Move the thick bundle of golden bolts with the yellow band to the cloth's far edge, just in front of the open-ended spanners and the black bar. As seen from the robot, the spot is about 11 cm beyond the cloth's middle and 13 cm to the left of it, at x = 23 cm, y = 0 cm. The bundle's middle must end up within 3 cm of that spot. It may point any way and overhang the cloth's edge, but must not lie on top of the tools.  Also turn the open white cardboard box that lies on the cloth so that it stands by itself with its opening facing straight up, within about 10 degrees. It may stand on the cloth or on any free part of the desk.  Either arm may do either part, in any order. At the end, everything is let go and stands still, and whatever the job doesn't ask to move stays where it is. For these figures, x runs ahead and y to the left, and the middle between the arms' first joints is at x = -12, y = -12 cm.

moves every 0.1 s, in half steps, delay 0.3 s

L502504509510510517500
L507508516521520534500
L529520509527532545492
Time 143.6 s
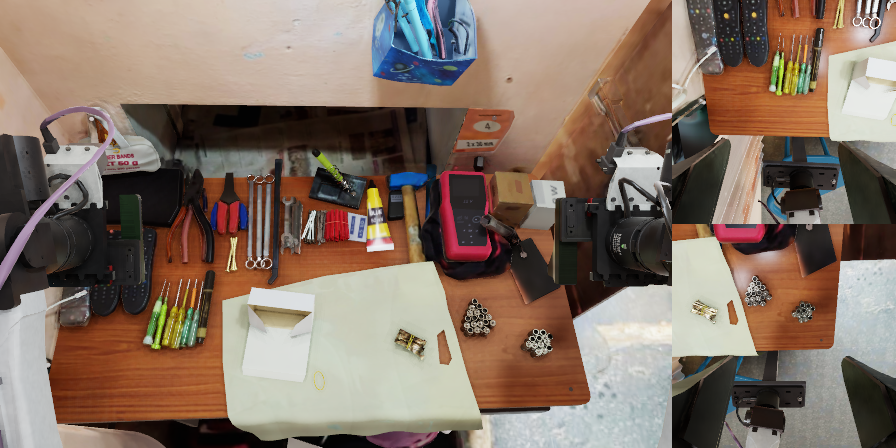C564 R583656313501589546600498501087 L428655313497588548600503501087

L542516504533538551492
L549516499535540551490
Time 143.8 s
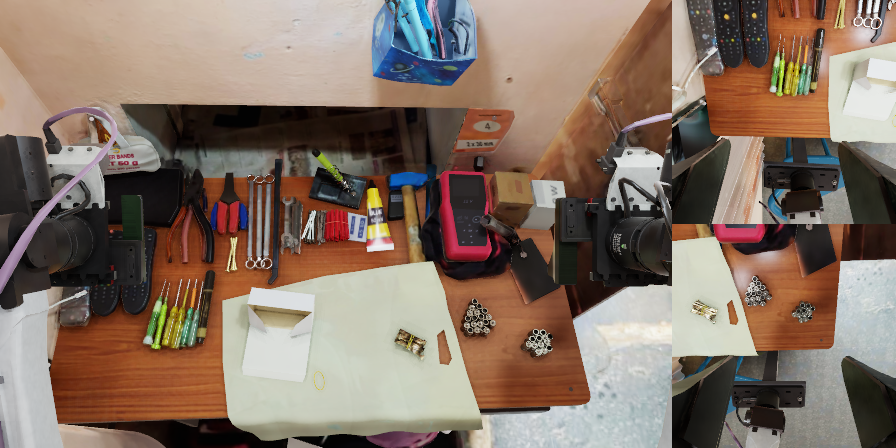C564 R583656313501589546600498501087 L428657314496588548600505499087

L549520499534540549494
L549526501532538548491
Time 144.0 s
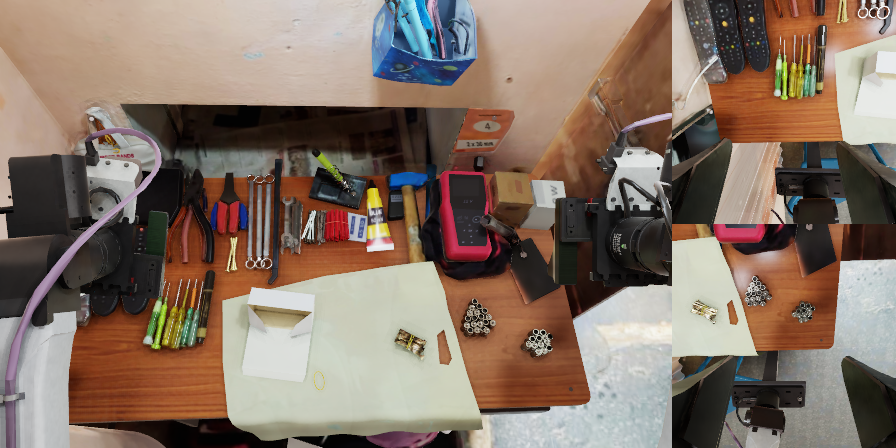C564 R583656313501589546600498501087 L433661313493586550598514488082

L549528503532536546494
L557530501535536545492
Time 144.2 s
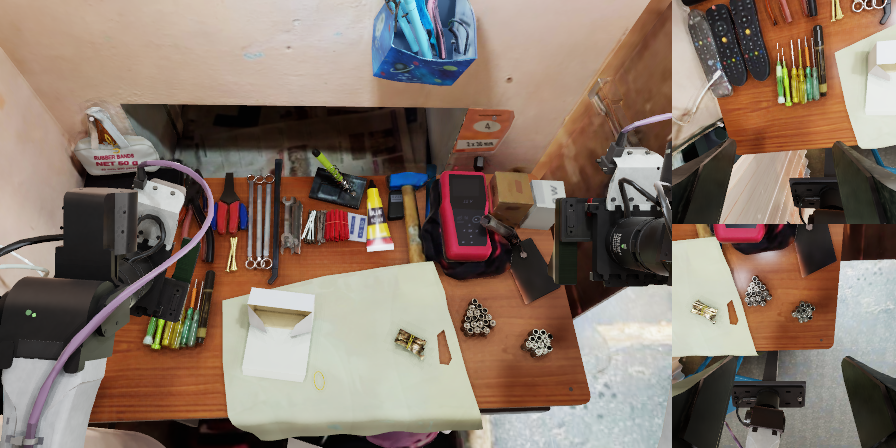C564 R583656313501589546600498501087 L439665310491582557593526476076

L566532501536534541495
L580542500534536541492
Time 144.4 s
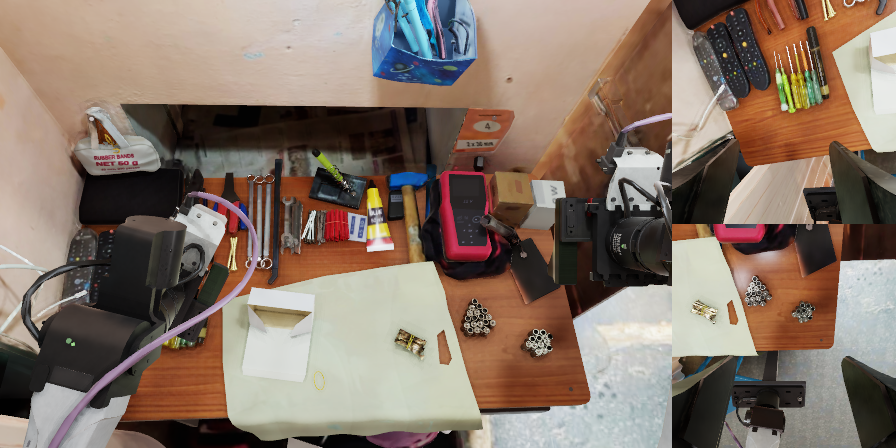C564 R583656313501589546600498501087 L446670308491579561586538465071

L590552502530538540494
L585552503530540540491
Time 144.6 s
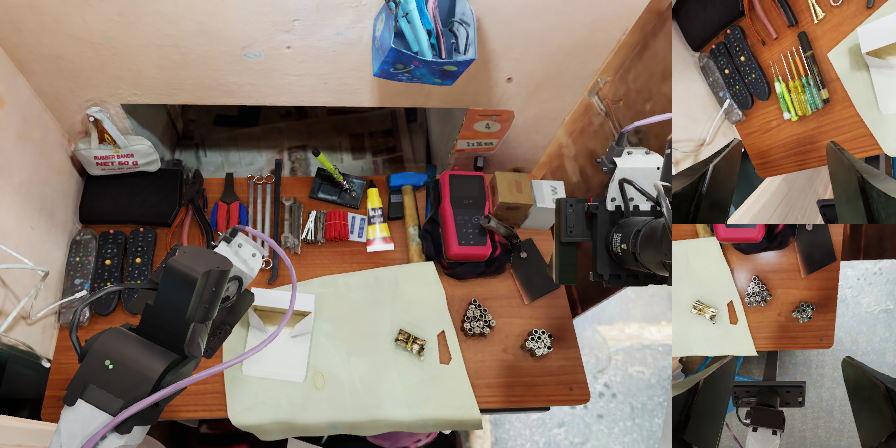C564 R583656313501589546600498501087 L452675307491574566575549456067

L579548506530542538494
L565538513530544538492
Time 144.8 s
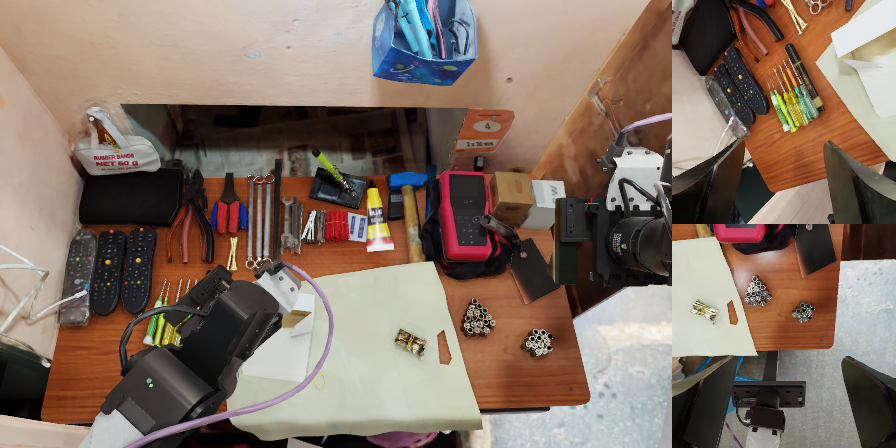C564 R583656313501589546600498501087 L460681305493570571563558448062

L560528516530548538495
L550518524530550538495
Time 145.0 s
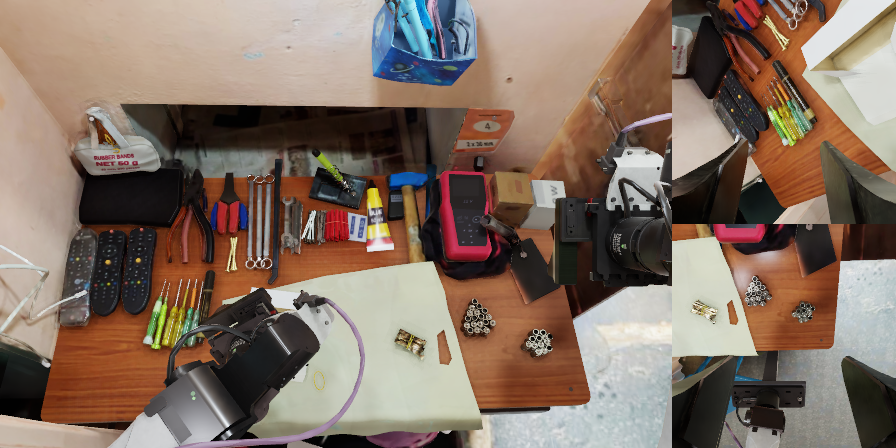C564 R583656313501589546600498501087 L468687303496567574548566442057

L545514529530552538500
L530520538527544533500
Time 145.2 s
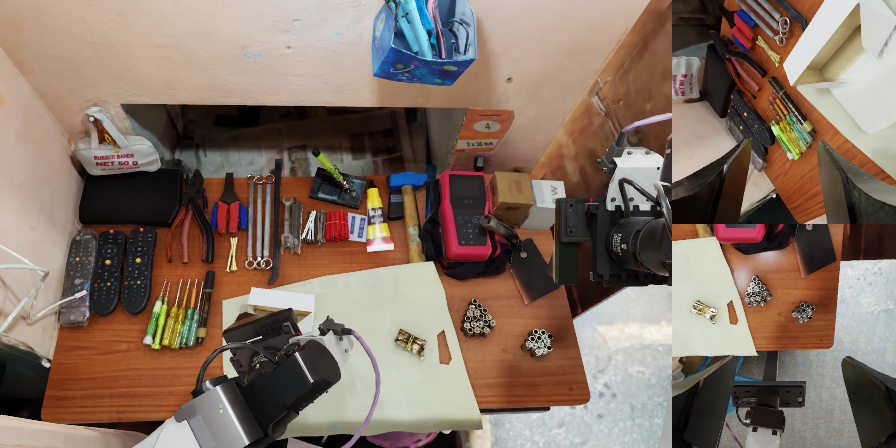C564 R583656313501589546600498501087 L473693302500564577533573440052

L521526544524538528500
L506528534516524520500
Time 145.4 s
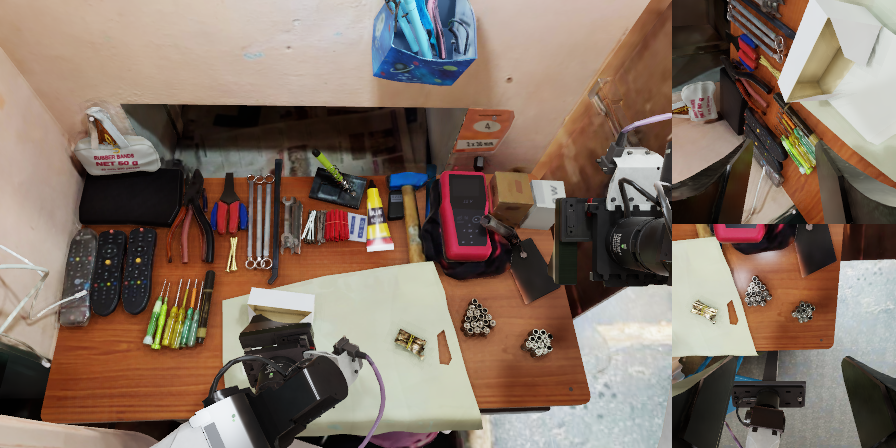C564 R583656313501589546600498501087 L477697303505560580517578440050

L497526524509514514500
L503510515507508506500
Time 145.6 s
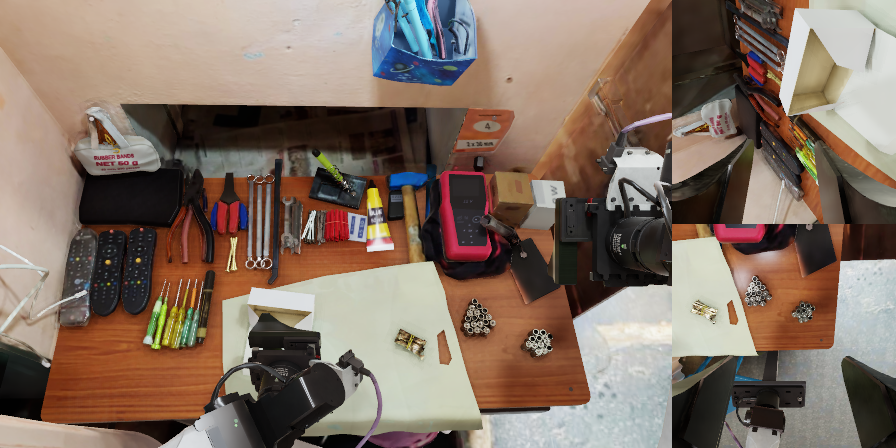C564 R583656313501589546600498501087 L478700305509557582502582442049

L506502512504504501500
L506496510
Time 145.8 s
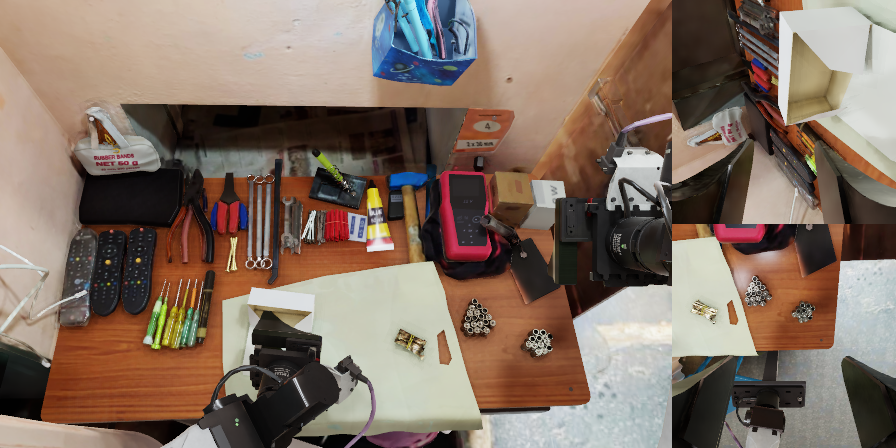C564 R583656313501589546600498501087 L477704306509556582493583444049

L504498507
L503496505
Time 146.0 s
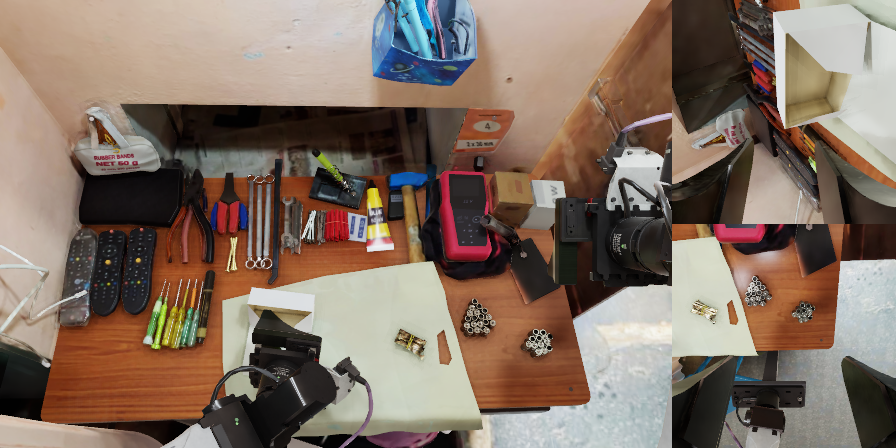C564 R583656313501589546600498501087 L477705307509555583490583446049

L503496505
L503496505
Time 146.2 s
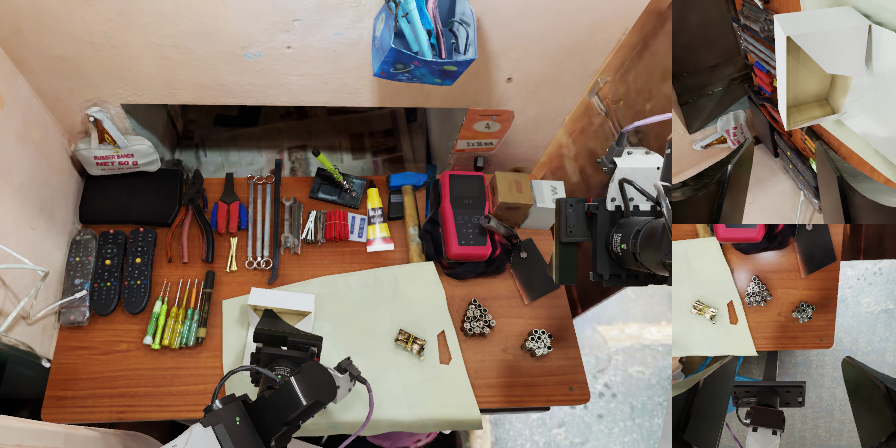C564 R583656313501589546600498501087 L477705308509555583490583446049

L503496505
L503496505
L503496505
L503498503
hold
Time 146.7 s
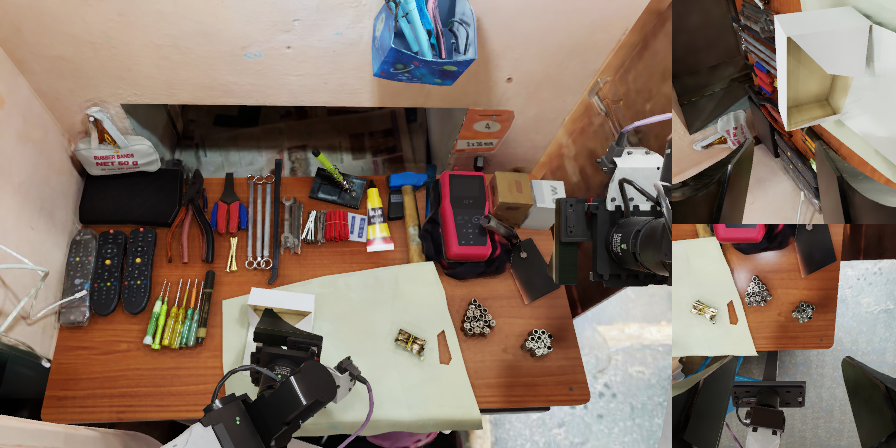C564 R583656313501589546600498501087 L477705308509555583490583446049

hold
hold
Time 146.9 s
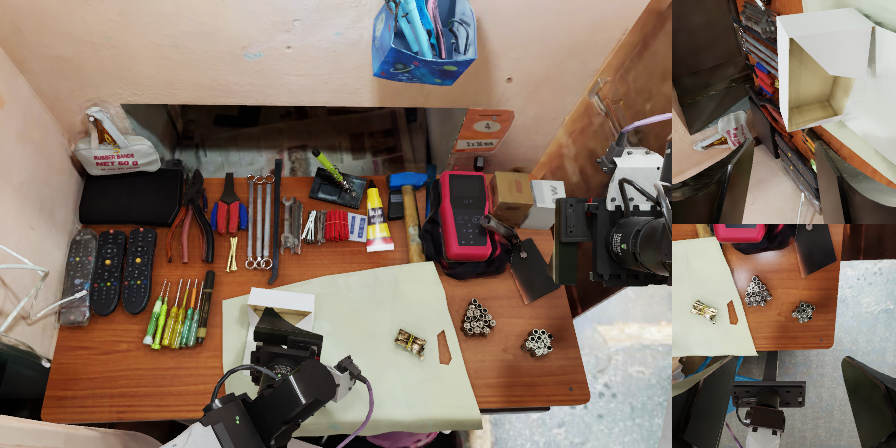C564 R583656313501589546600498501087 L478705308510555583490584446049

hold
L516502518503506495500
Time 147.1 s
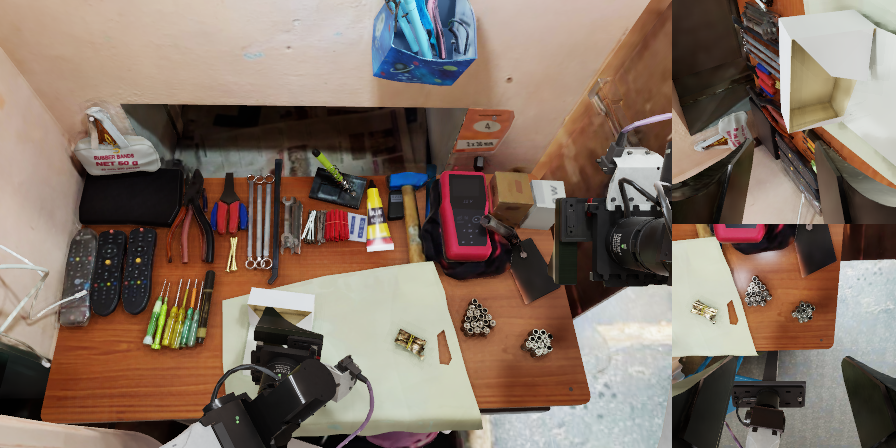C564 R583656313501589546600498501087 L478705308510554583491584446049

L532504538507512489500
L537512560509512490500
L537516570508510492500
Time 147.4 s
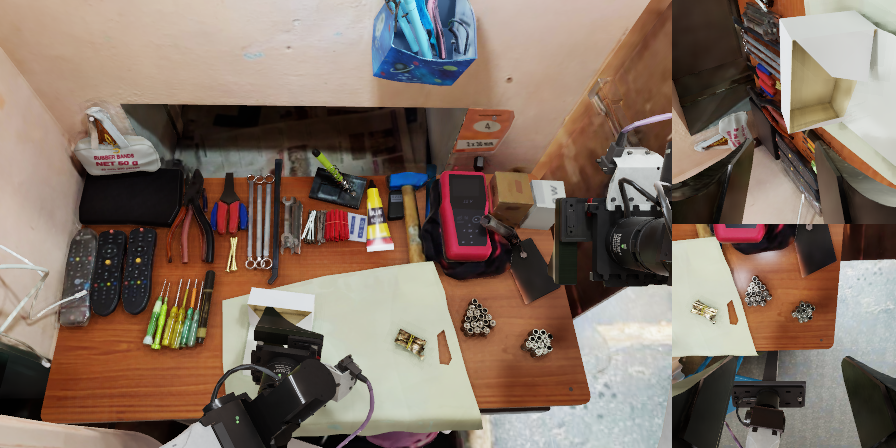C564 R583656313501589546600498501087 L478705308511554583491584447049

L532514567508506494500
L527506560506504493500
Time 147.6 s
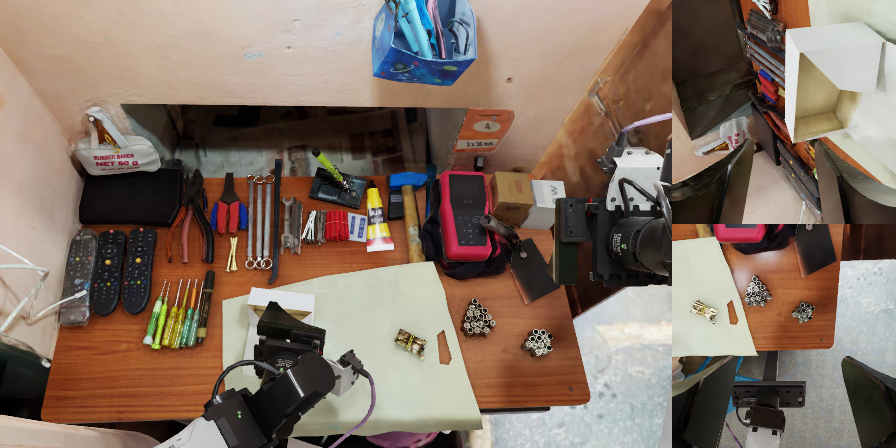C564 R583656313501589546600498501087 L480706312512553584492585447049

L525494545506504493500
L523486534506502493500
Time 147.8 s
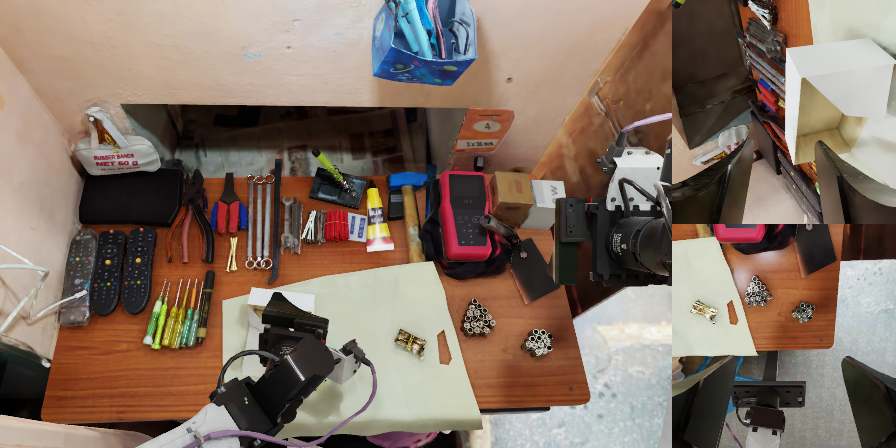C564 R583656313501589546600498501087 L480709317513554583491584447049

L521482523506502493483
L517484516505502495483
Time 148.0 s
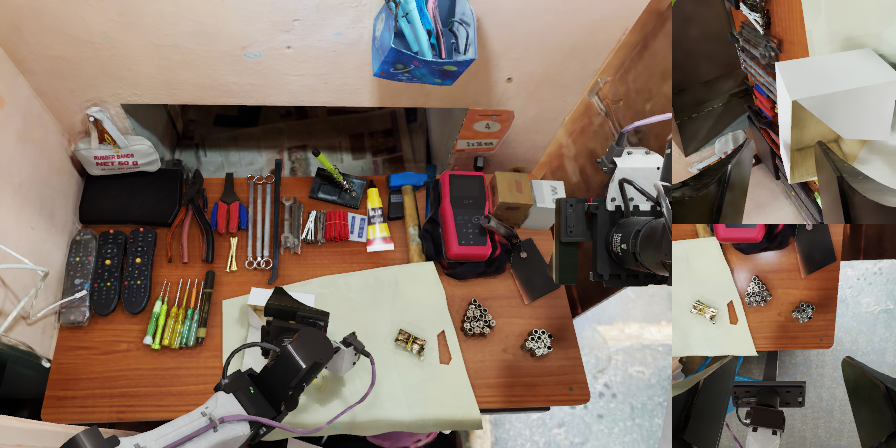C564 R583656313501589546600498501087 L480712320512555583490584446049

L514484518505502495474
L516482520503502495483
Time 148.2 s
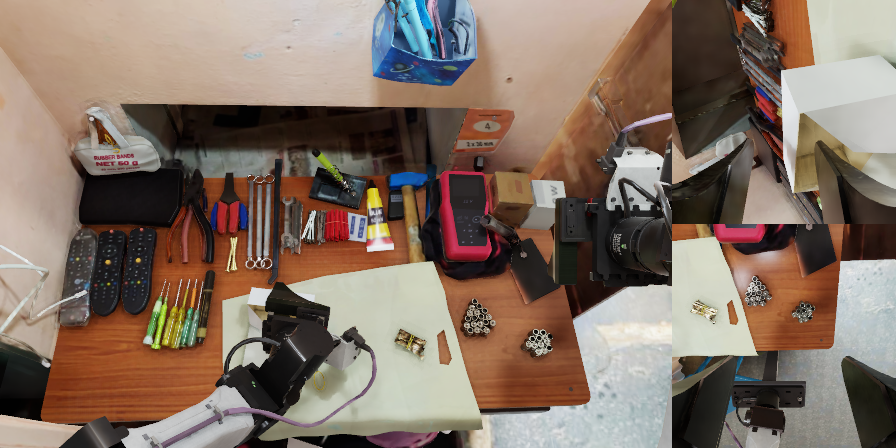C564 R583656313501589546600498501087 L481712322512554583490584447046

L515482524503500495474
L516480528503500495483
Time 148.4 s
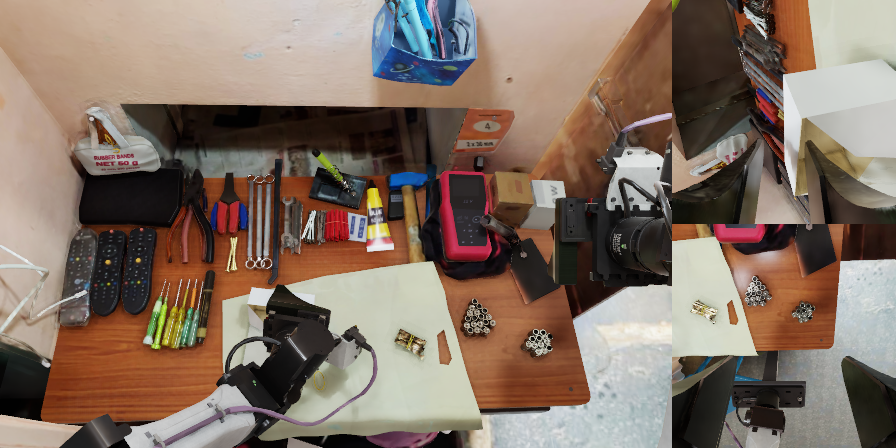C564 R583656313501589546600498501087 L481712322512554584490584447029

L510482519500500498494
L504484507498500501500
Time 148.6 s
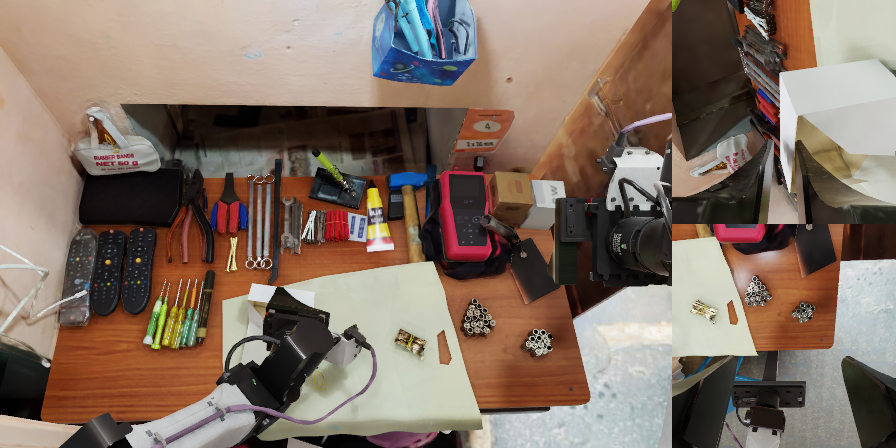C564 R583656313501589546600498501087 L481712323512554583490584447012

L501474502
L500464500
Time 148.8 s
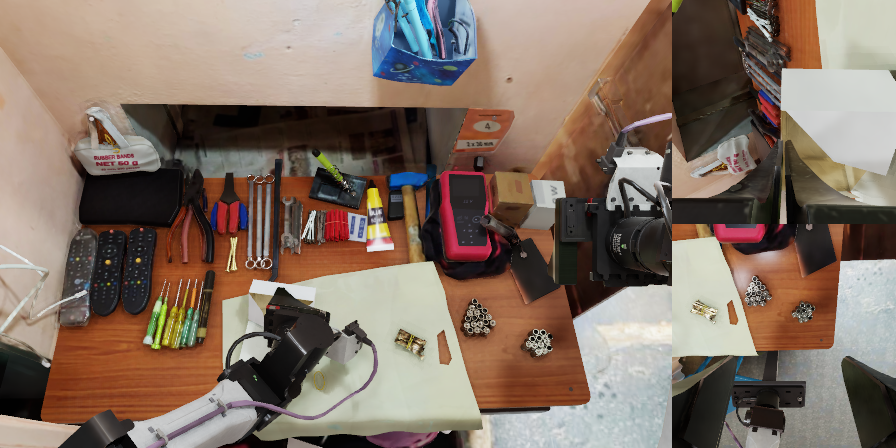C564 R583656313501589546600498501087 L481712324512554584491584447002

L503454503502502499499
L507450506505500495499
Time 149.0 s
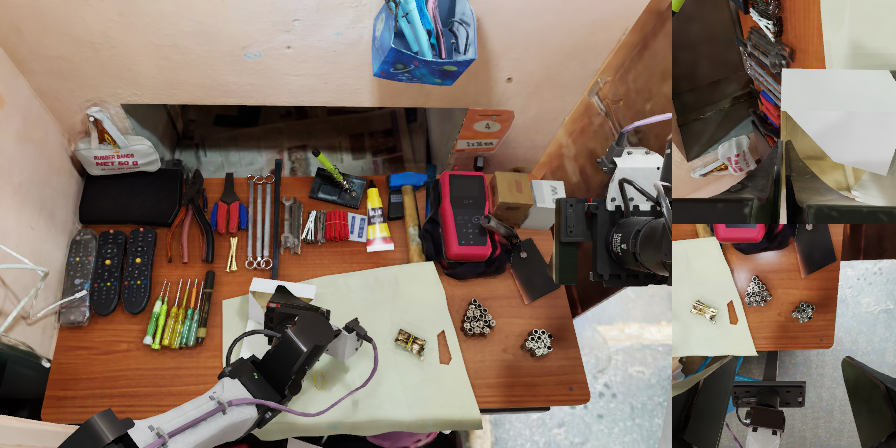C564 R583656313501589546600498501087 L481712325512554583490584447002

L501476502502498499499
L496502501497498503499
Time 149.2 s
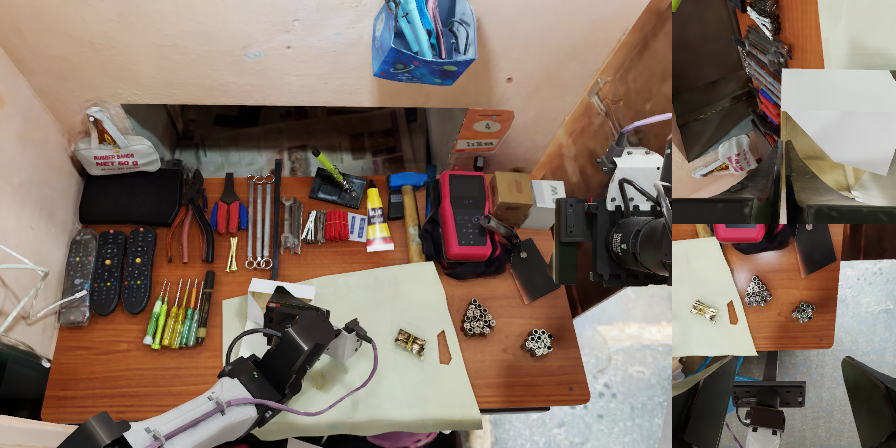C564 R583656313501589546600498501087 L481710324512554583490584446002

L496504499
L498504500
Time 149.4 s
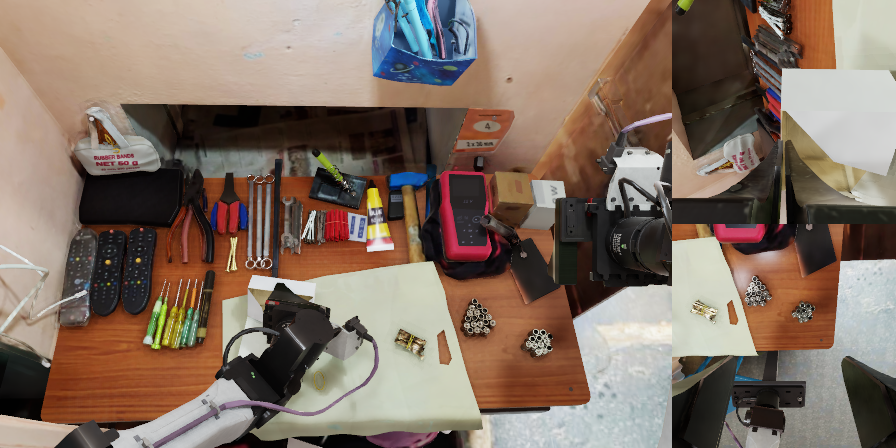C564 R583656313501589546600498501087 L481708325513553584491585448002

L498504500
L498504500
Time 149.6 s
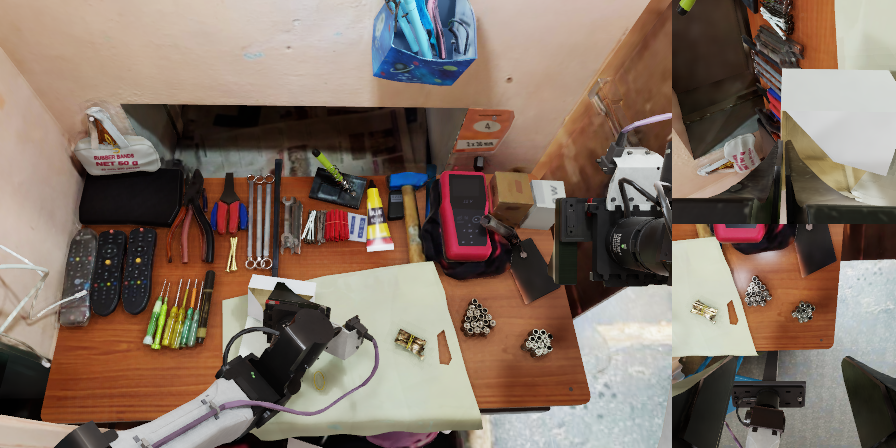C564 R583656313501589546600498501087 L481708325513553584491585448002

L498504500
L498504500
L498504500
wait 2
L502496500
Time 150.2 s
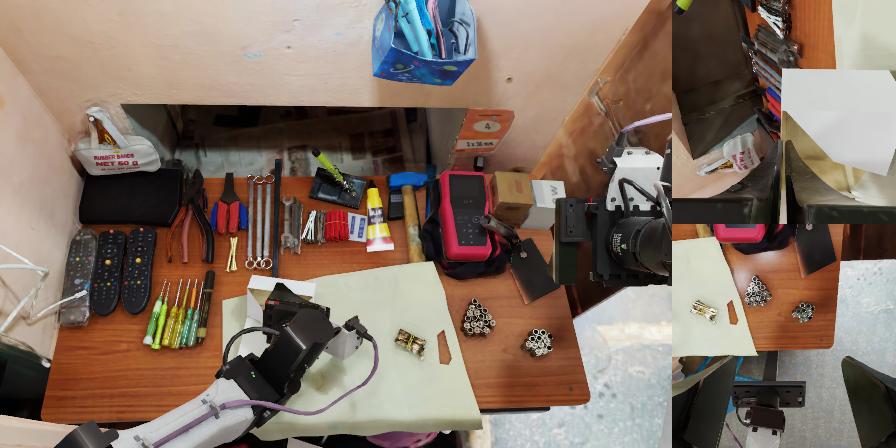C564 R583656313501589546600498501087 L481708325512554583490584447002

L501494502
L503494503
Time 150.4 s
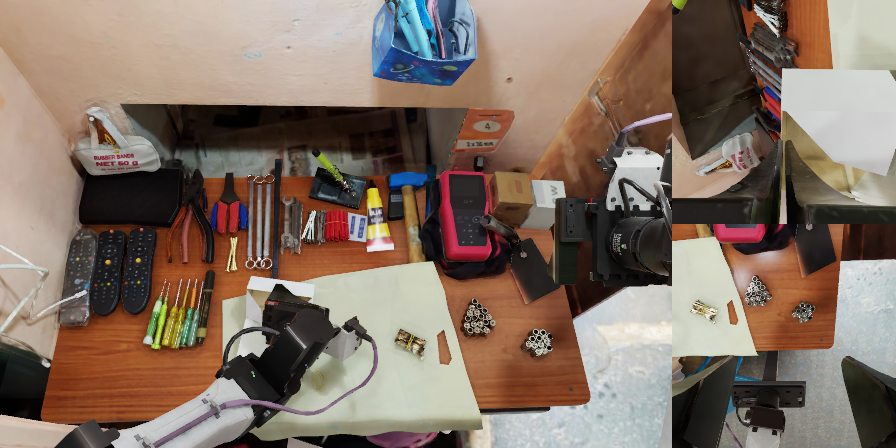C564 R583656313501589546600498501087 L481709324511555583490584446002

L503494503
L503494503
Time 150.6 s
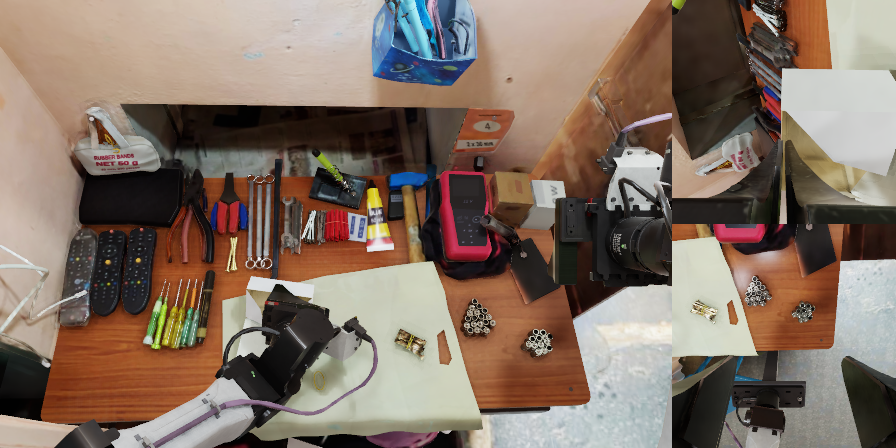C564 R583656313501589546600498501087 L481709324511555583489584446002

L503494503
L500498484482498500499
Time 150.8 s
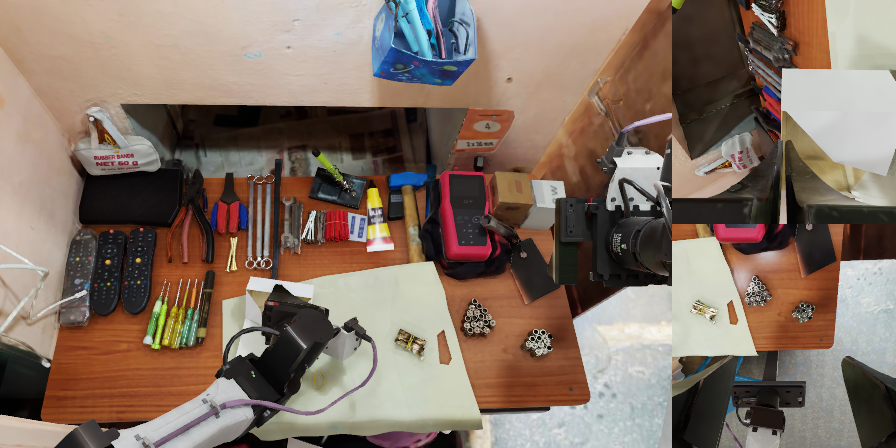C564 R583656313501589546600498501087 L481709324511555583489583446002

L494504464459498501499
L491510451442496503499
L483518441431494505499
L479522431426494508499
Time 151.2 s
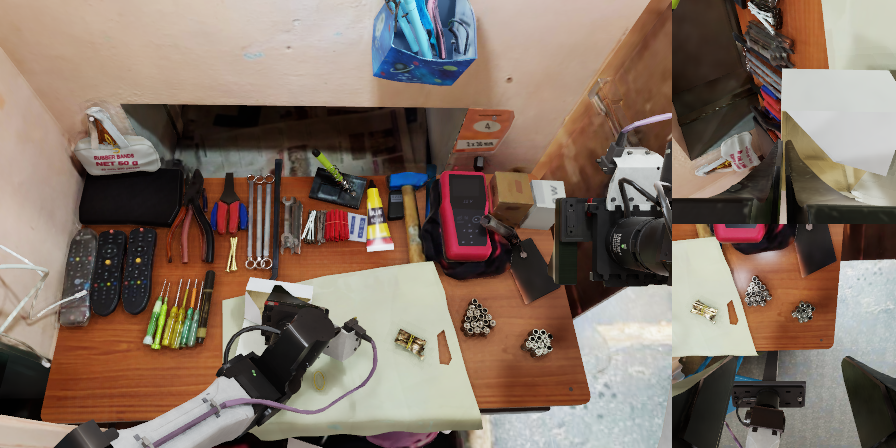C564 R583656313501589546600498501087 L481709324510559580488581443002

L476526425426494508499
L477532415426494510499
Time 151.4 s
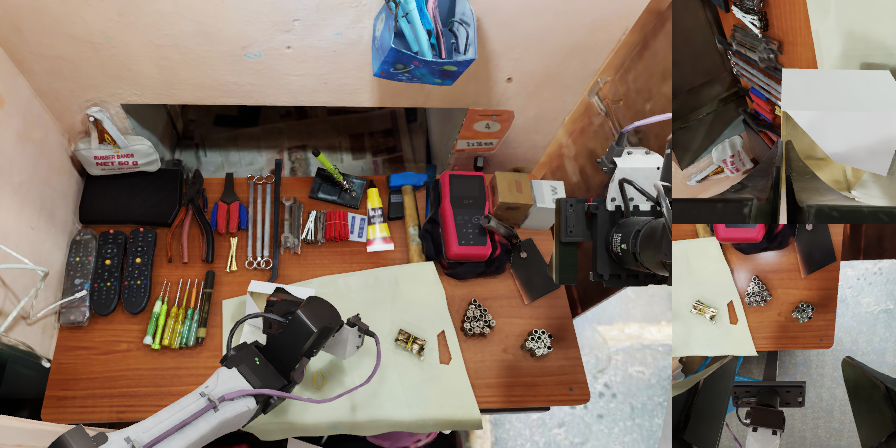C564 R583656313501589546600498501087 L481709322510568573488573433002

L475536406426494510499
L477536404426496510499
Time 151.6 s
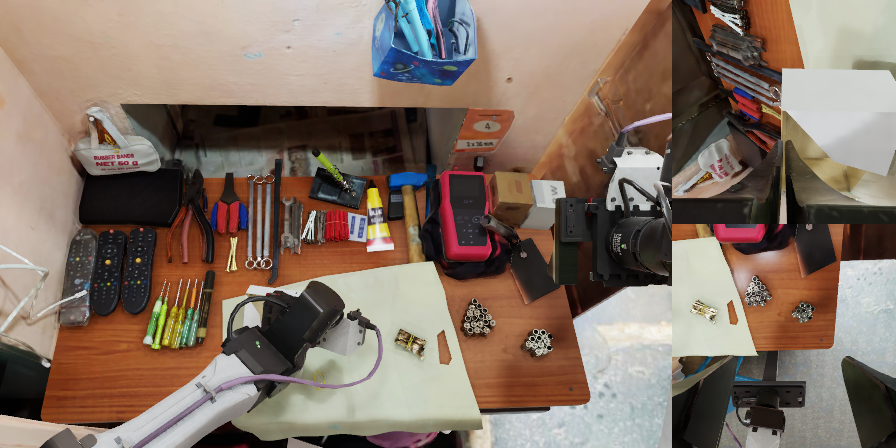C564 R583656313501589546600498501087 L481708320509578562488563423002

L478532409426496510499
L483532424430500510499
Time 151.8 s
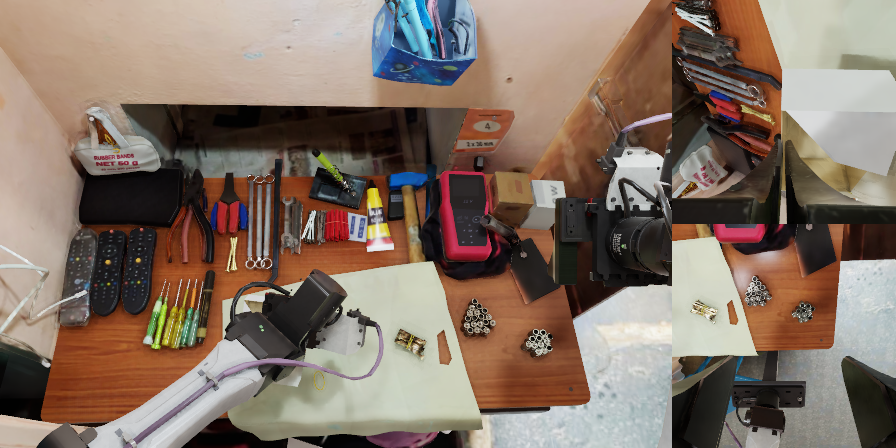C564 R583656313501589546600498501087 L480709317507587550488550414002

L486530435432504509499
L491534451445504508499
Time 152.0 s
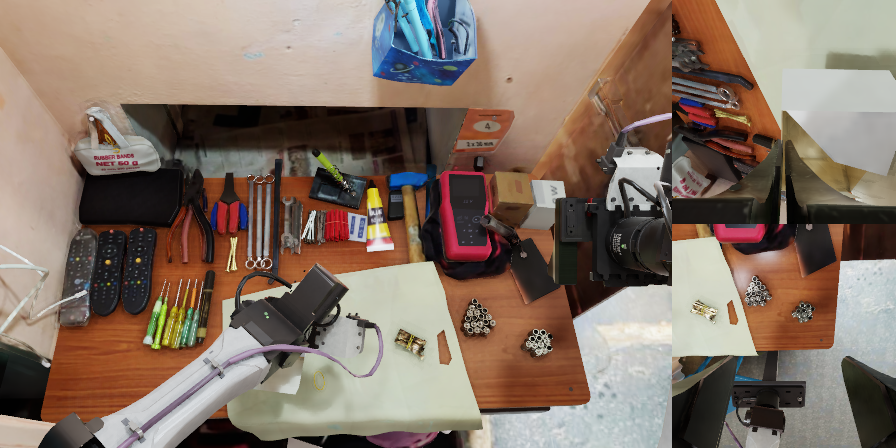C564 R583656313501589546600498501087 L479711312505593536487536408002

L492534463457504507499
L493546468470502503499
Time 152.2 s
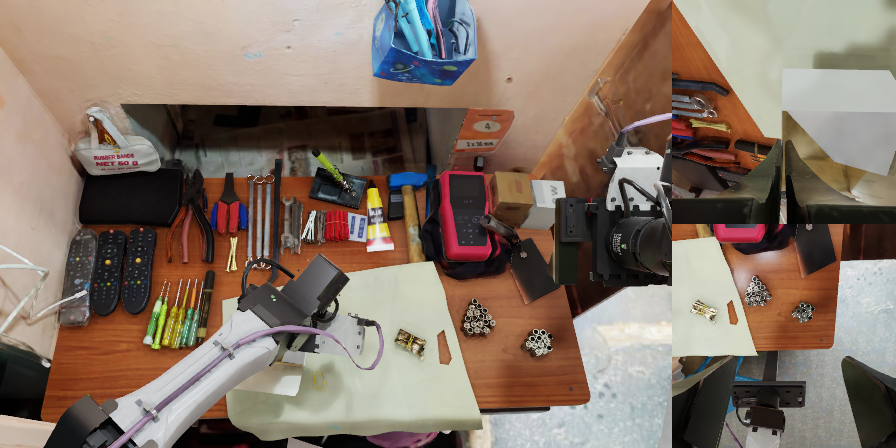C564 R583656313501589546600498501087 L479713310503598522488522403002

L494556472477502503499
L492548473481502502499
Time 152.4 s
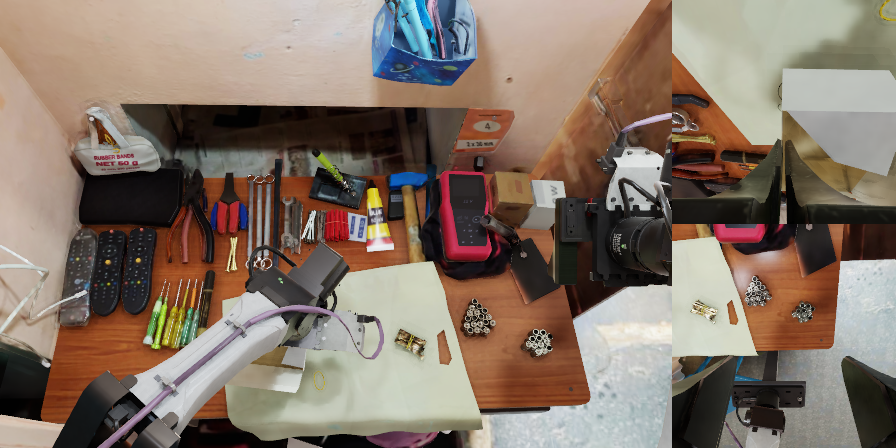C564 R583656313501589546600498501087 L479716308502599510487510401002

L490542473485502503499
L489528475487502503499
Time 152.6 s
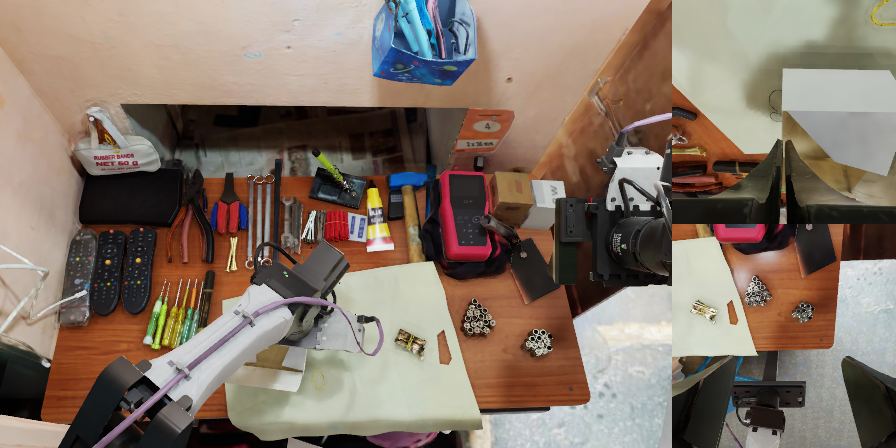C564 R583656313501589546600498501087 L479719308501600505487505401002

L491520477489502502499
L491516477489500504499
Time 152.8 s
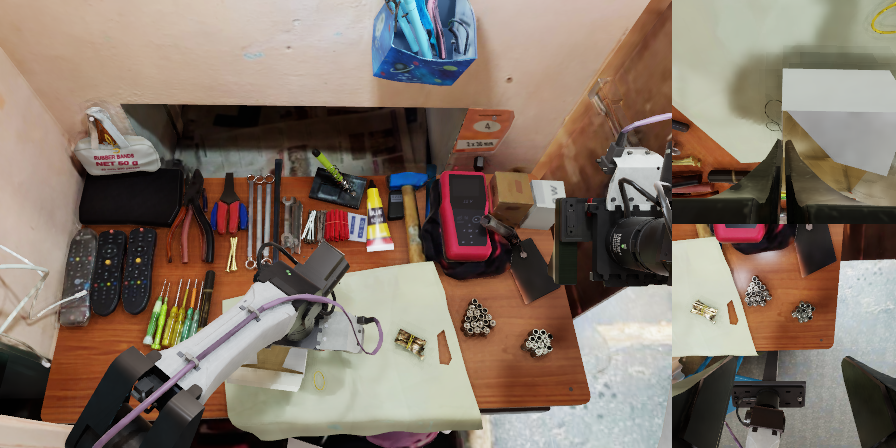C564 R583656313501589546600498501087 L479722307501600502487502401002

L487512476490500506499
L487512476490500506499
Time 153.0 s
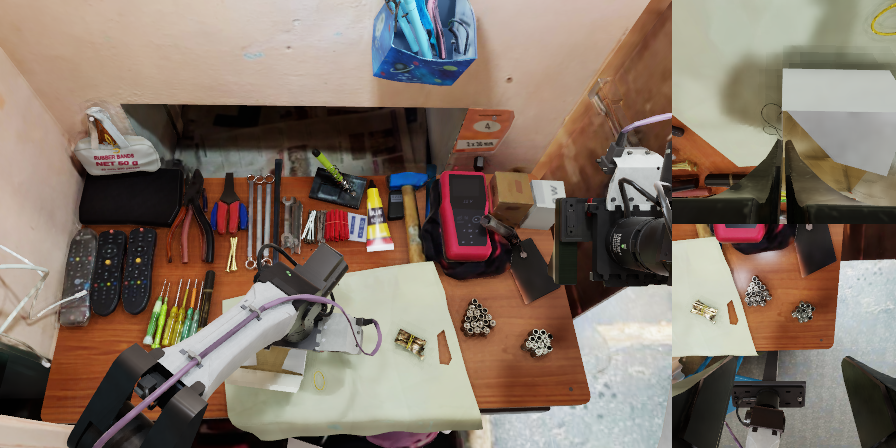C564 R583656313501589546600498501087 L479723307501600501487502401002

L487512476490500506499
L487512476490500506499
L487512476490500506499
L487512476490500506499
L487512476490500506499
L487512476490500506499
L488508479491500504499
L493504484493500503499
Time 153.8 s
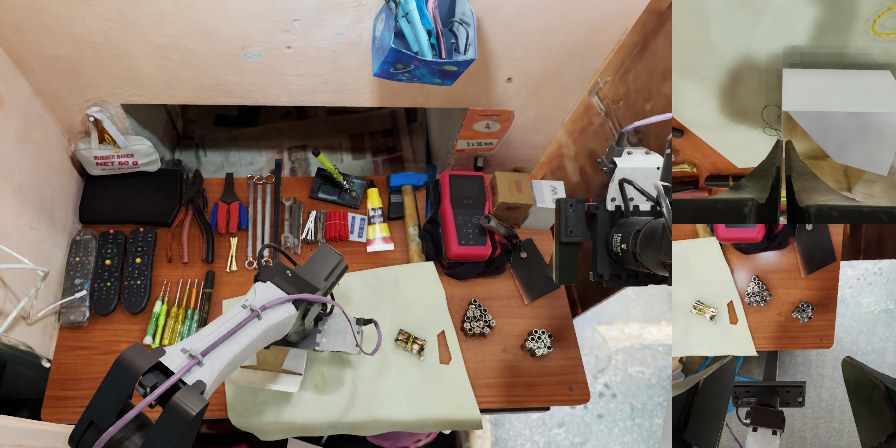C564 R583656313501589546600498501087 L479723307500600501487501401002

L494500488
L496500489
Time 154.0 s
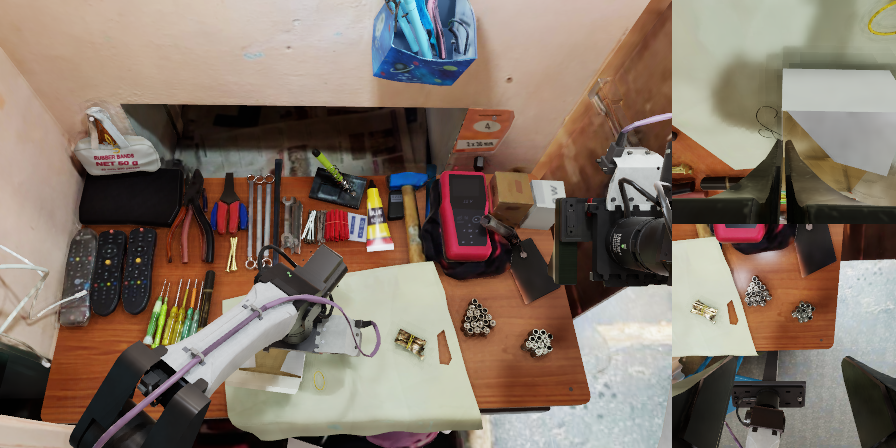C564 R583656313501589546600498501087 L478724306500600500487500401002

L496500489
L496500489
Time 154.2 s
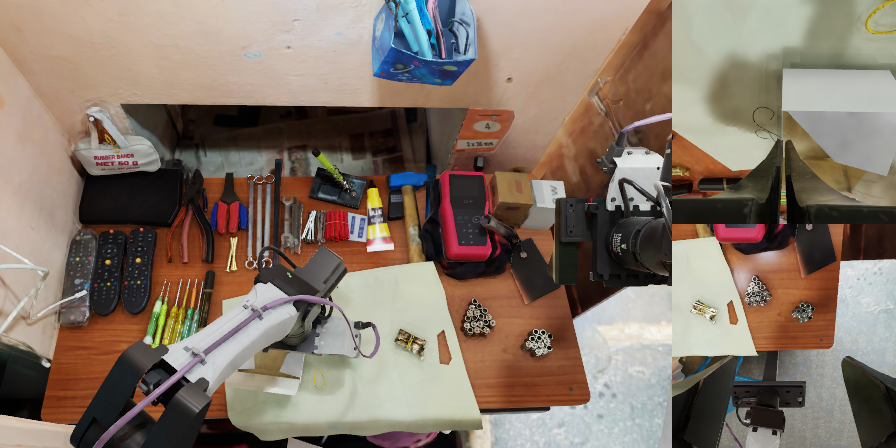C564 R583656313501589546600498501087 L478725306499600499487499401002

L496500489
L496500489
L496500489
L496500491
L497500493
L499500496
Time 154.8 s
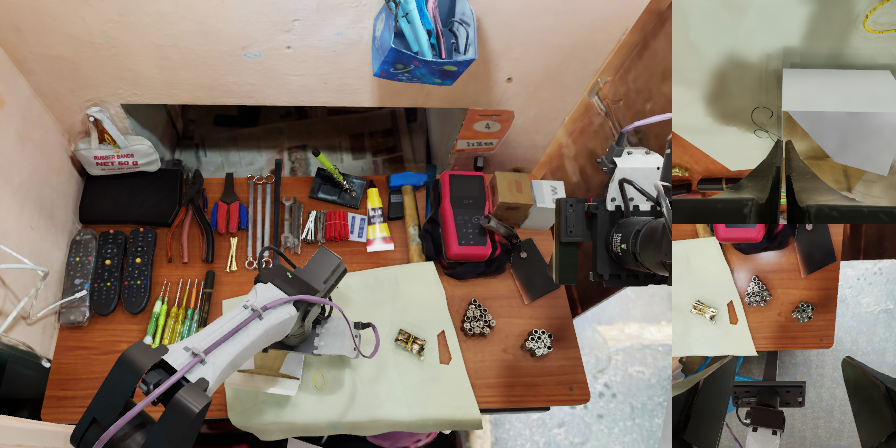C564 R583656313501589546600498501087 L477725305499600499487498401002

hold
hold
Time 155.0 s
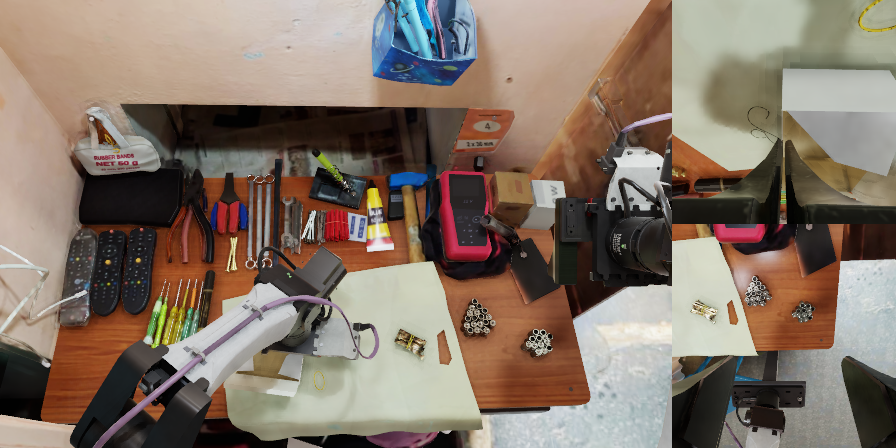C564 R583656313501589546600498501087 L477725305499600498487498401002

L500498498500500500527
L500498498500500500527
L500498500500500500520
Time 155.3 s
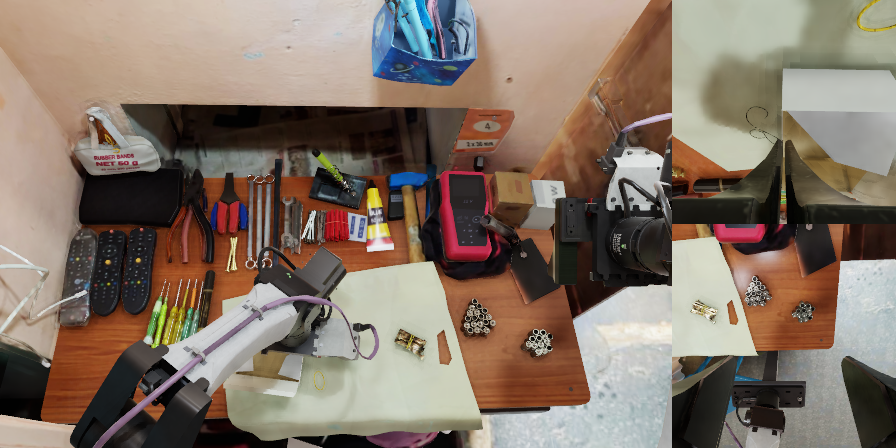C564 R583656313501589546600498501087 L477725305499600497487497401002

hold
hold
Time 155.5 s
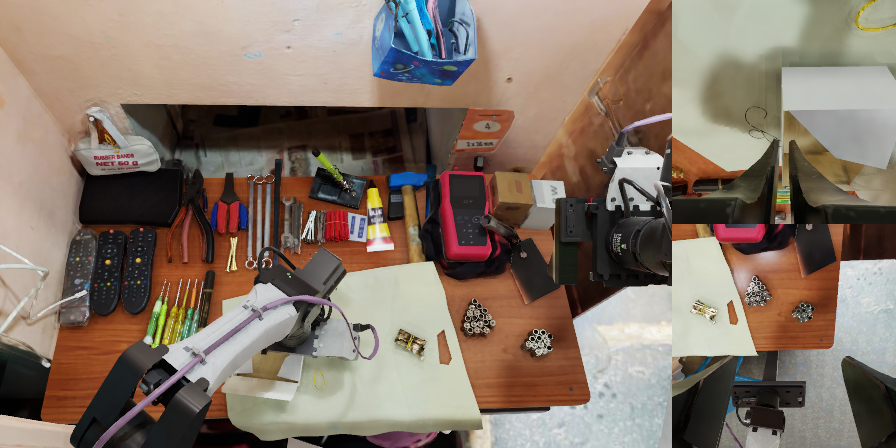C564 R583656313501589546600498501087 L477725304498600497487497401017

hold
L505458489498502500500
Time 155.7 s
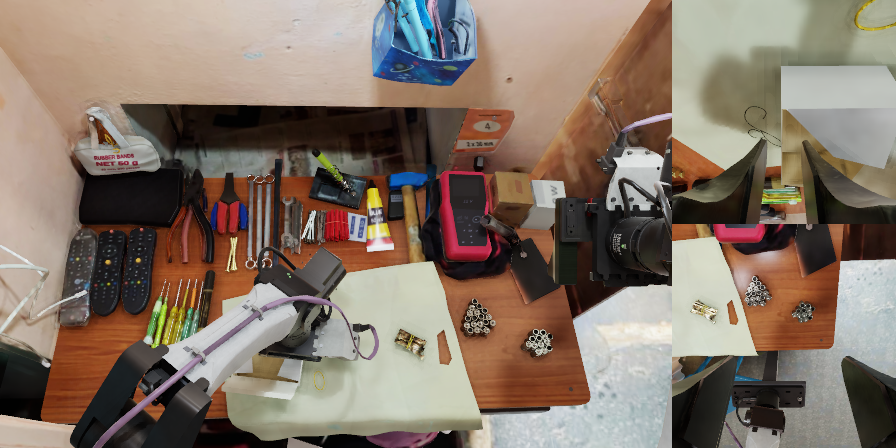C564 R583656313501589546600498501087 L477725304498600497487497401027

L507418477494502501500
L528394484495506495500
L553380500501510488500
L586414508502522482511
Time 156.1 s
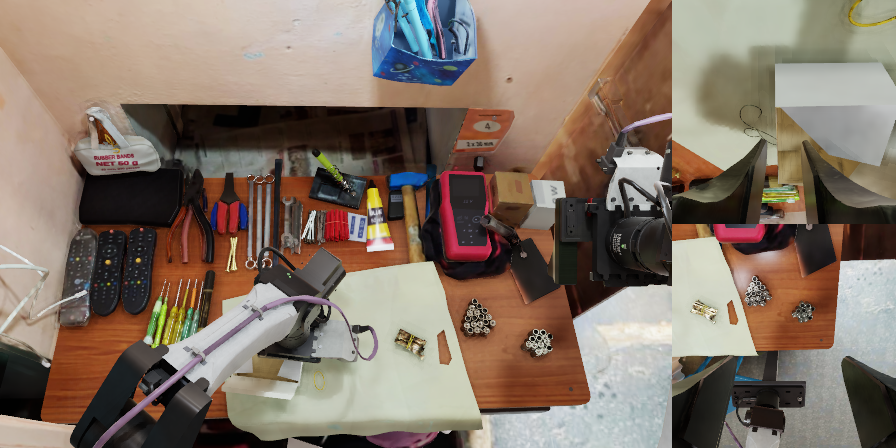C564 R583656313501589546600498501087 L476724303497600494487494401027

L609450509500532482511
L623482508498538481515
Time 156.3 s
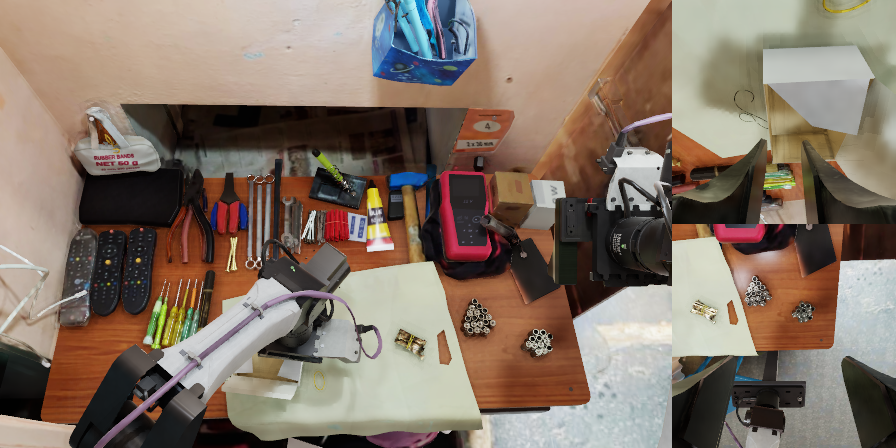C564 R583656313501589546600498501087 L478717302497600492485492401027

L631502512496540483509
L632504514496538483515
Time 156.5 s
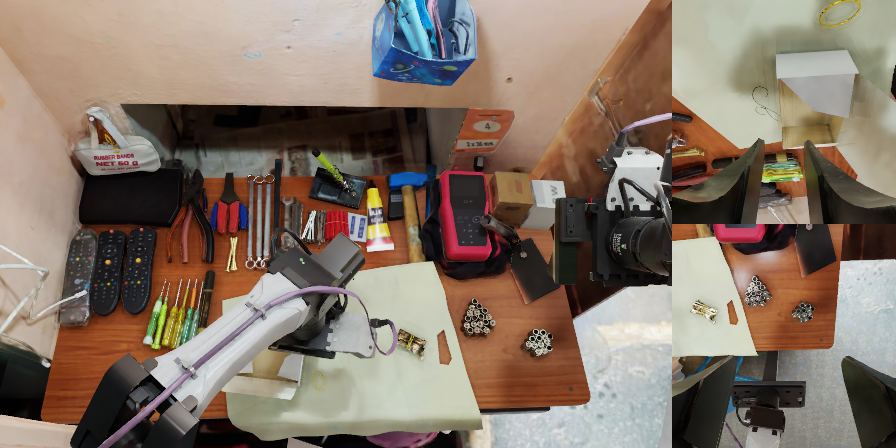C564 R583656313501589546600498501087 L485710303501600494480495402034

L636498517499538479510
L642496516499538479515
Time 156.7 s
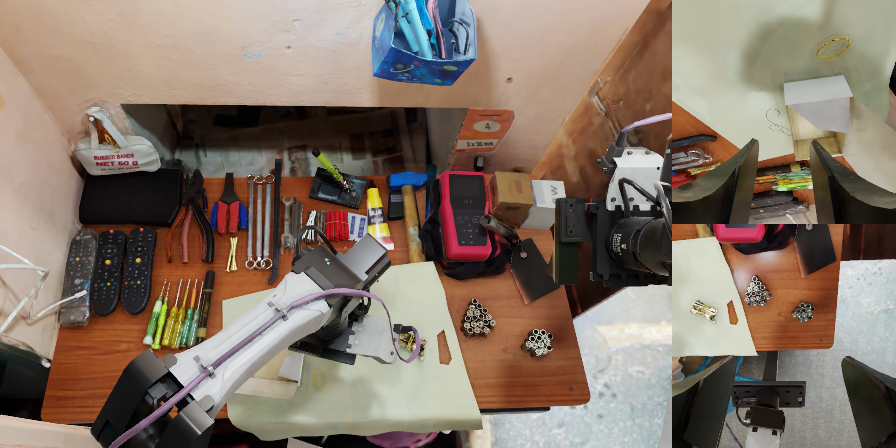C564 R583656313501589546600498501087 L495710304504600492470494405043

L647496513499538479510
L628502513500530482506
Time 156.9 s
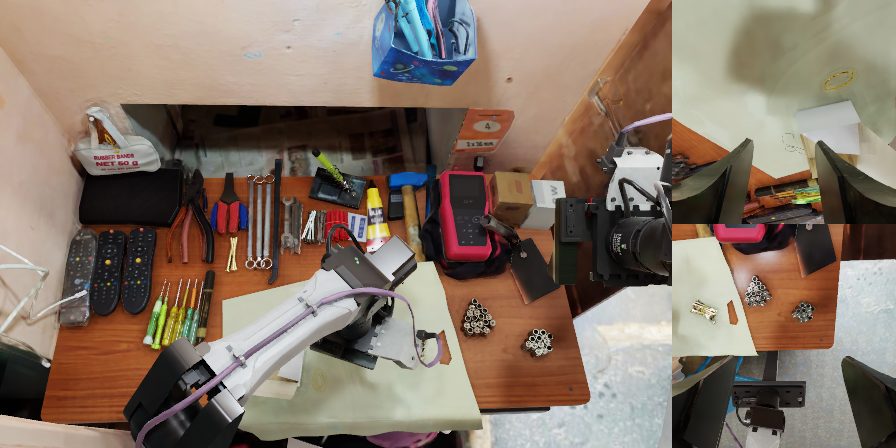C564 R583656313501589546600498501087 L505712304507599490461494408052

L603508509501522486500
L567506505500514492500
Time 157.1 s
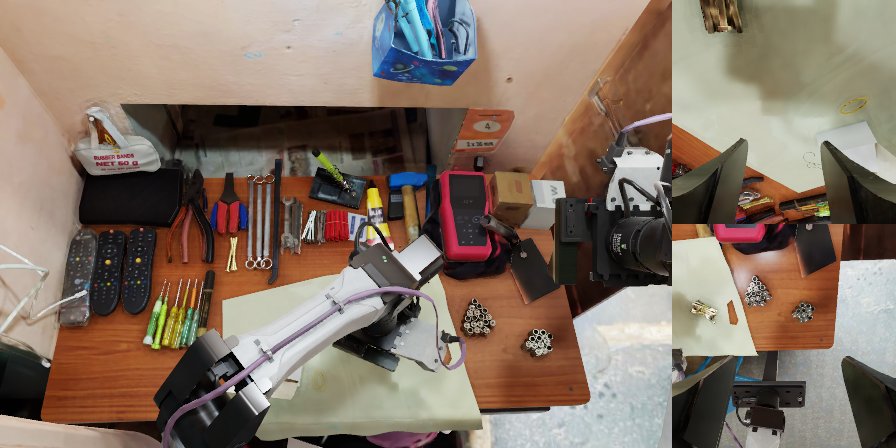C564 R583656313501589546600498501087 L516712306510599489453495412061

L550502507502510492500
L534496506502506492500
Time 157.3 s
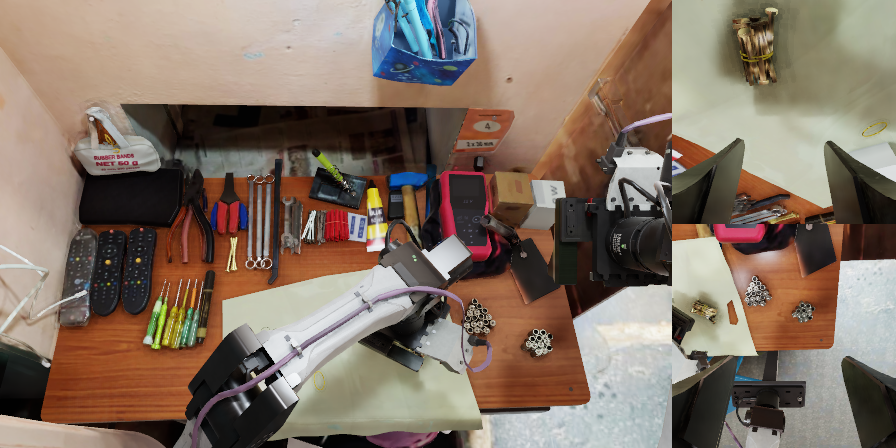C564 R583656313501589546600498501087 L526713307513598488446497416064

L524492503501506494500
L521492505501504494500
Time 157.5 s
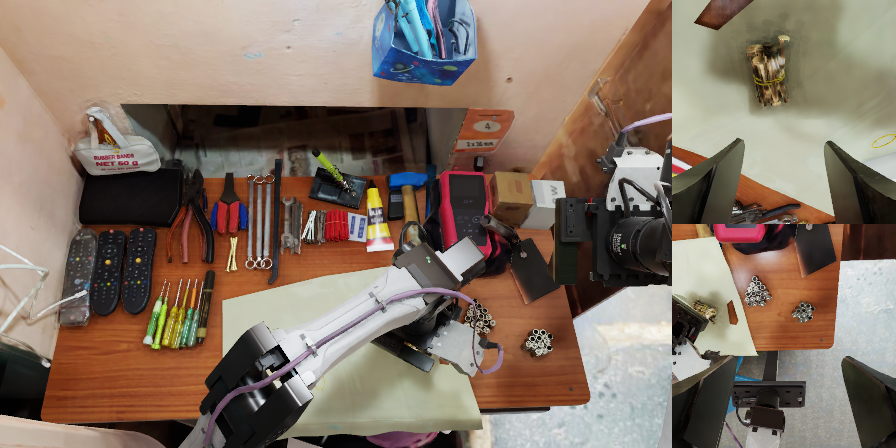C564 R583656313501589546600498501087 L530715307514598487444497417064

L521492505503504495500
L519494505503504495500
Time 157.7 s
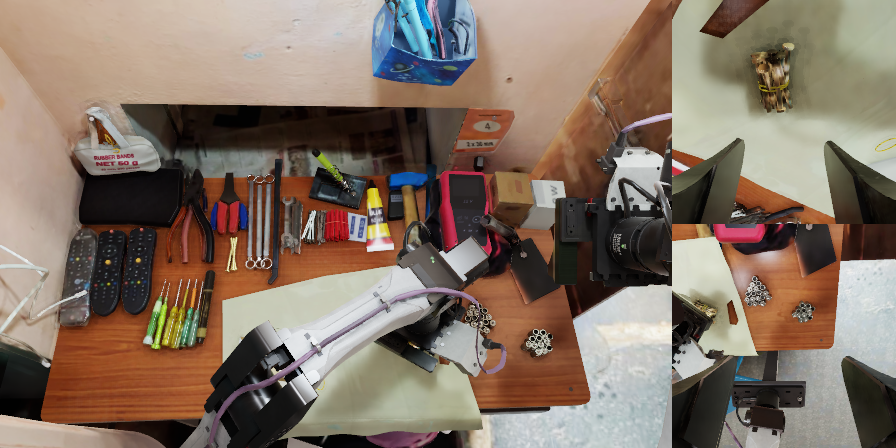C564 R583656313501589546600498501087 L531715307514598487443497418064

L518494504503504495500
L518494504503504495500
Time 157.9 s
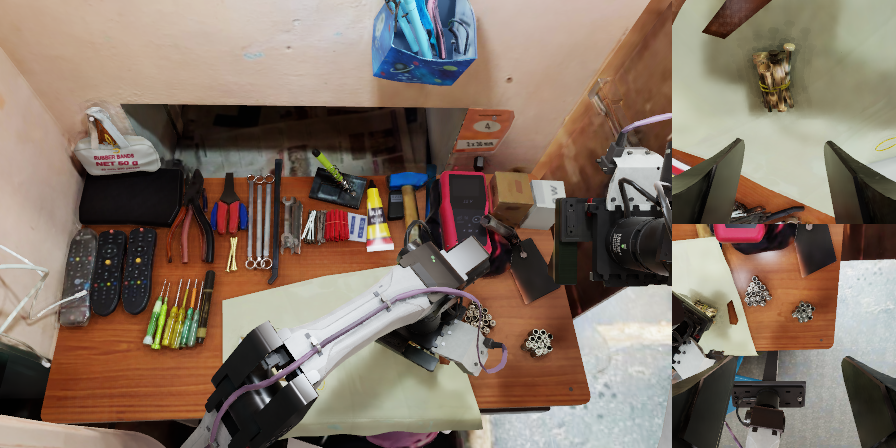C564 R583656313501589546600498501087 L531715307514598487443497418064

L518494504503504495500
L518494504503504495500
L518494504503504495500
L518494504503504495500
L515496506501502494500
L509498504
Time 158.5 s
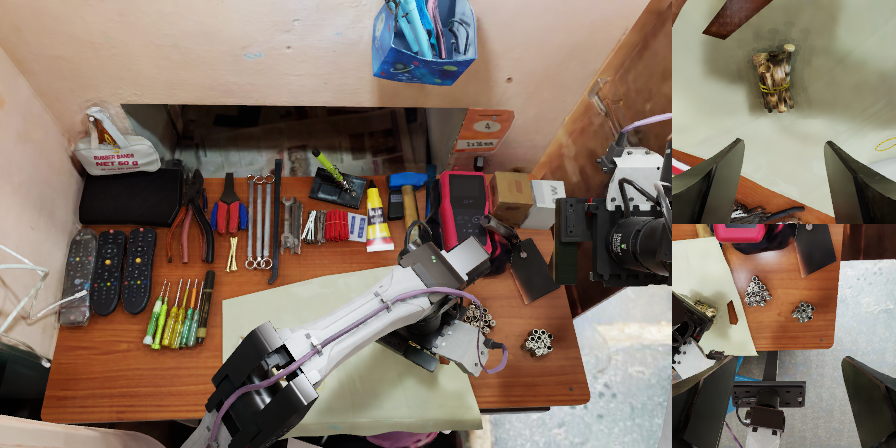C564 R583656313501589546600498501087 L532715307514598487443497418064

L505502503
L505502503
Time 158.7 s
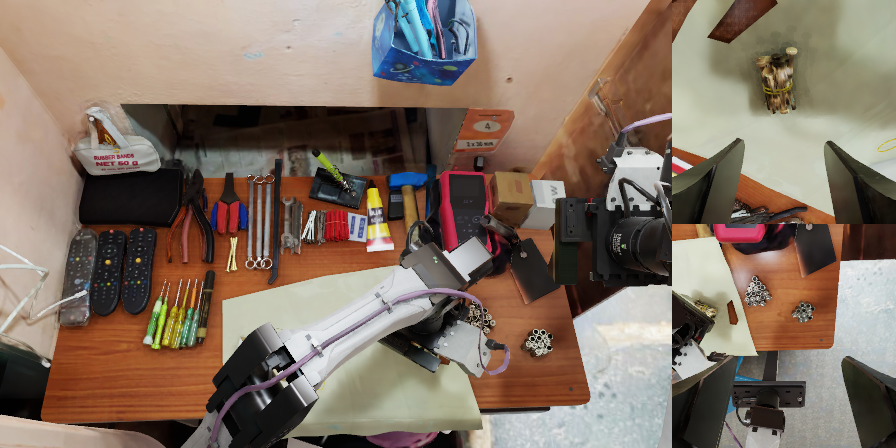C564 R583656313501589546600498501087 L533714307515598488442499418064

L503502505
L503502505
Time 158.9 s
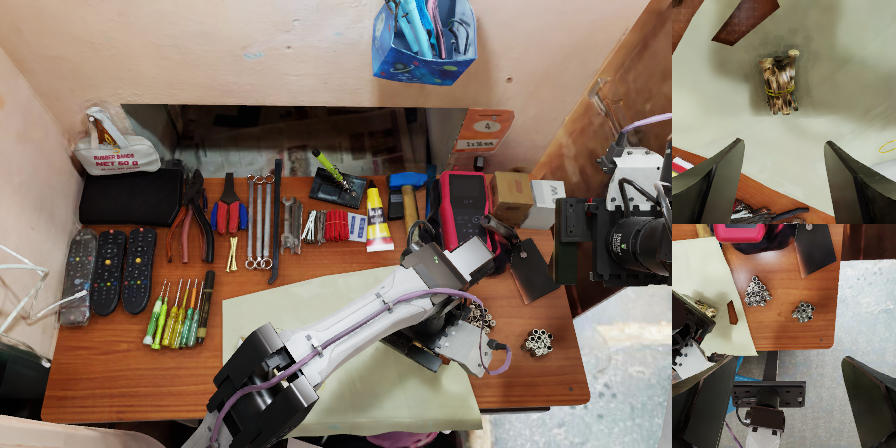C564 R583656313501589546600498501087 L533714307516598487442499419064

L503502505
L503502505
L503502505
L503502505
L503502503
L505500503
L515524514509488498500
L527546525515476495500
L528566521515472497500
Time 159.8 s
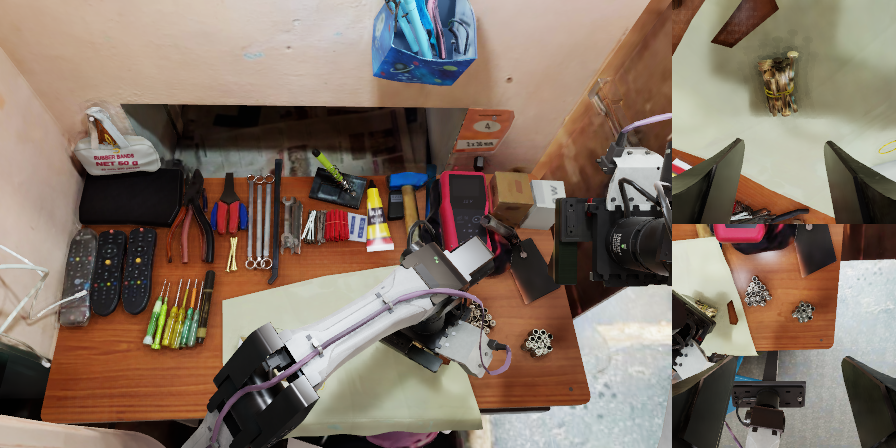C564 R583656313501589546600498501087 L533714307516598487442499419064

L522582509512474501500
L512578501507482504500
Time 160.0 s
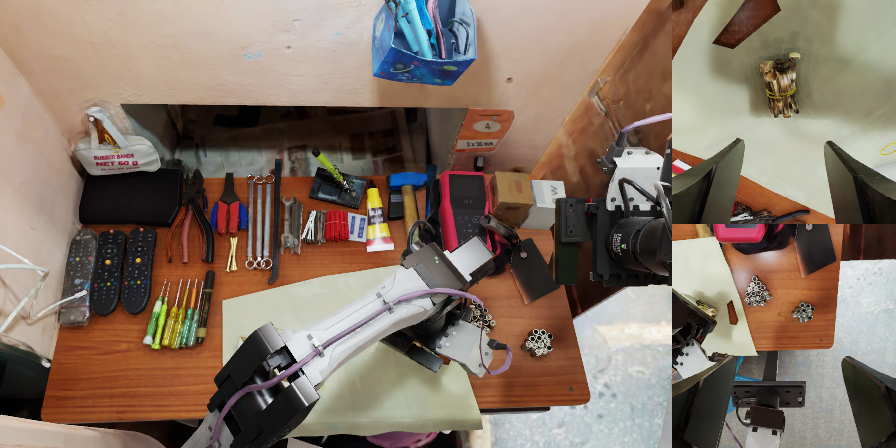C564 R583656313501589546600498501087 L534715308517598488443500418064

L504568499507486504500
L499546504507490504500
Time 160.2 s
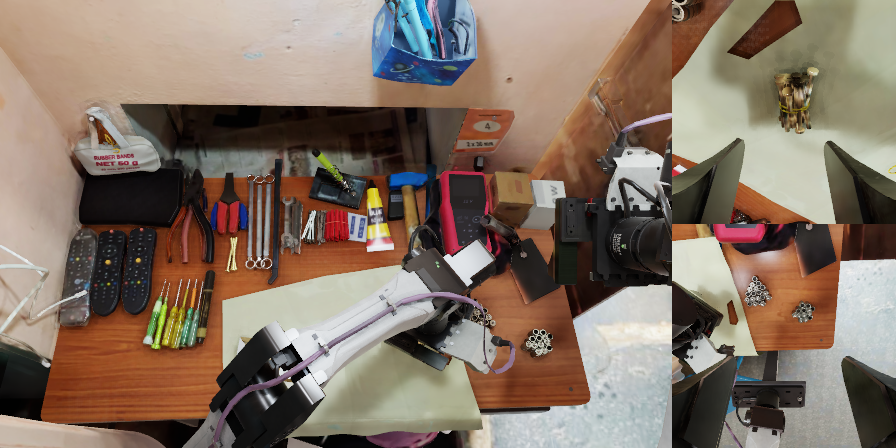C564 R583656313501589546600498501087 L536719308519598491447502415064

L495532505507492506500
L494520507505492503485
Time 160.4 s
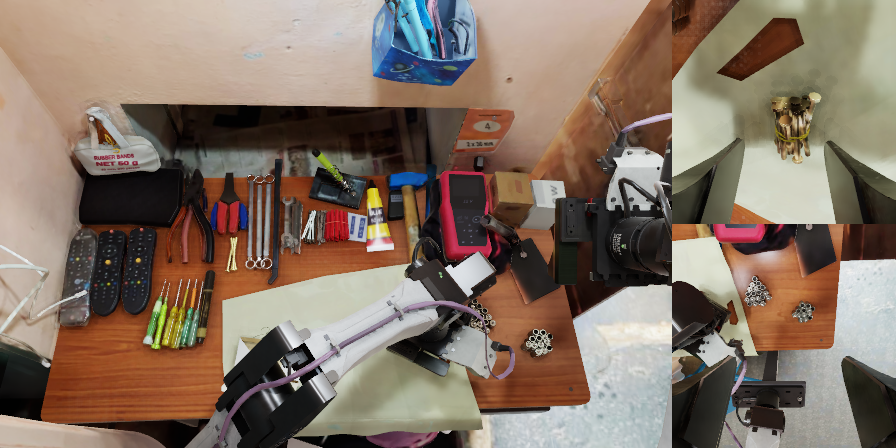C564 R583656313501589546600498501087 L537725307518598491449501414064

L491516504505492505485
L491514504505494505491
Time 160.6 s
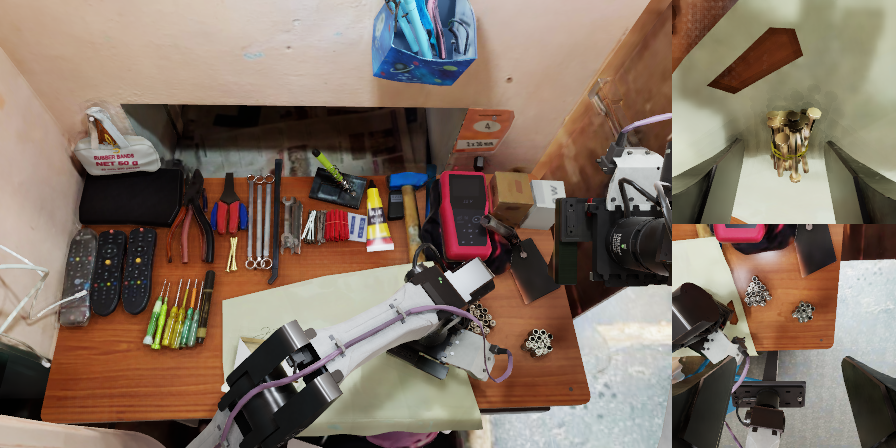C564 R583656313501589546600498501087 L537728307518598491450501414064

L489514504505494505500
L489512504505494505500
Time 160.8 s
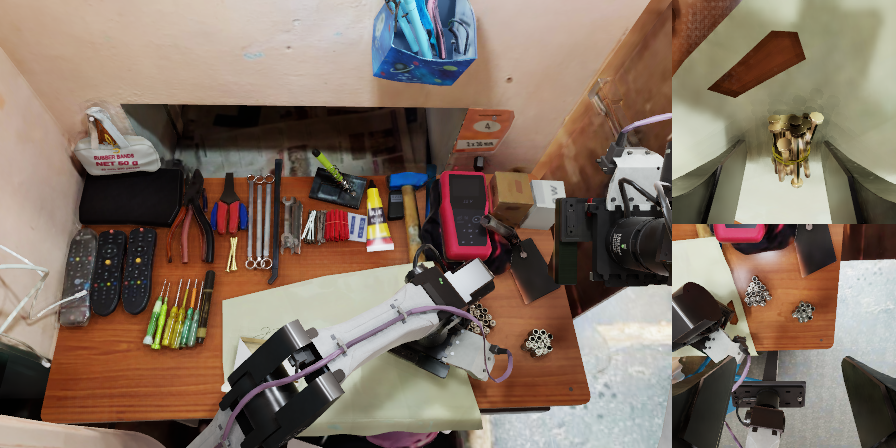C564 R583656313501589546600498501087 L538729307518598491450501413055

L489512504505494505500
L491506496499498504460
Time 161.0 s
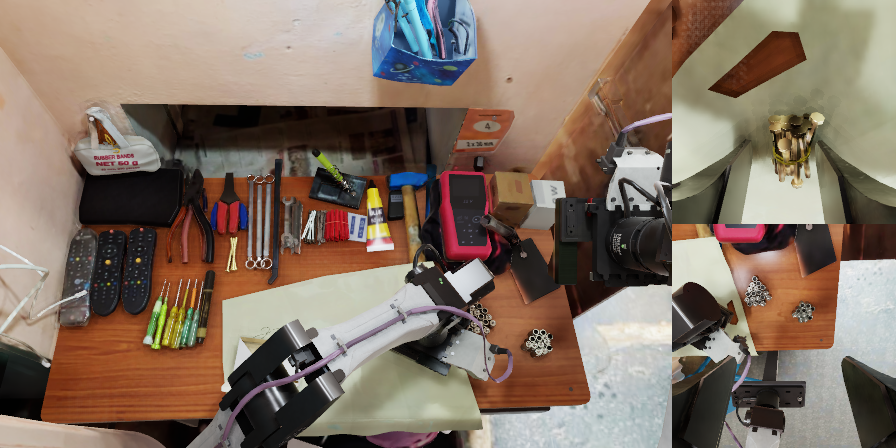C564 R583656313501589546600498501087 L538729307518598491450501413050

L491498488495502503460
L493498488495502503466
L494498490496502501473
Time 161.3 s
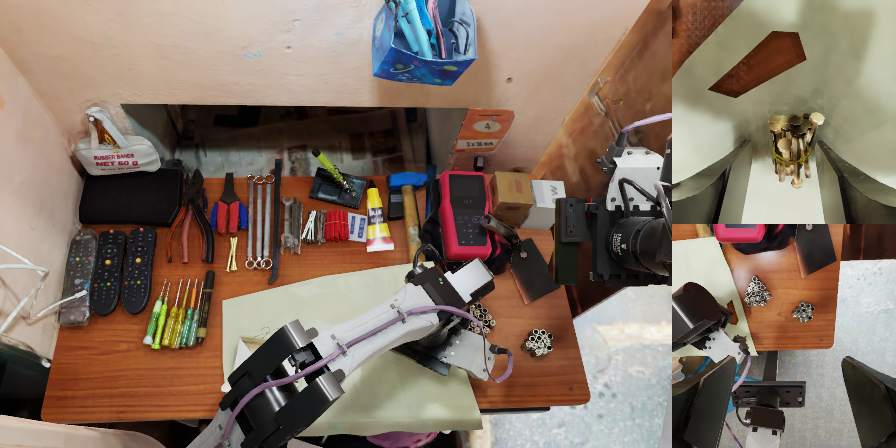C564 R583656313501589546600498501087 L538729307518598491450501413042

L494498490498502501473
L494498490498502501473
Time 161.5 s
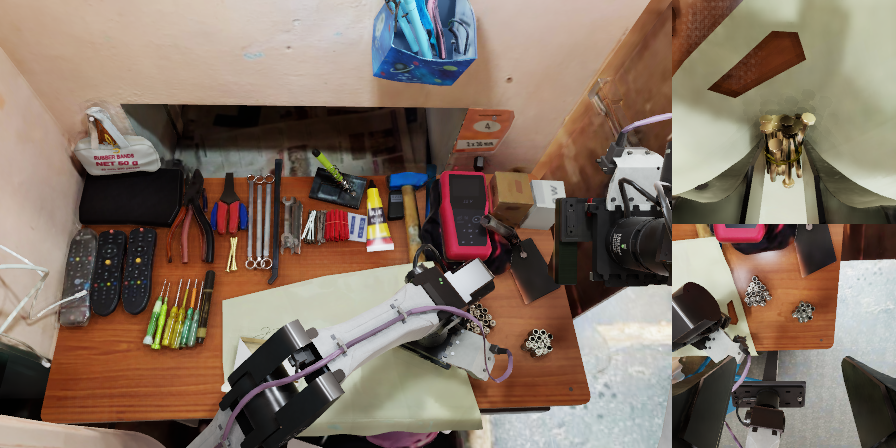C564 R583656313501589546600498501087 L538729307518598491450501413028

L494498490
L494498490
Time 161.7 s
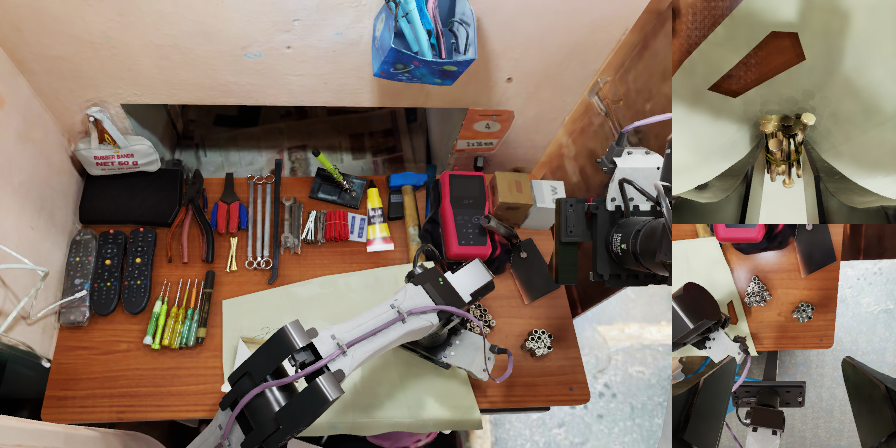C564 R583656313501589546600498501087 L538729307518598491450501413028

L494498490
L494498490
L494498490
L494498490
L494498492
L494498492
L494498492
L482460498498490501490
L468422505498482501490
L438414519500472502490
L420408535504462499490
L401418572512452491490
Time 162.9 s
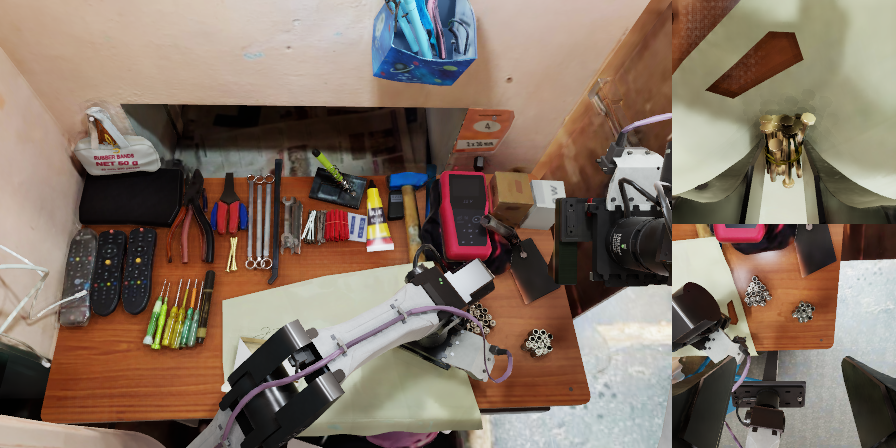C564 R583656313501589546600498501087 L537729306517598490450500414028

L383440588517446488490
L371466589516444491490
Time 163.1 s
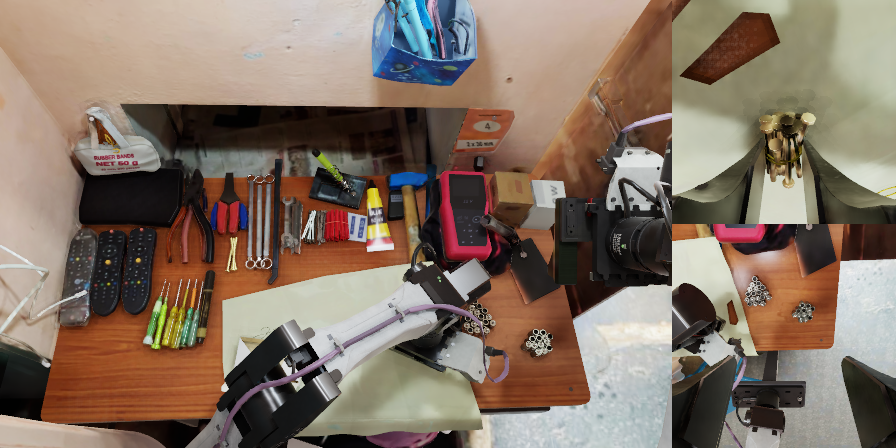C564 R583656313501589546600498501087 L533726305515598488453496412028

L375476588518444492490
L379476589518446492490
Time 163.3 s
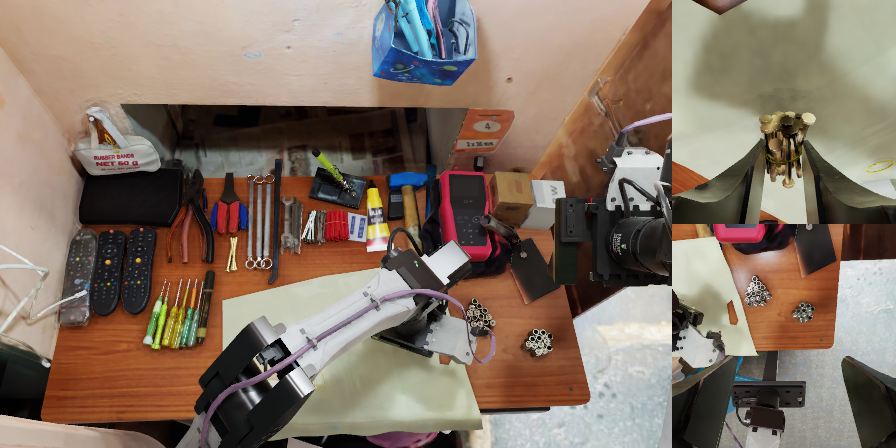C564 R583656313501589546600498501087 L524721309517598490462497407028

L377472589520446494490
L380472591522446495490
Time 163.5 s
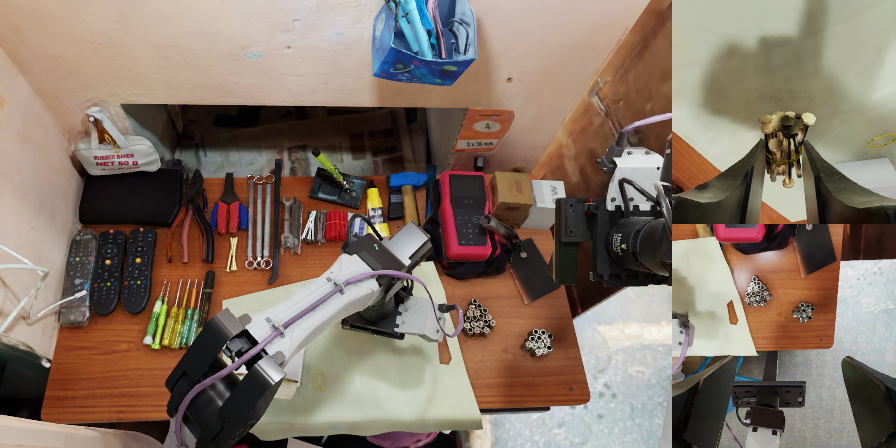C564 R583656313501589546600498501087 L512721314517598491475496403028

L383476590524448495490
L404504576521458499490
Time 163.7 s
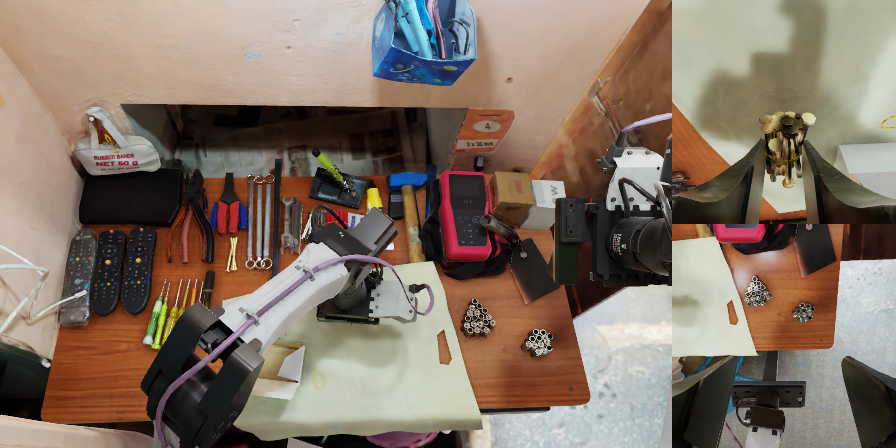C564 R583656313501589546600498501087 L501721318518598493487495401028

L424528564518468502490
L452536548516476504490
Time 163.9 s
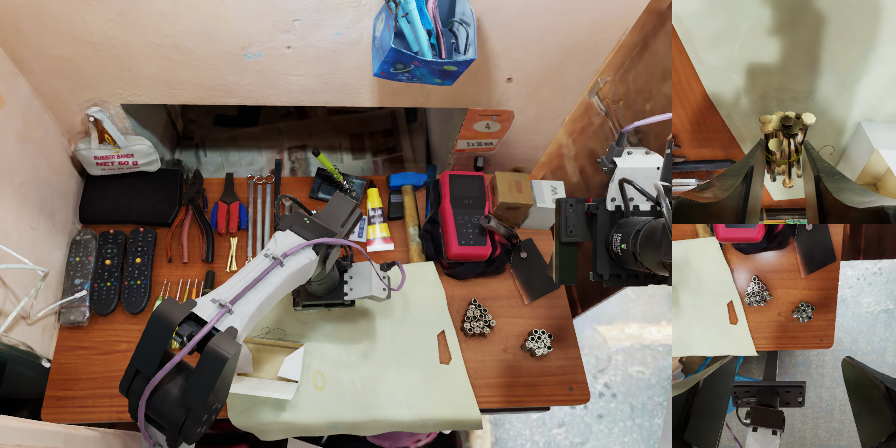C564 R583656313501589546600498501087 L491721323519598496500496400028

L466540539516478504490
L477534530511482505490
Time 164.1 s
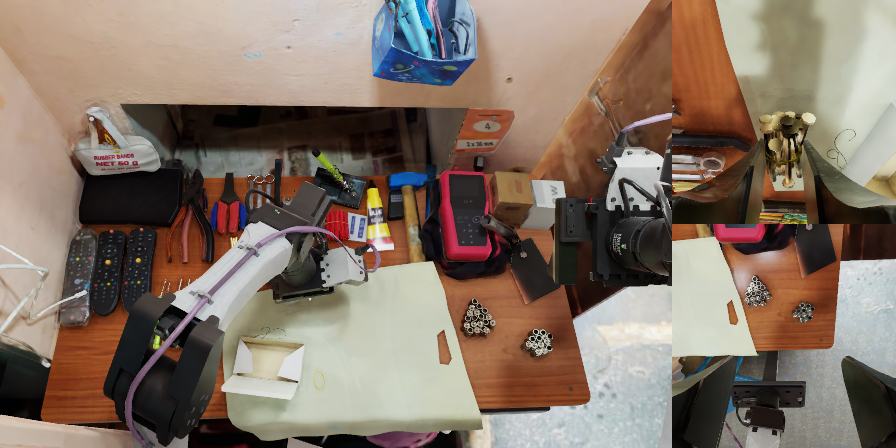C564 R583656313501589546600498501087 L483723327520598499510497401028

L476528525509484506490
L479516528509486506490
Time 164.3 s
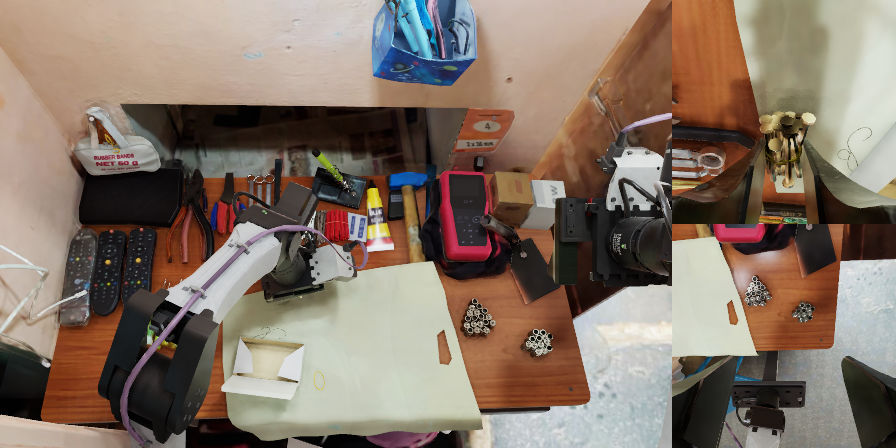C564 R583656313501589546600498501087 L480726328520598500513498401028

L481510528511486507490
L495500523508494502490
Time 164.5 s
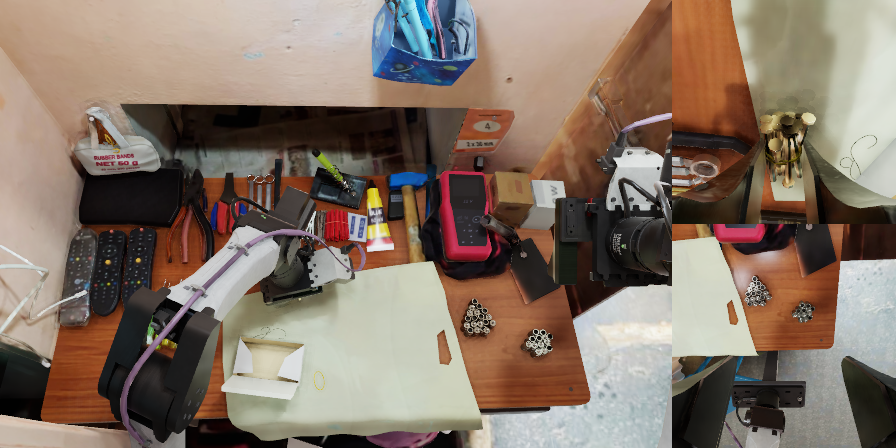C564 R583656313501589546600498501087 L479728328520598500515497401028

L504494517504500499490
L502494517
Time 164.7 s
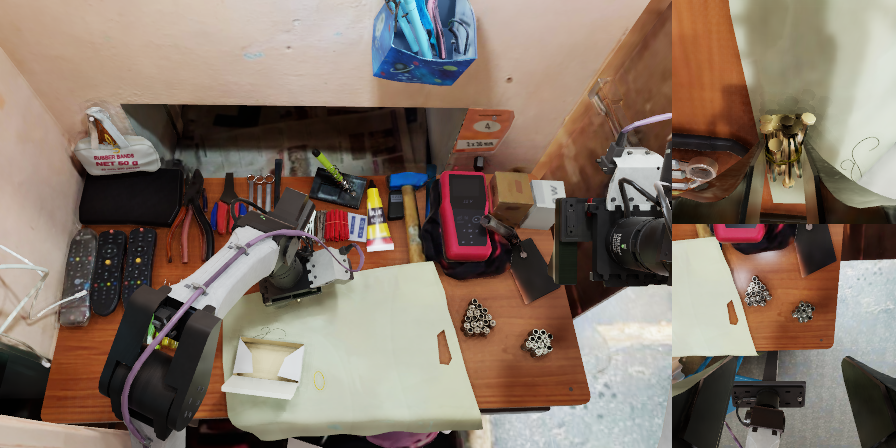C564 R583656313501589546600498501087 L479729328520598500515497401028

L502494517
L500494516
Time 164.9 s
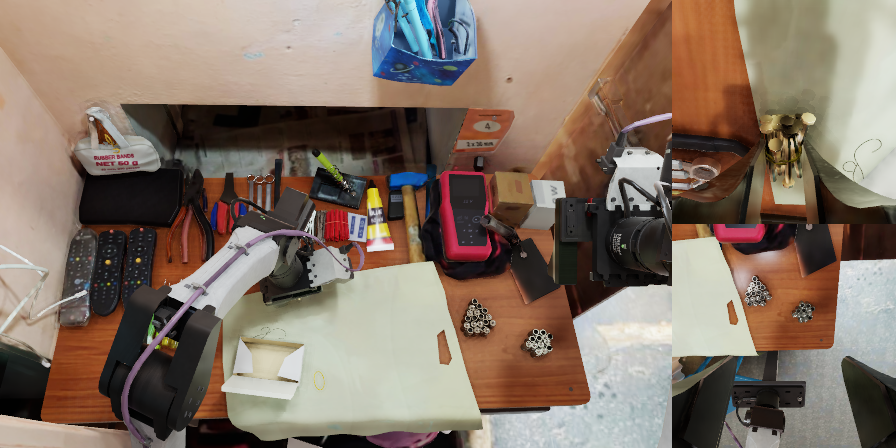C564 R583656313501589546600498501087 L479729328520598501515498401028

L500494516
L500494518
L500494518
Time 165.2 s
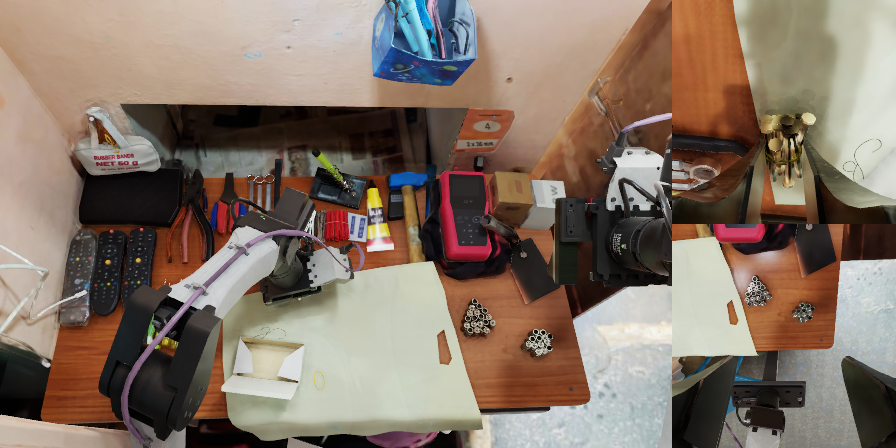C564 R583656313501589546600498501087 L479729328520598501515498401028

L500494518
L500494518
L500494518
L500494516
L499494512
L498496508
L497498505
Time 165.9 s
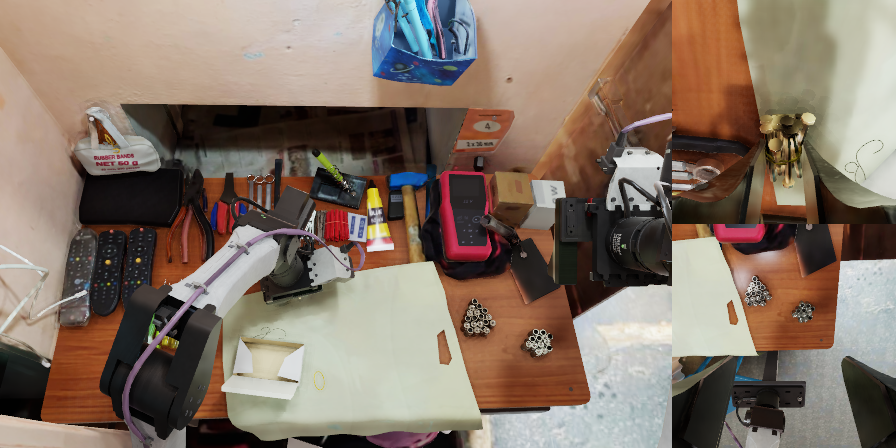C564 R583656313501589546600498501087 L479729329520598501515498401028

L497498505
L497498505
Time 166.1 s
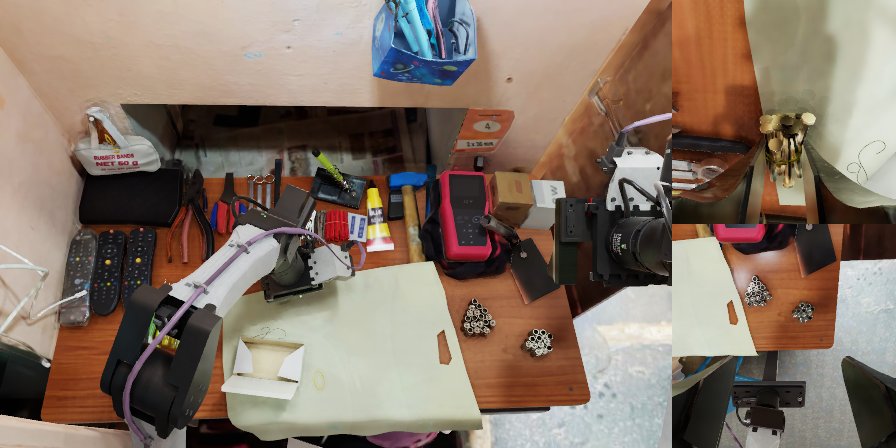C564 R583656313501589546600498501087 L480729329521598502515499401028

L497498505
L497498505
L497498505
L497498505
L499498506
L499498506
L497498505
L497500503
L498500501
L497500503
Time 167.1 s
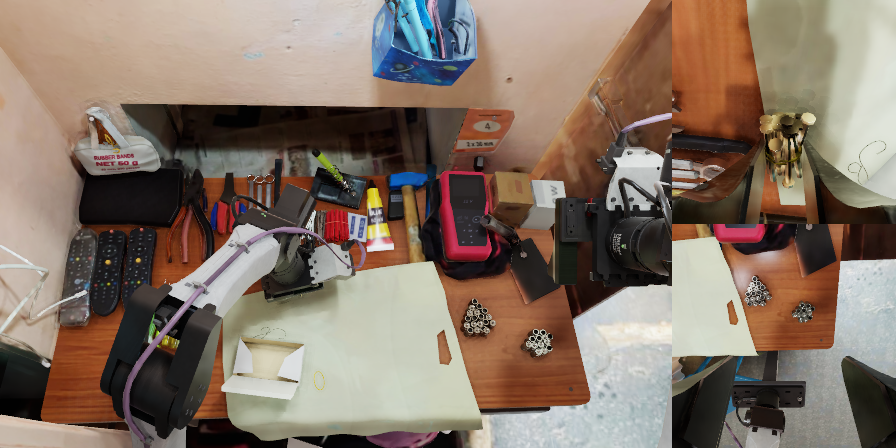C564 R583656313501589546600498501087 L480728330521598502515499401028

L497500503
L498500501
L496502501
L496502501
L496502501
L496502501
L496502501501498502517
L496502501501498502517
L496502501501498502516
hold
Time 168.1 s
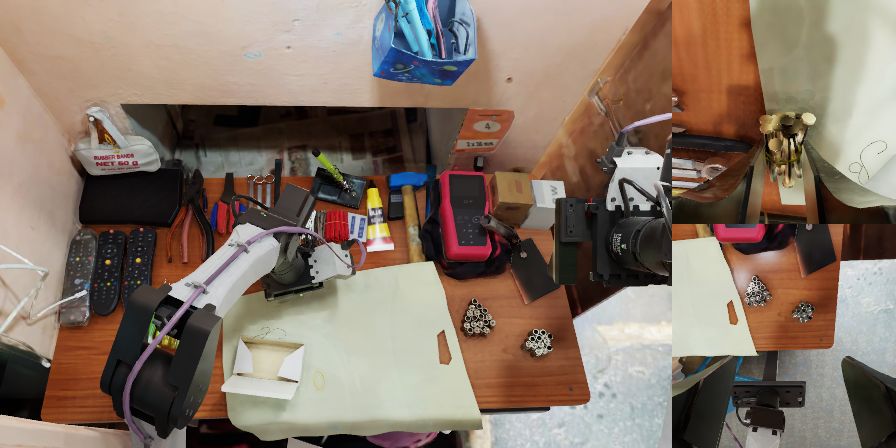C564 R583656313501589546600498501087 L480728330521598502515499401028

L496502501
hold
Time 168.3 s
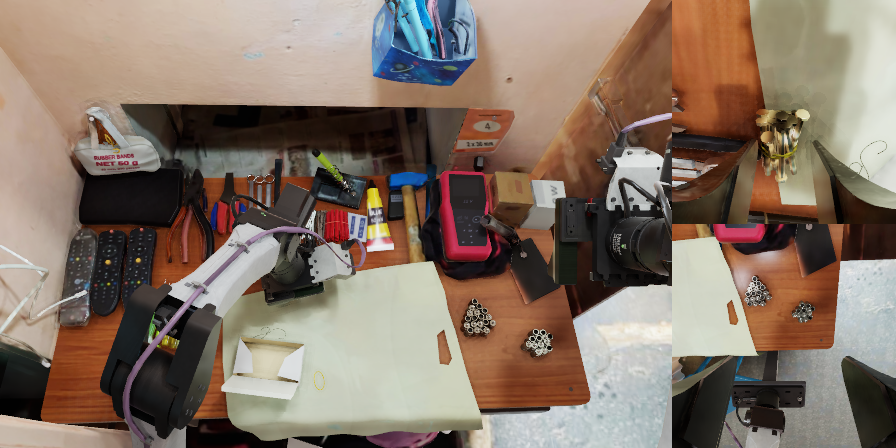C564 R583656313501589546600498501087 L480728330521598502515499401043

hold
L481470495501494506500
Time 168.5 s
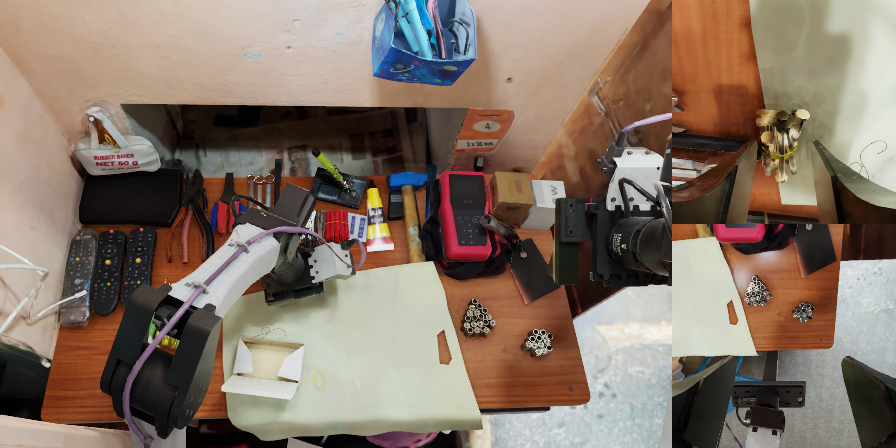C564 R583656313501589546600498501087 L480728330521598502515499401044

L465438490500490510500
L463404483498492510500
L468374478499496506500
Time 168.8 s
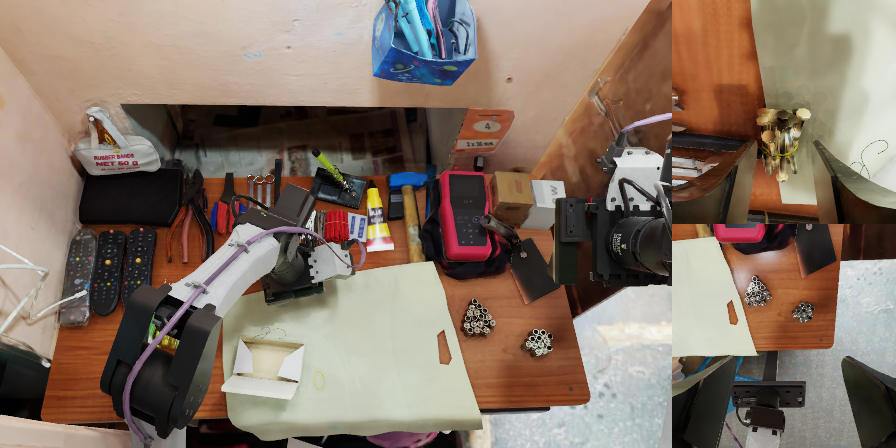C564 R583656313501589546600498501087 L479728330520598503515500401044

L478358464501498502500
L480362446
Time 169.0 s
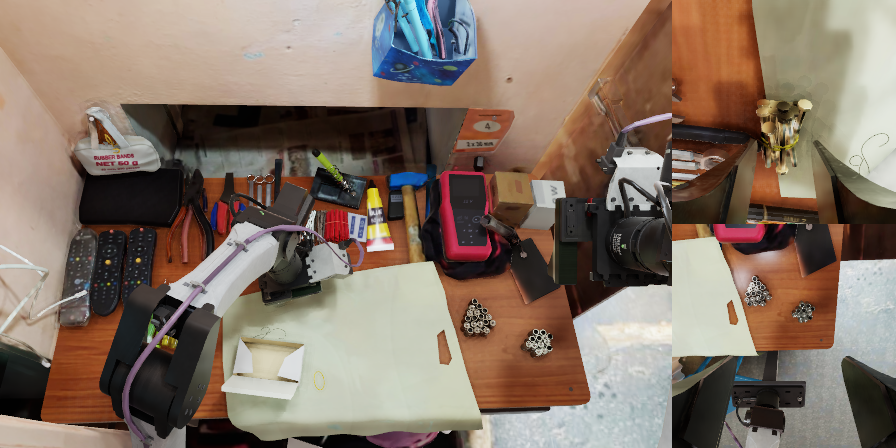C564 R583656313501589546600498501087 L477727330517598502517499401044

L481384438500498502500
L485402439
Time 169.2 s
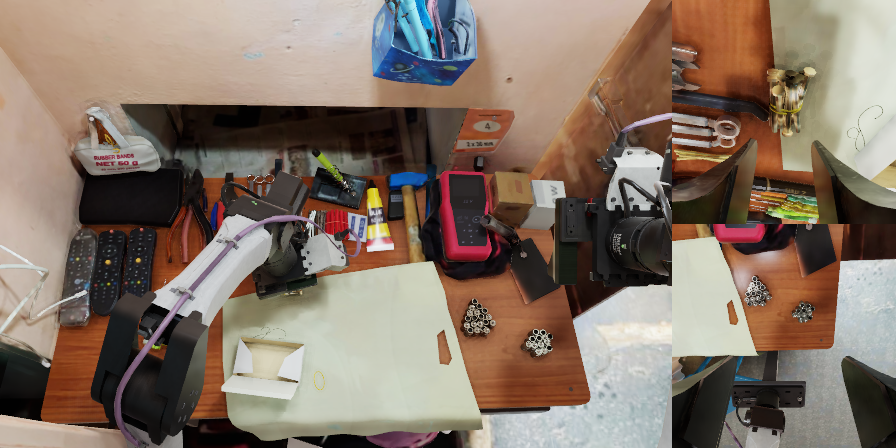C564 R583656313501589546600498501087 L476718330517599504518501402044

L492430453500498500500
L497446469502498499500
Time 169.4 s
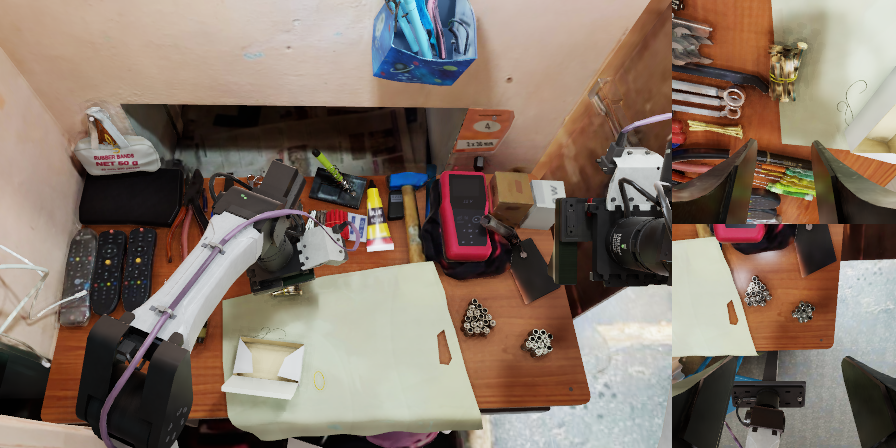C564 R583656313501589546600498501087 L475708328517598506518503402044

L508472475497504495500
L518490477493508494500
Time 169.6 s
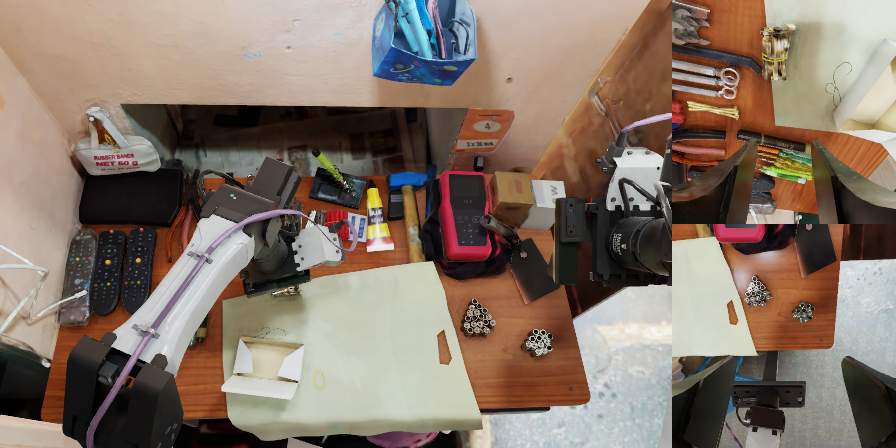C564 R583656313501589546600498501087 L473702325517598506519503402044

L519492480493508494500
L519492482496508493500
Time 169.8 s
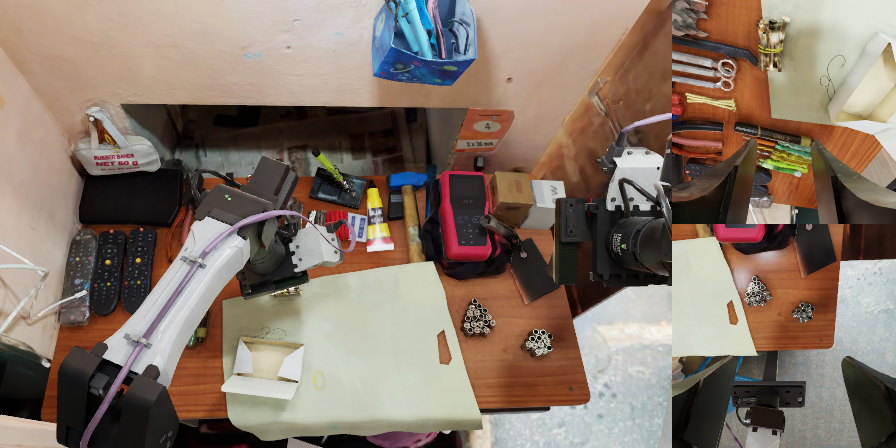C564 R583656313501589546600498501087 L473699324517598506520503402044

L516490483496508493500
L516492485496506493500
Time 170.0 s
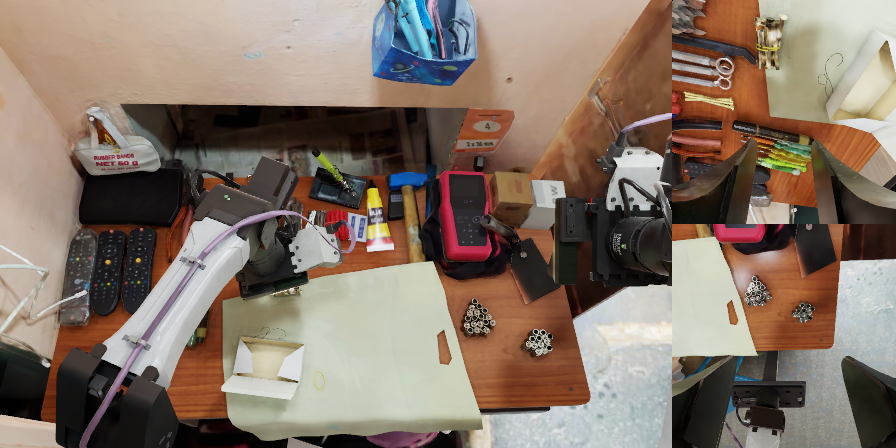C564 R583656313501589546600498501087 L473699324517598506520503402044

L514492485495506495500
L514492485495506495500
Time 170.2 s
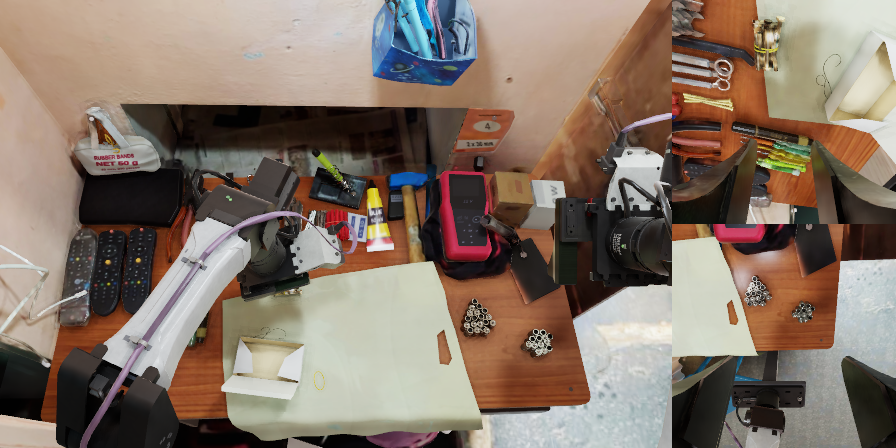C564 R583656313501589546600498501087 L473699323517598506519502402044

L514492485495506495500
L514492485495506495500
L514492485495506495500
L513492489497506495500
L508492492499504496500
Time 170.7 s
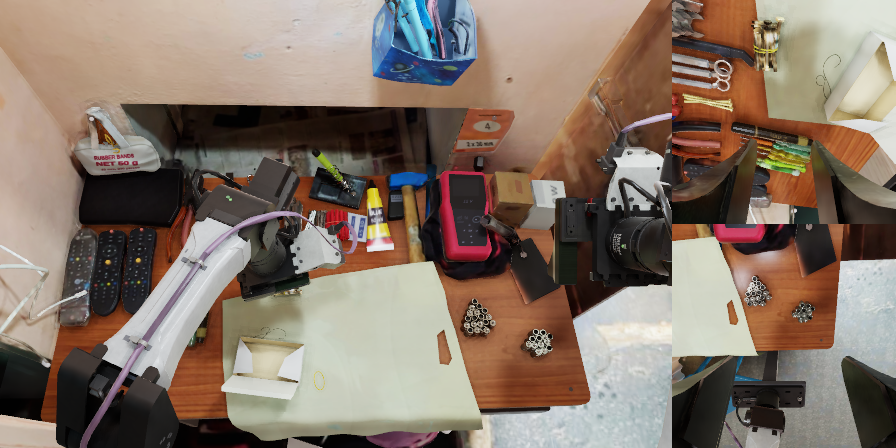C564 R583656313501589546600498501087 L473699323517598505519502402044

L505494495
L502494499
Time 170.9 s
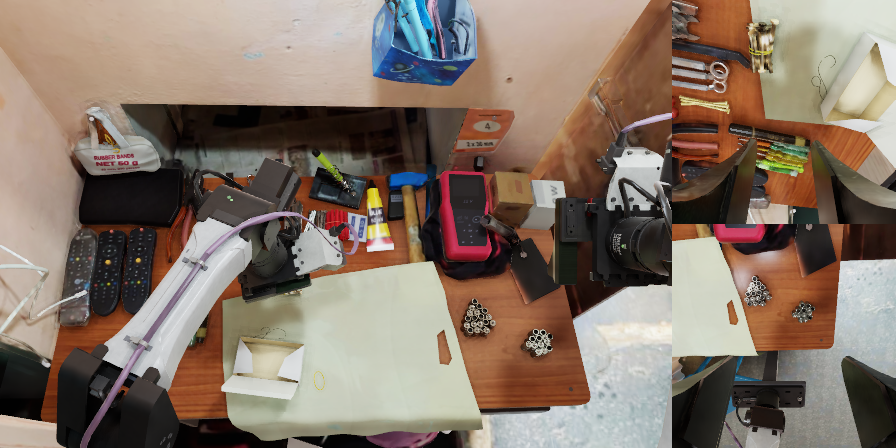C564 R583656313501589546600498501087 L474699322518598504518501402044

L502494499
L500494498
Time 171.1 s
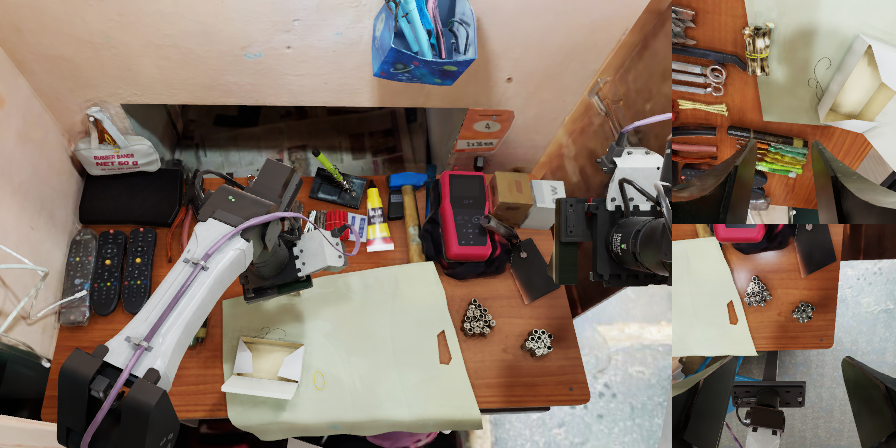C564 R583656313501589546600498501087 L475699322519598503518500402044

L500494498
L500494500
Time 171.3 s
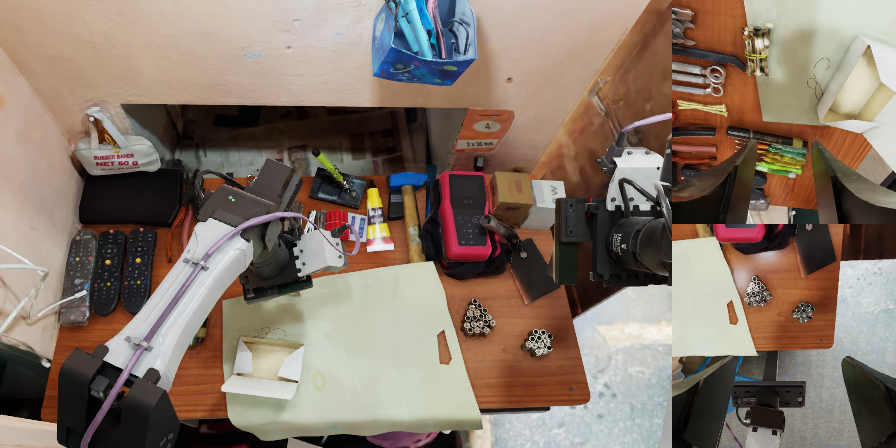C564 R583656313501589546600498501087 L475699322519598503518500402044

L500494498
L500494498
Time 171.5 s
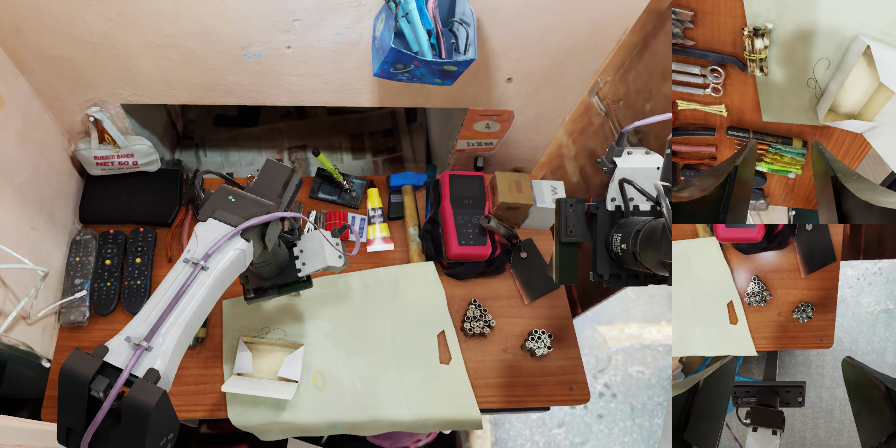C564 R583656313501589546600498501087 L475699322519598503518500402044

L500494500
L500494498
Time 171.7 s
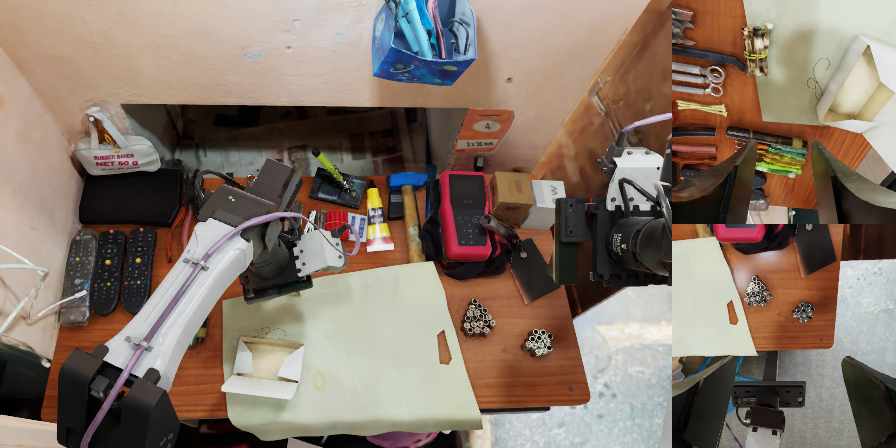C564 R583656313501589546600498501087 L475699322519598503518499402044

L500494500
L502494500
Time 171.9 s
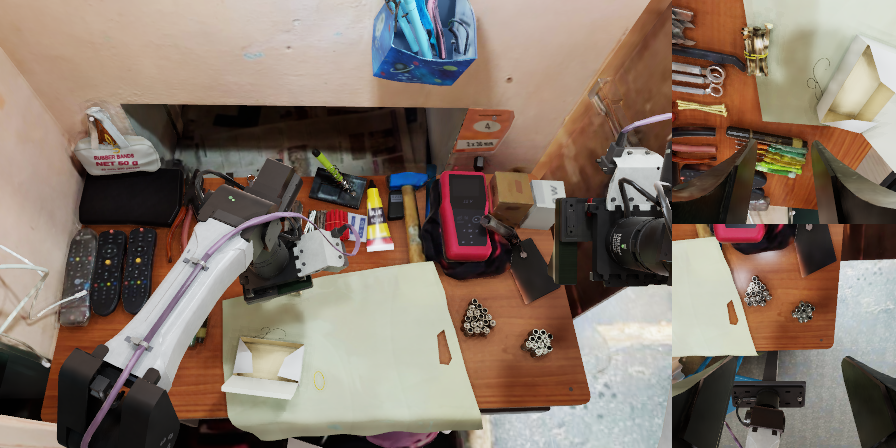C564 R583656313501589546600498501087 L475699322519598503518499402044

L500494498
L500494500
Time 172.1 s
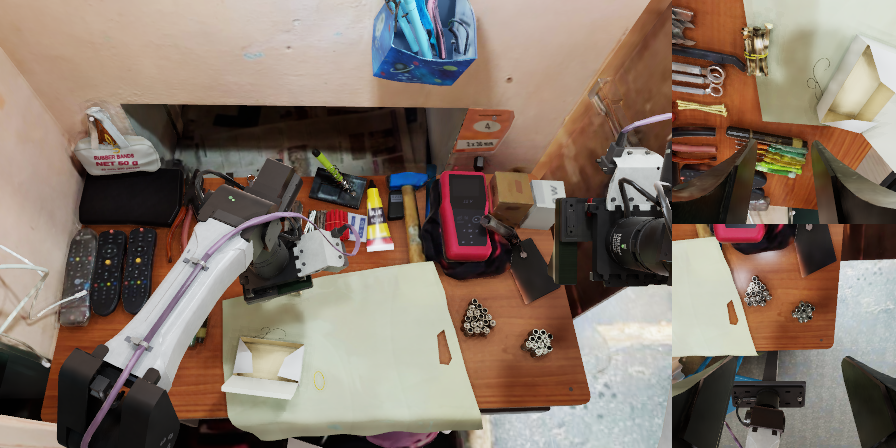C564 R583656313501589546600498501087 L475699322519598503518499402044

L500494500
L502494500
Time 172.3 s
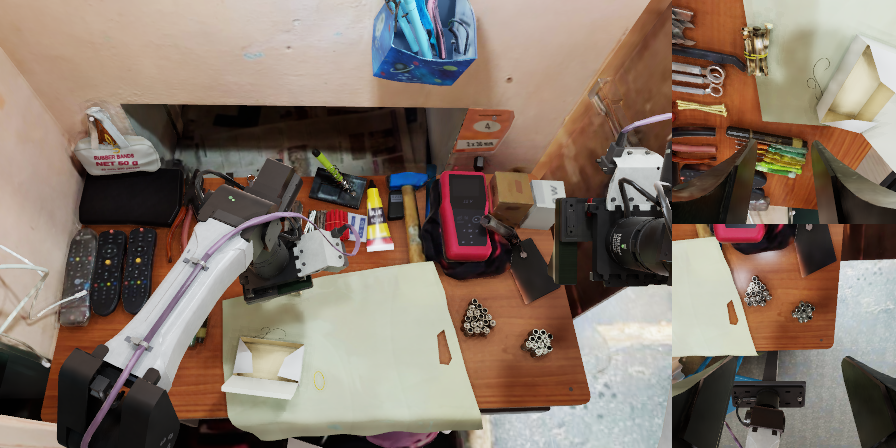C564 R583656313501589546600498501087 L475699322519598503518499402044

L500496500
L500494500
L500494500
L500496498
L500494500
done
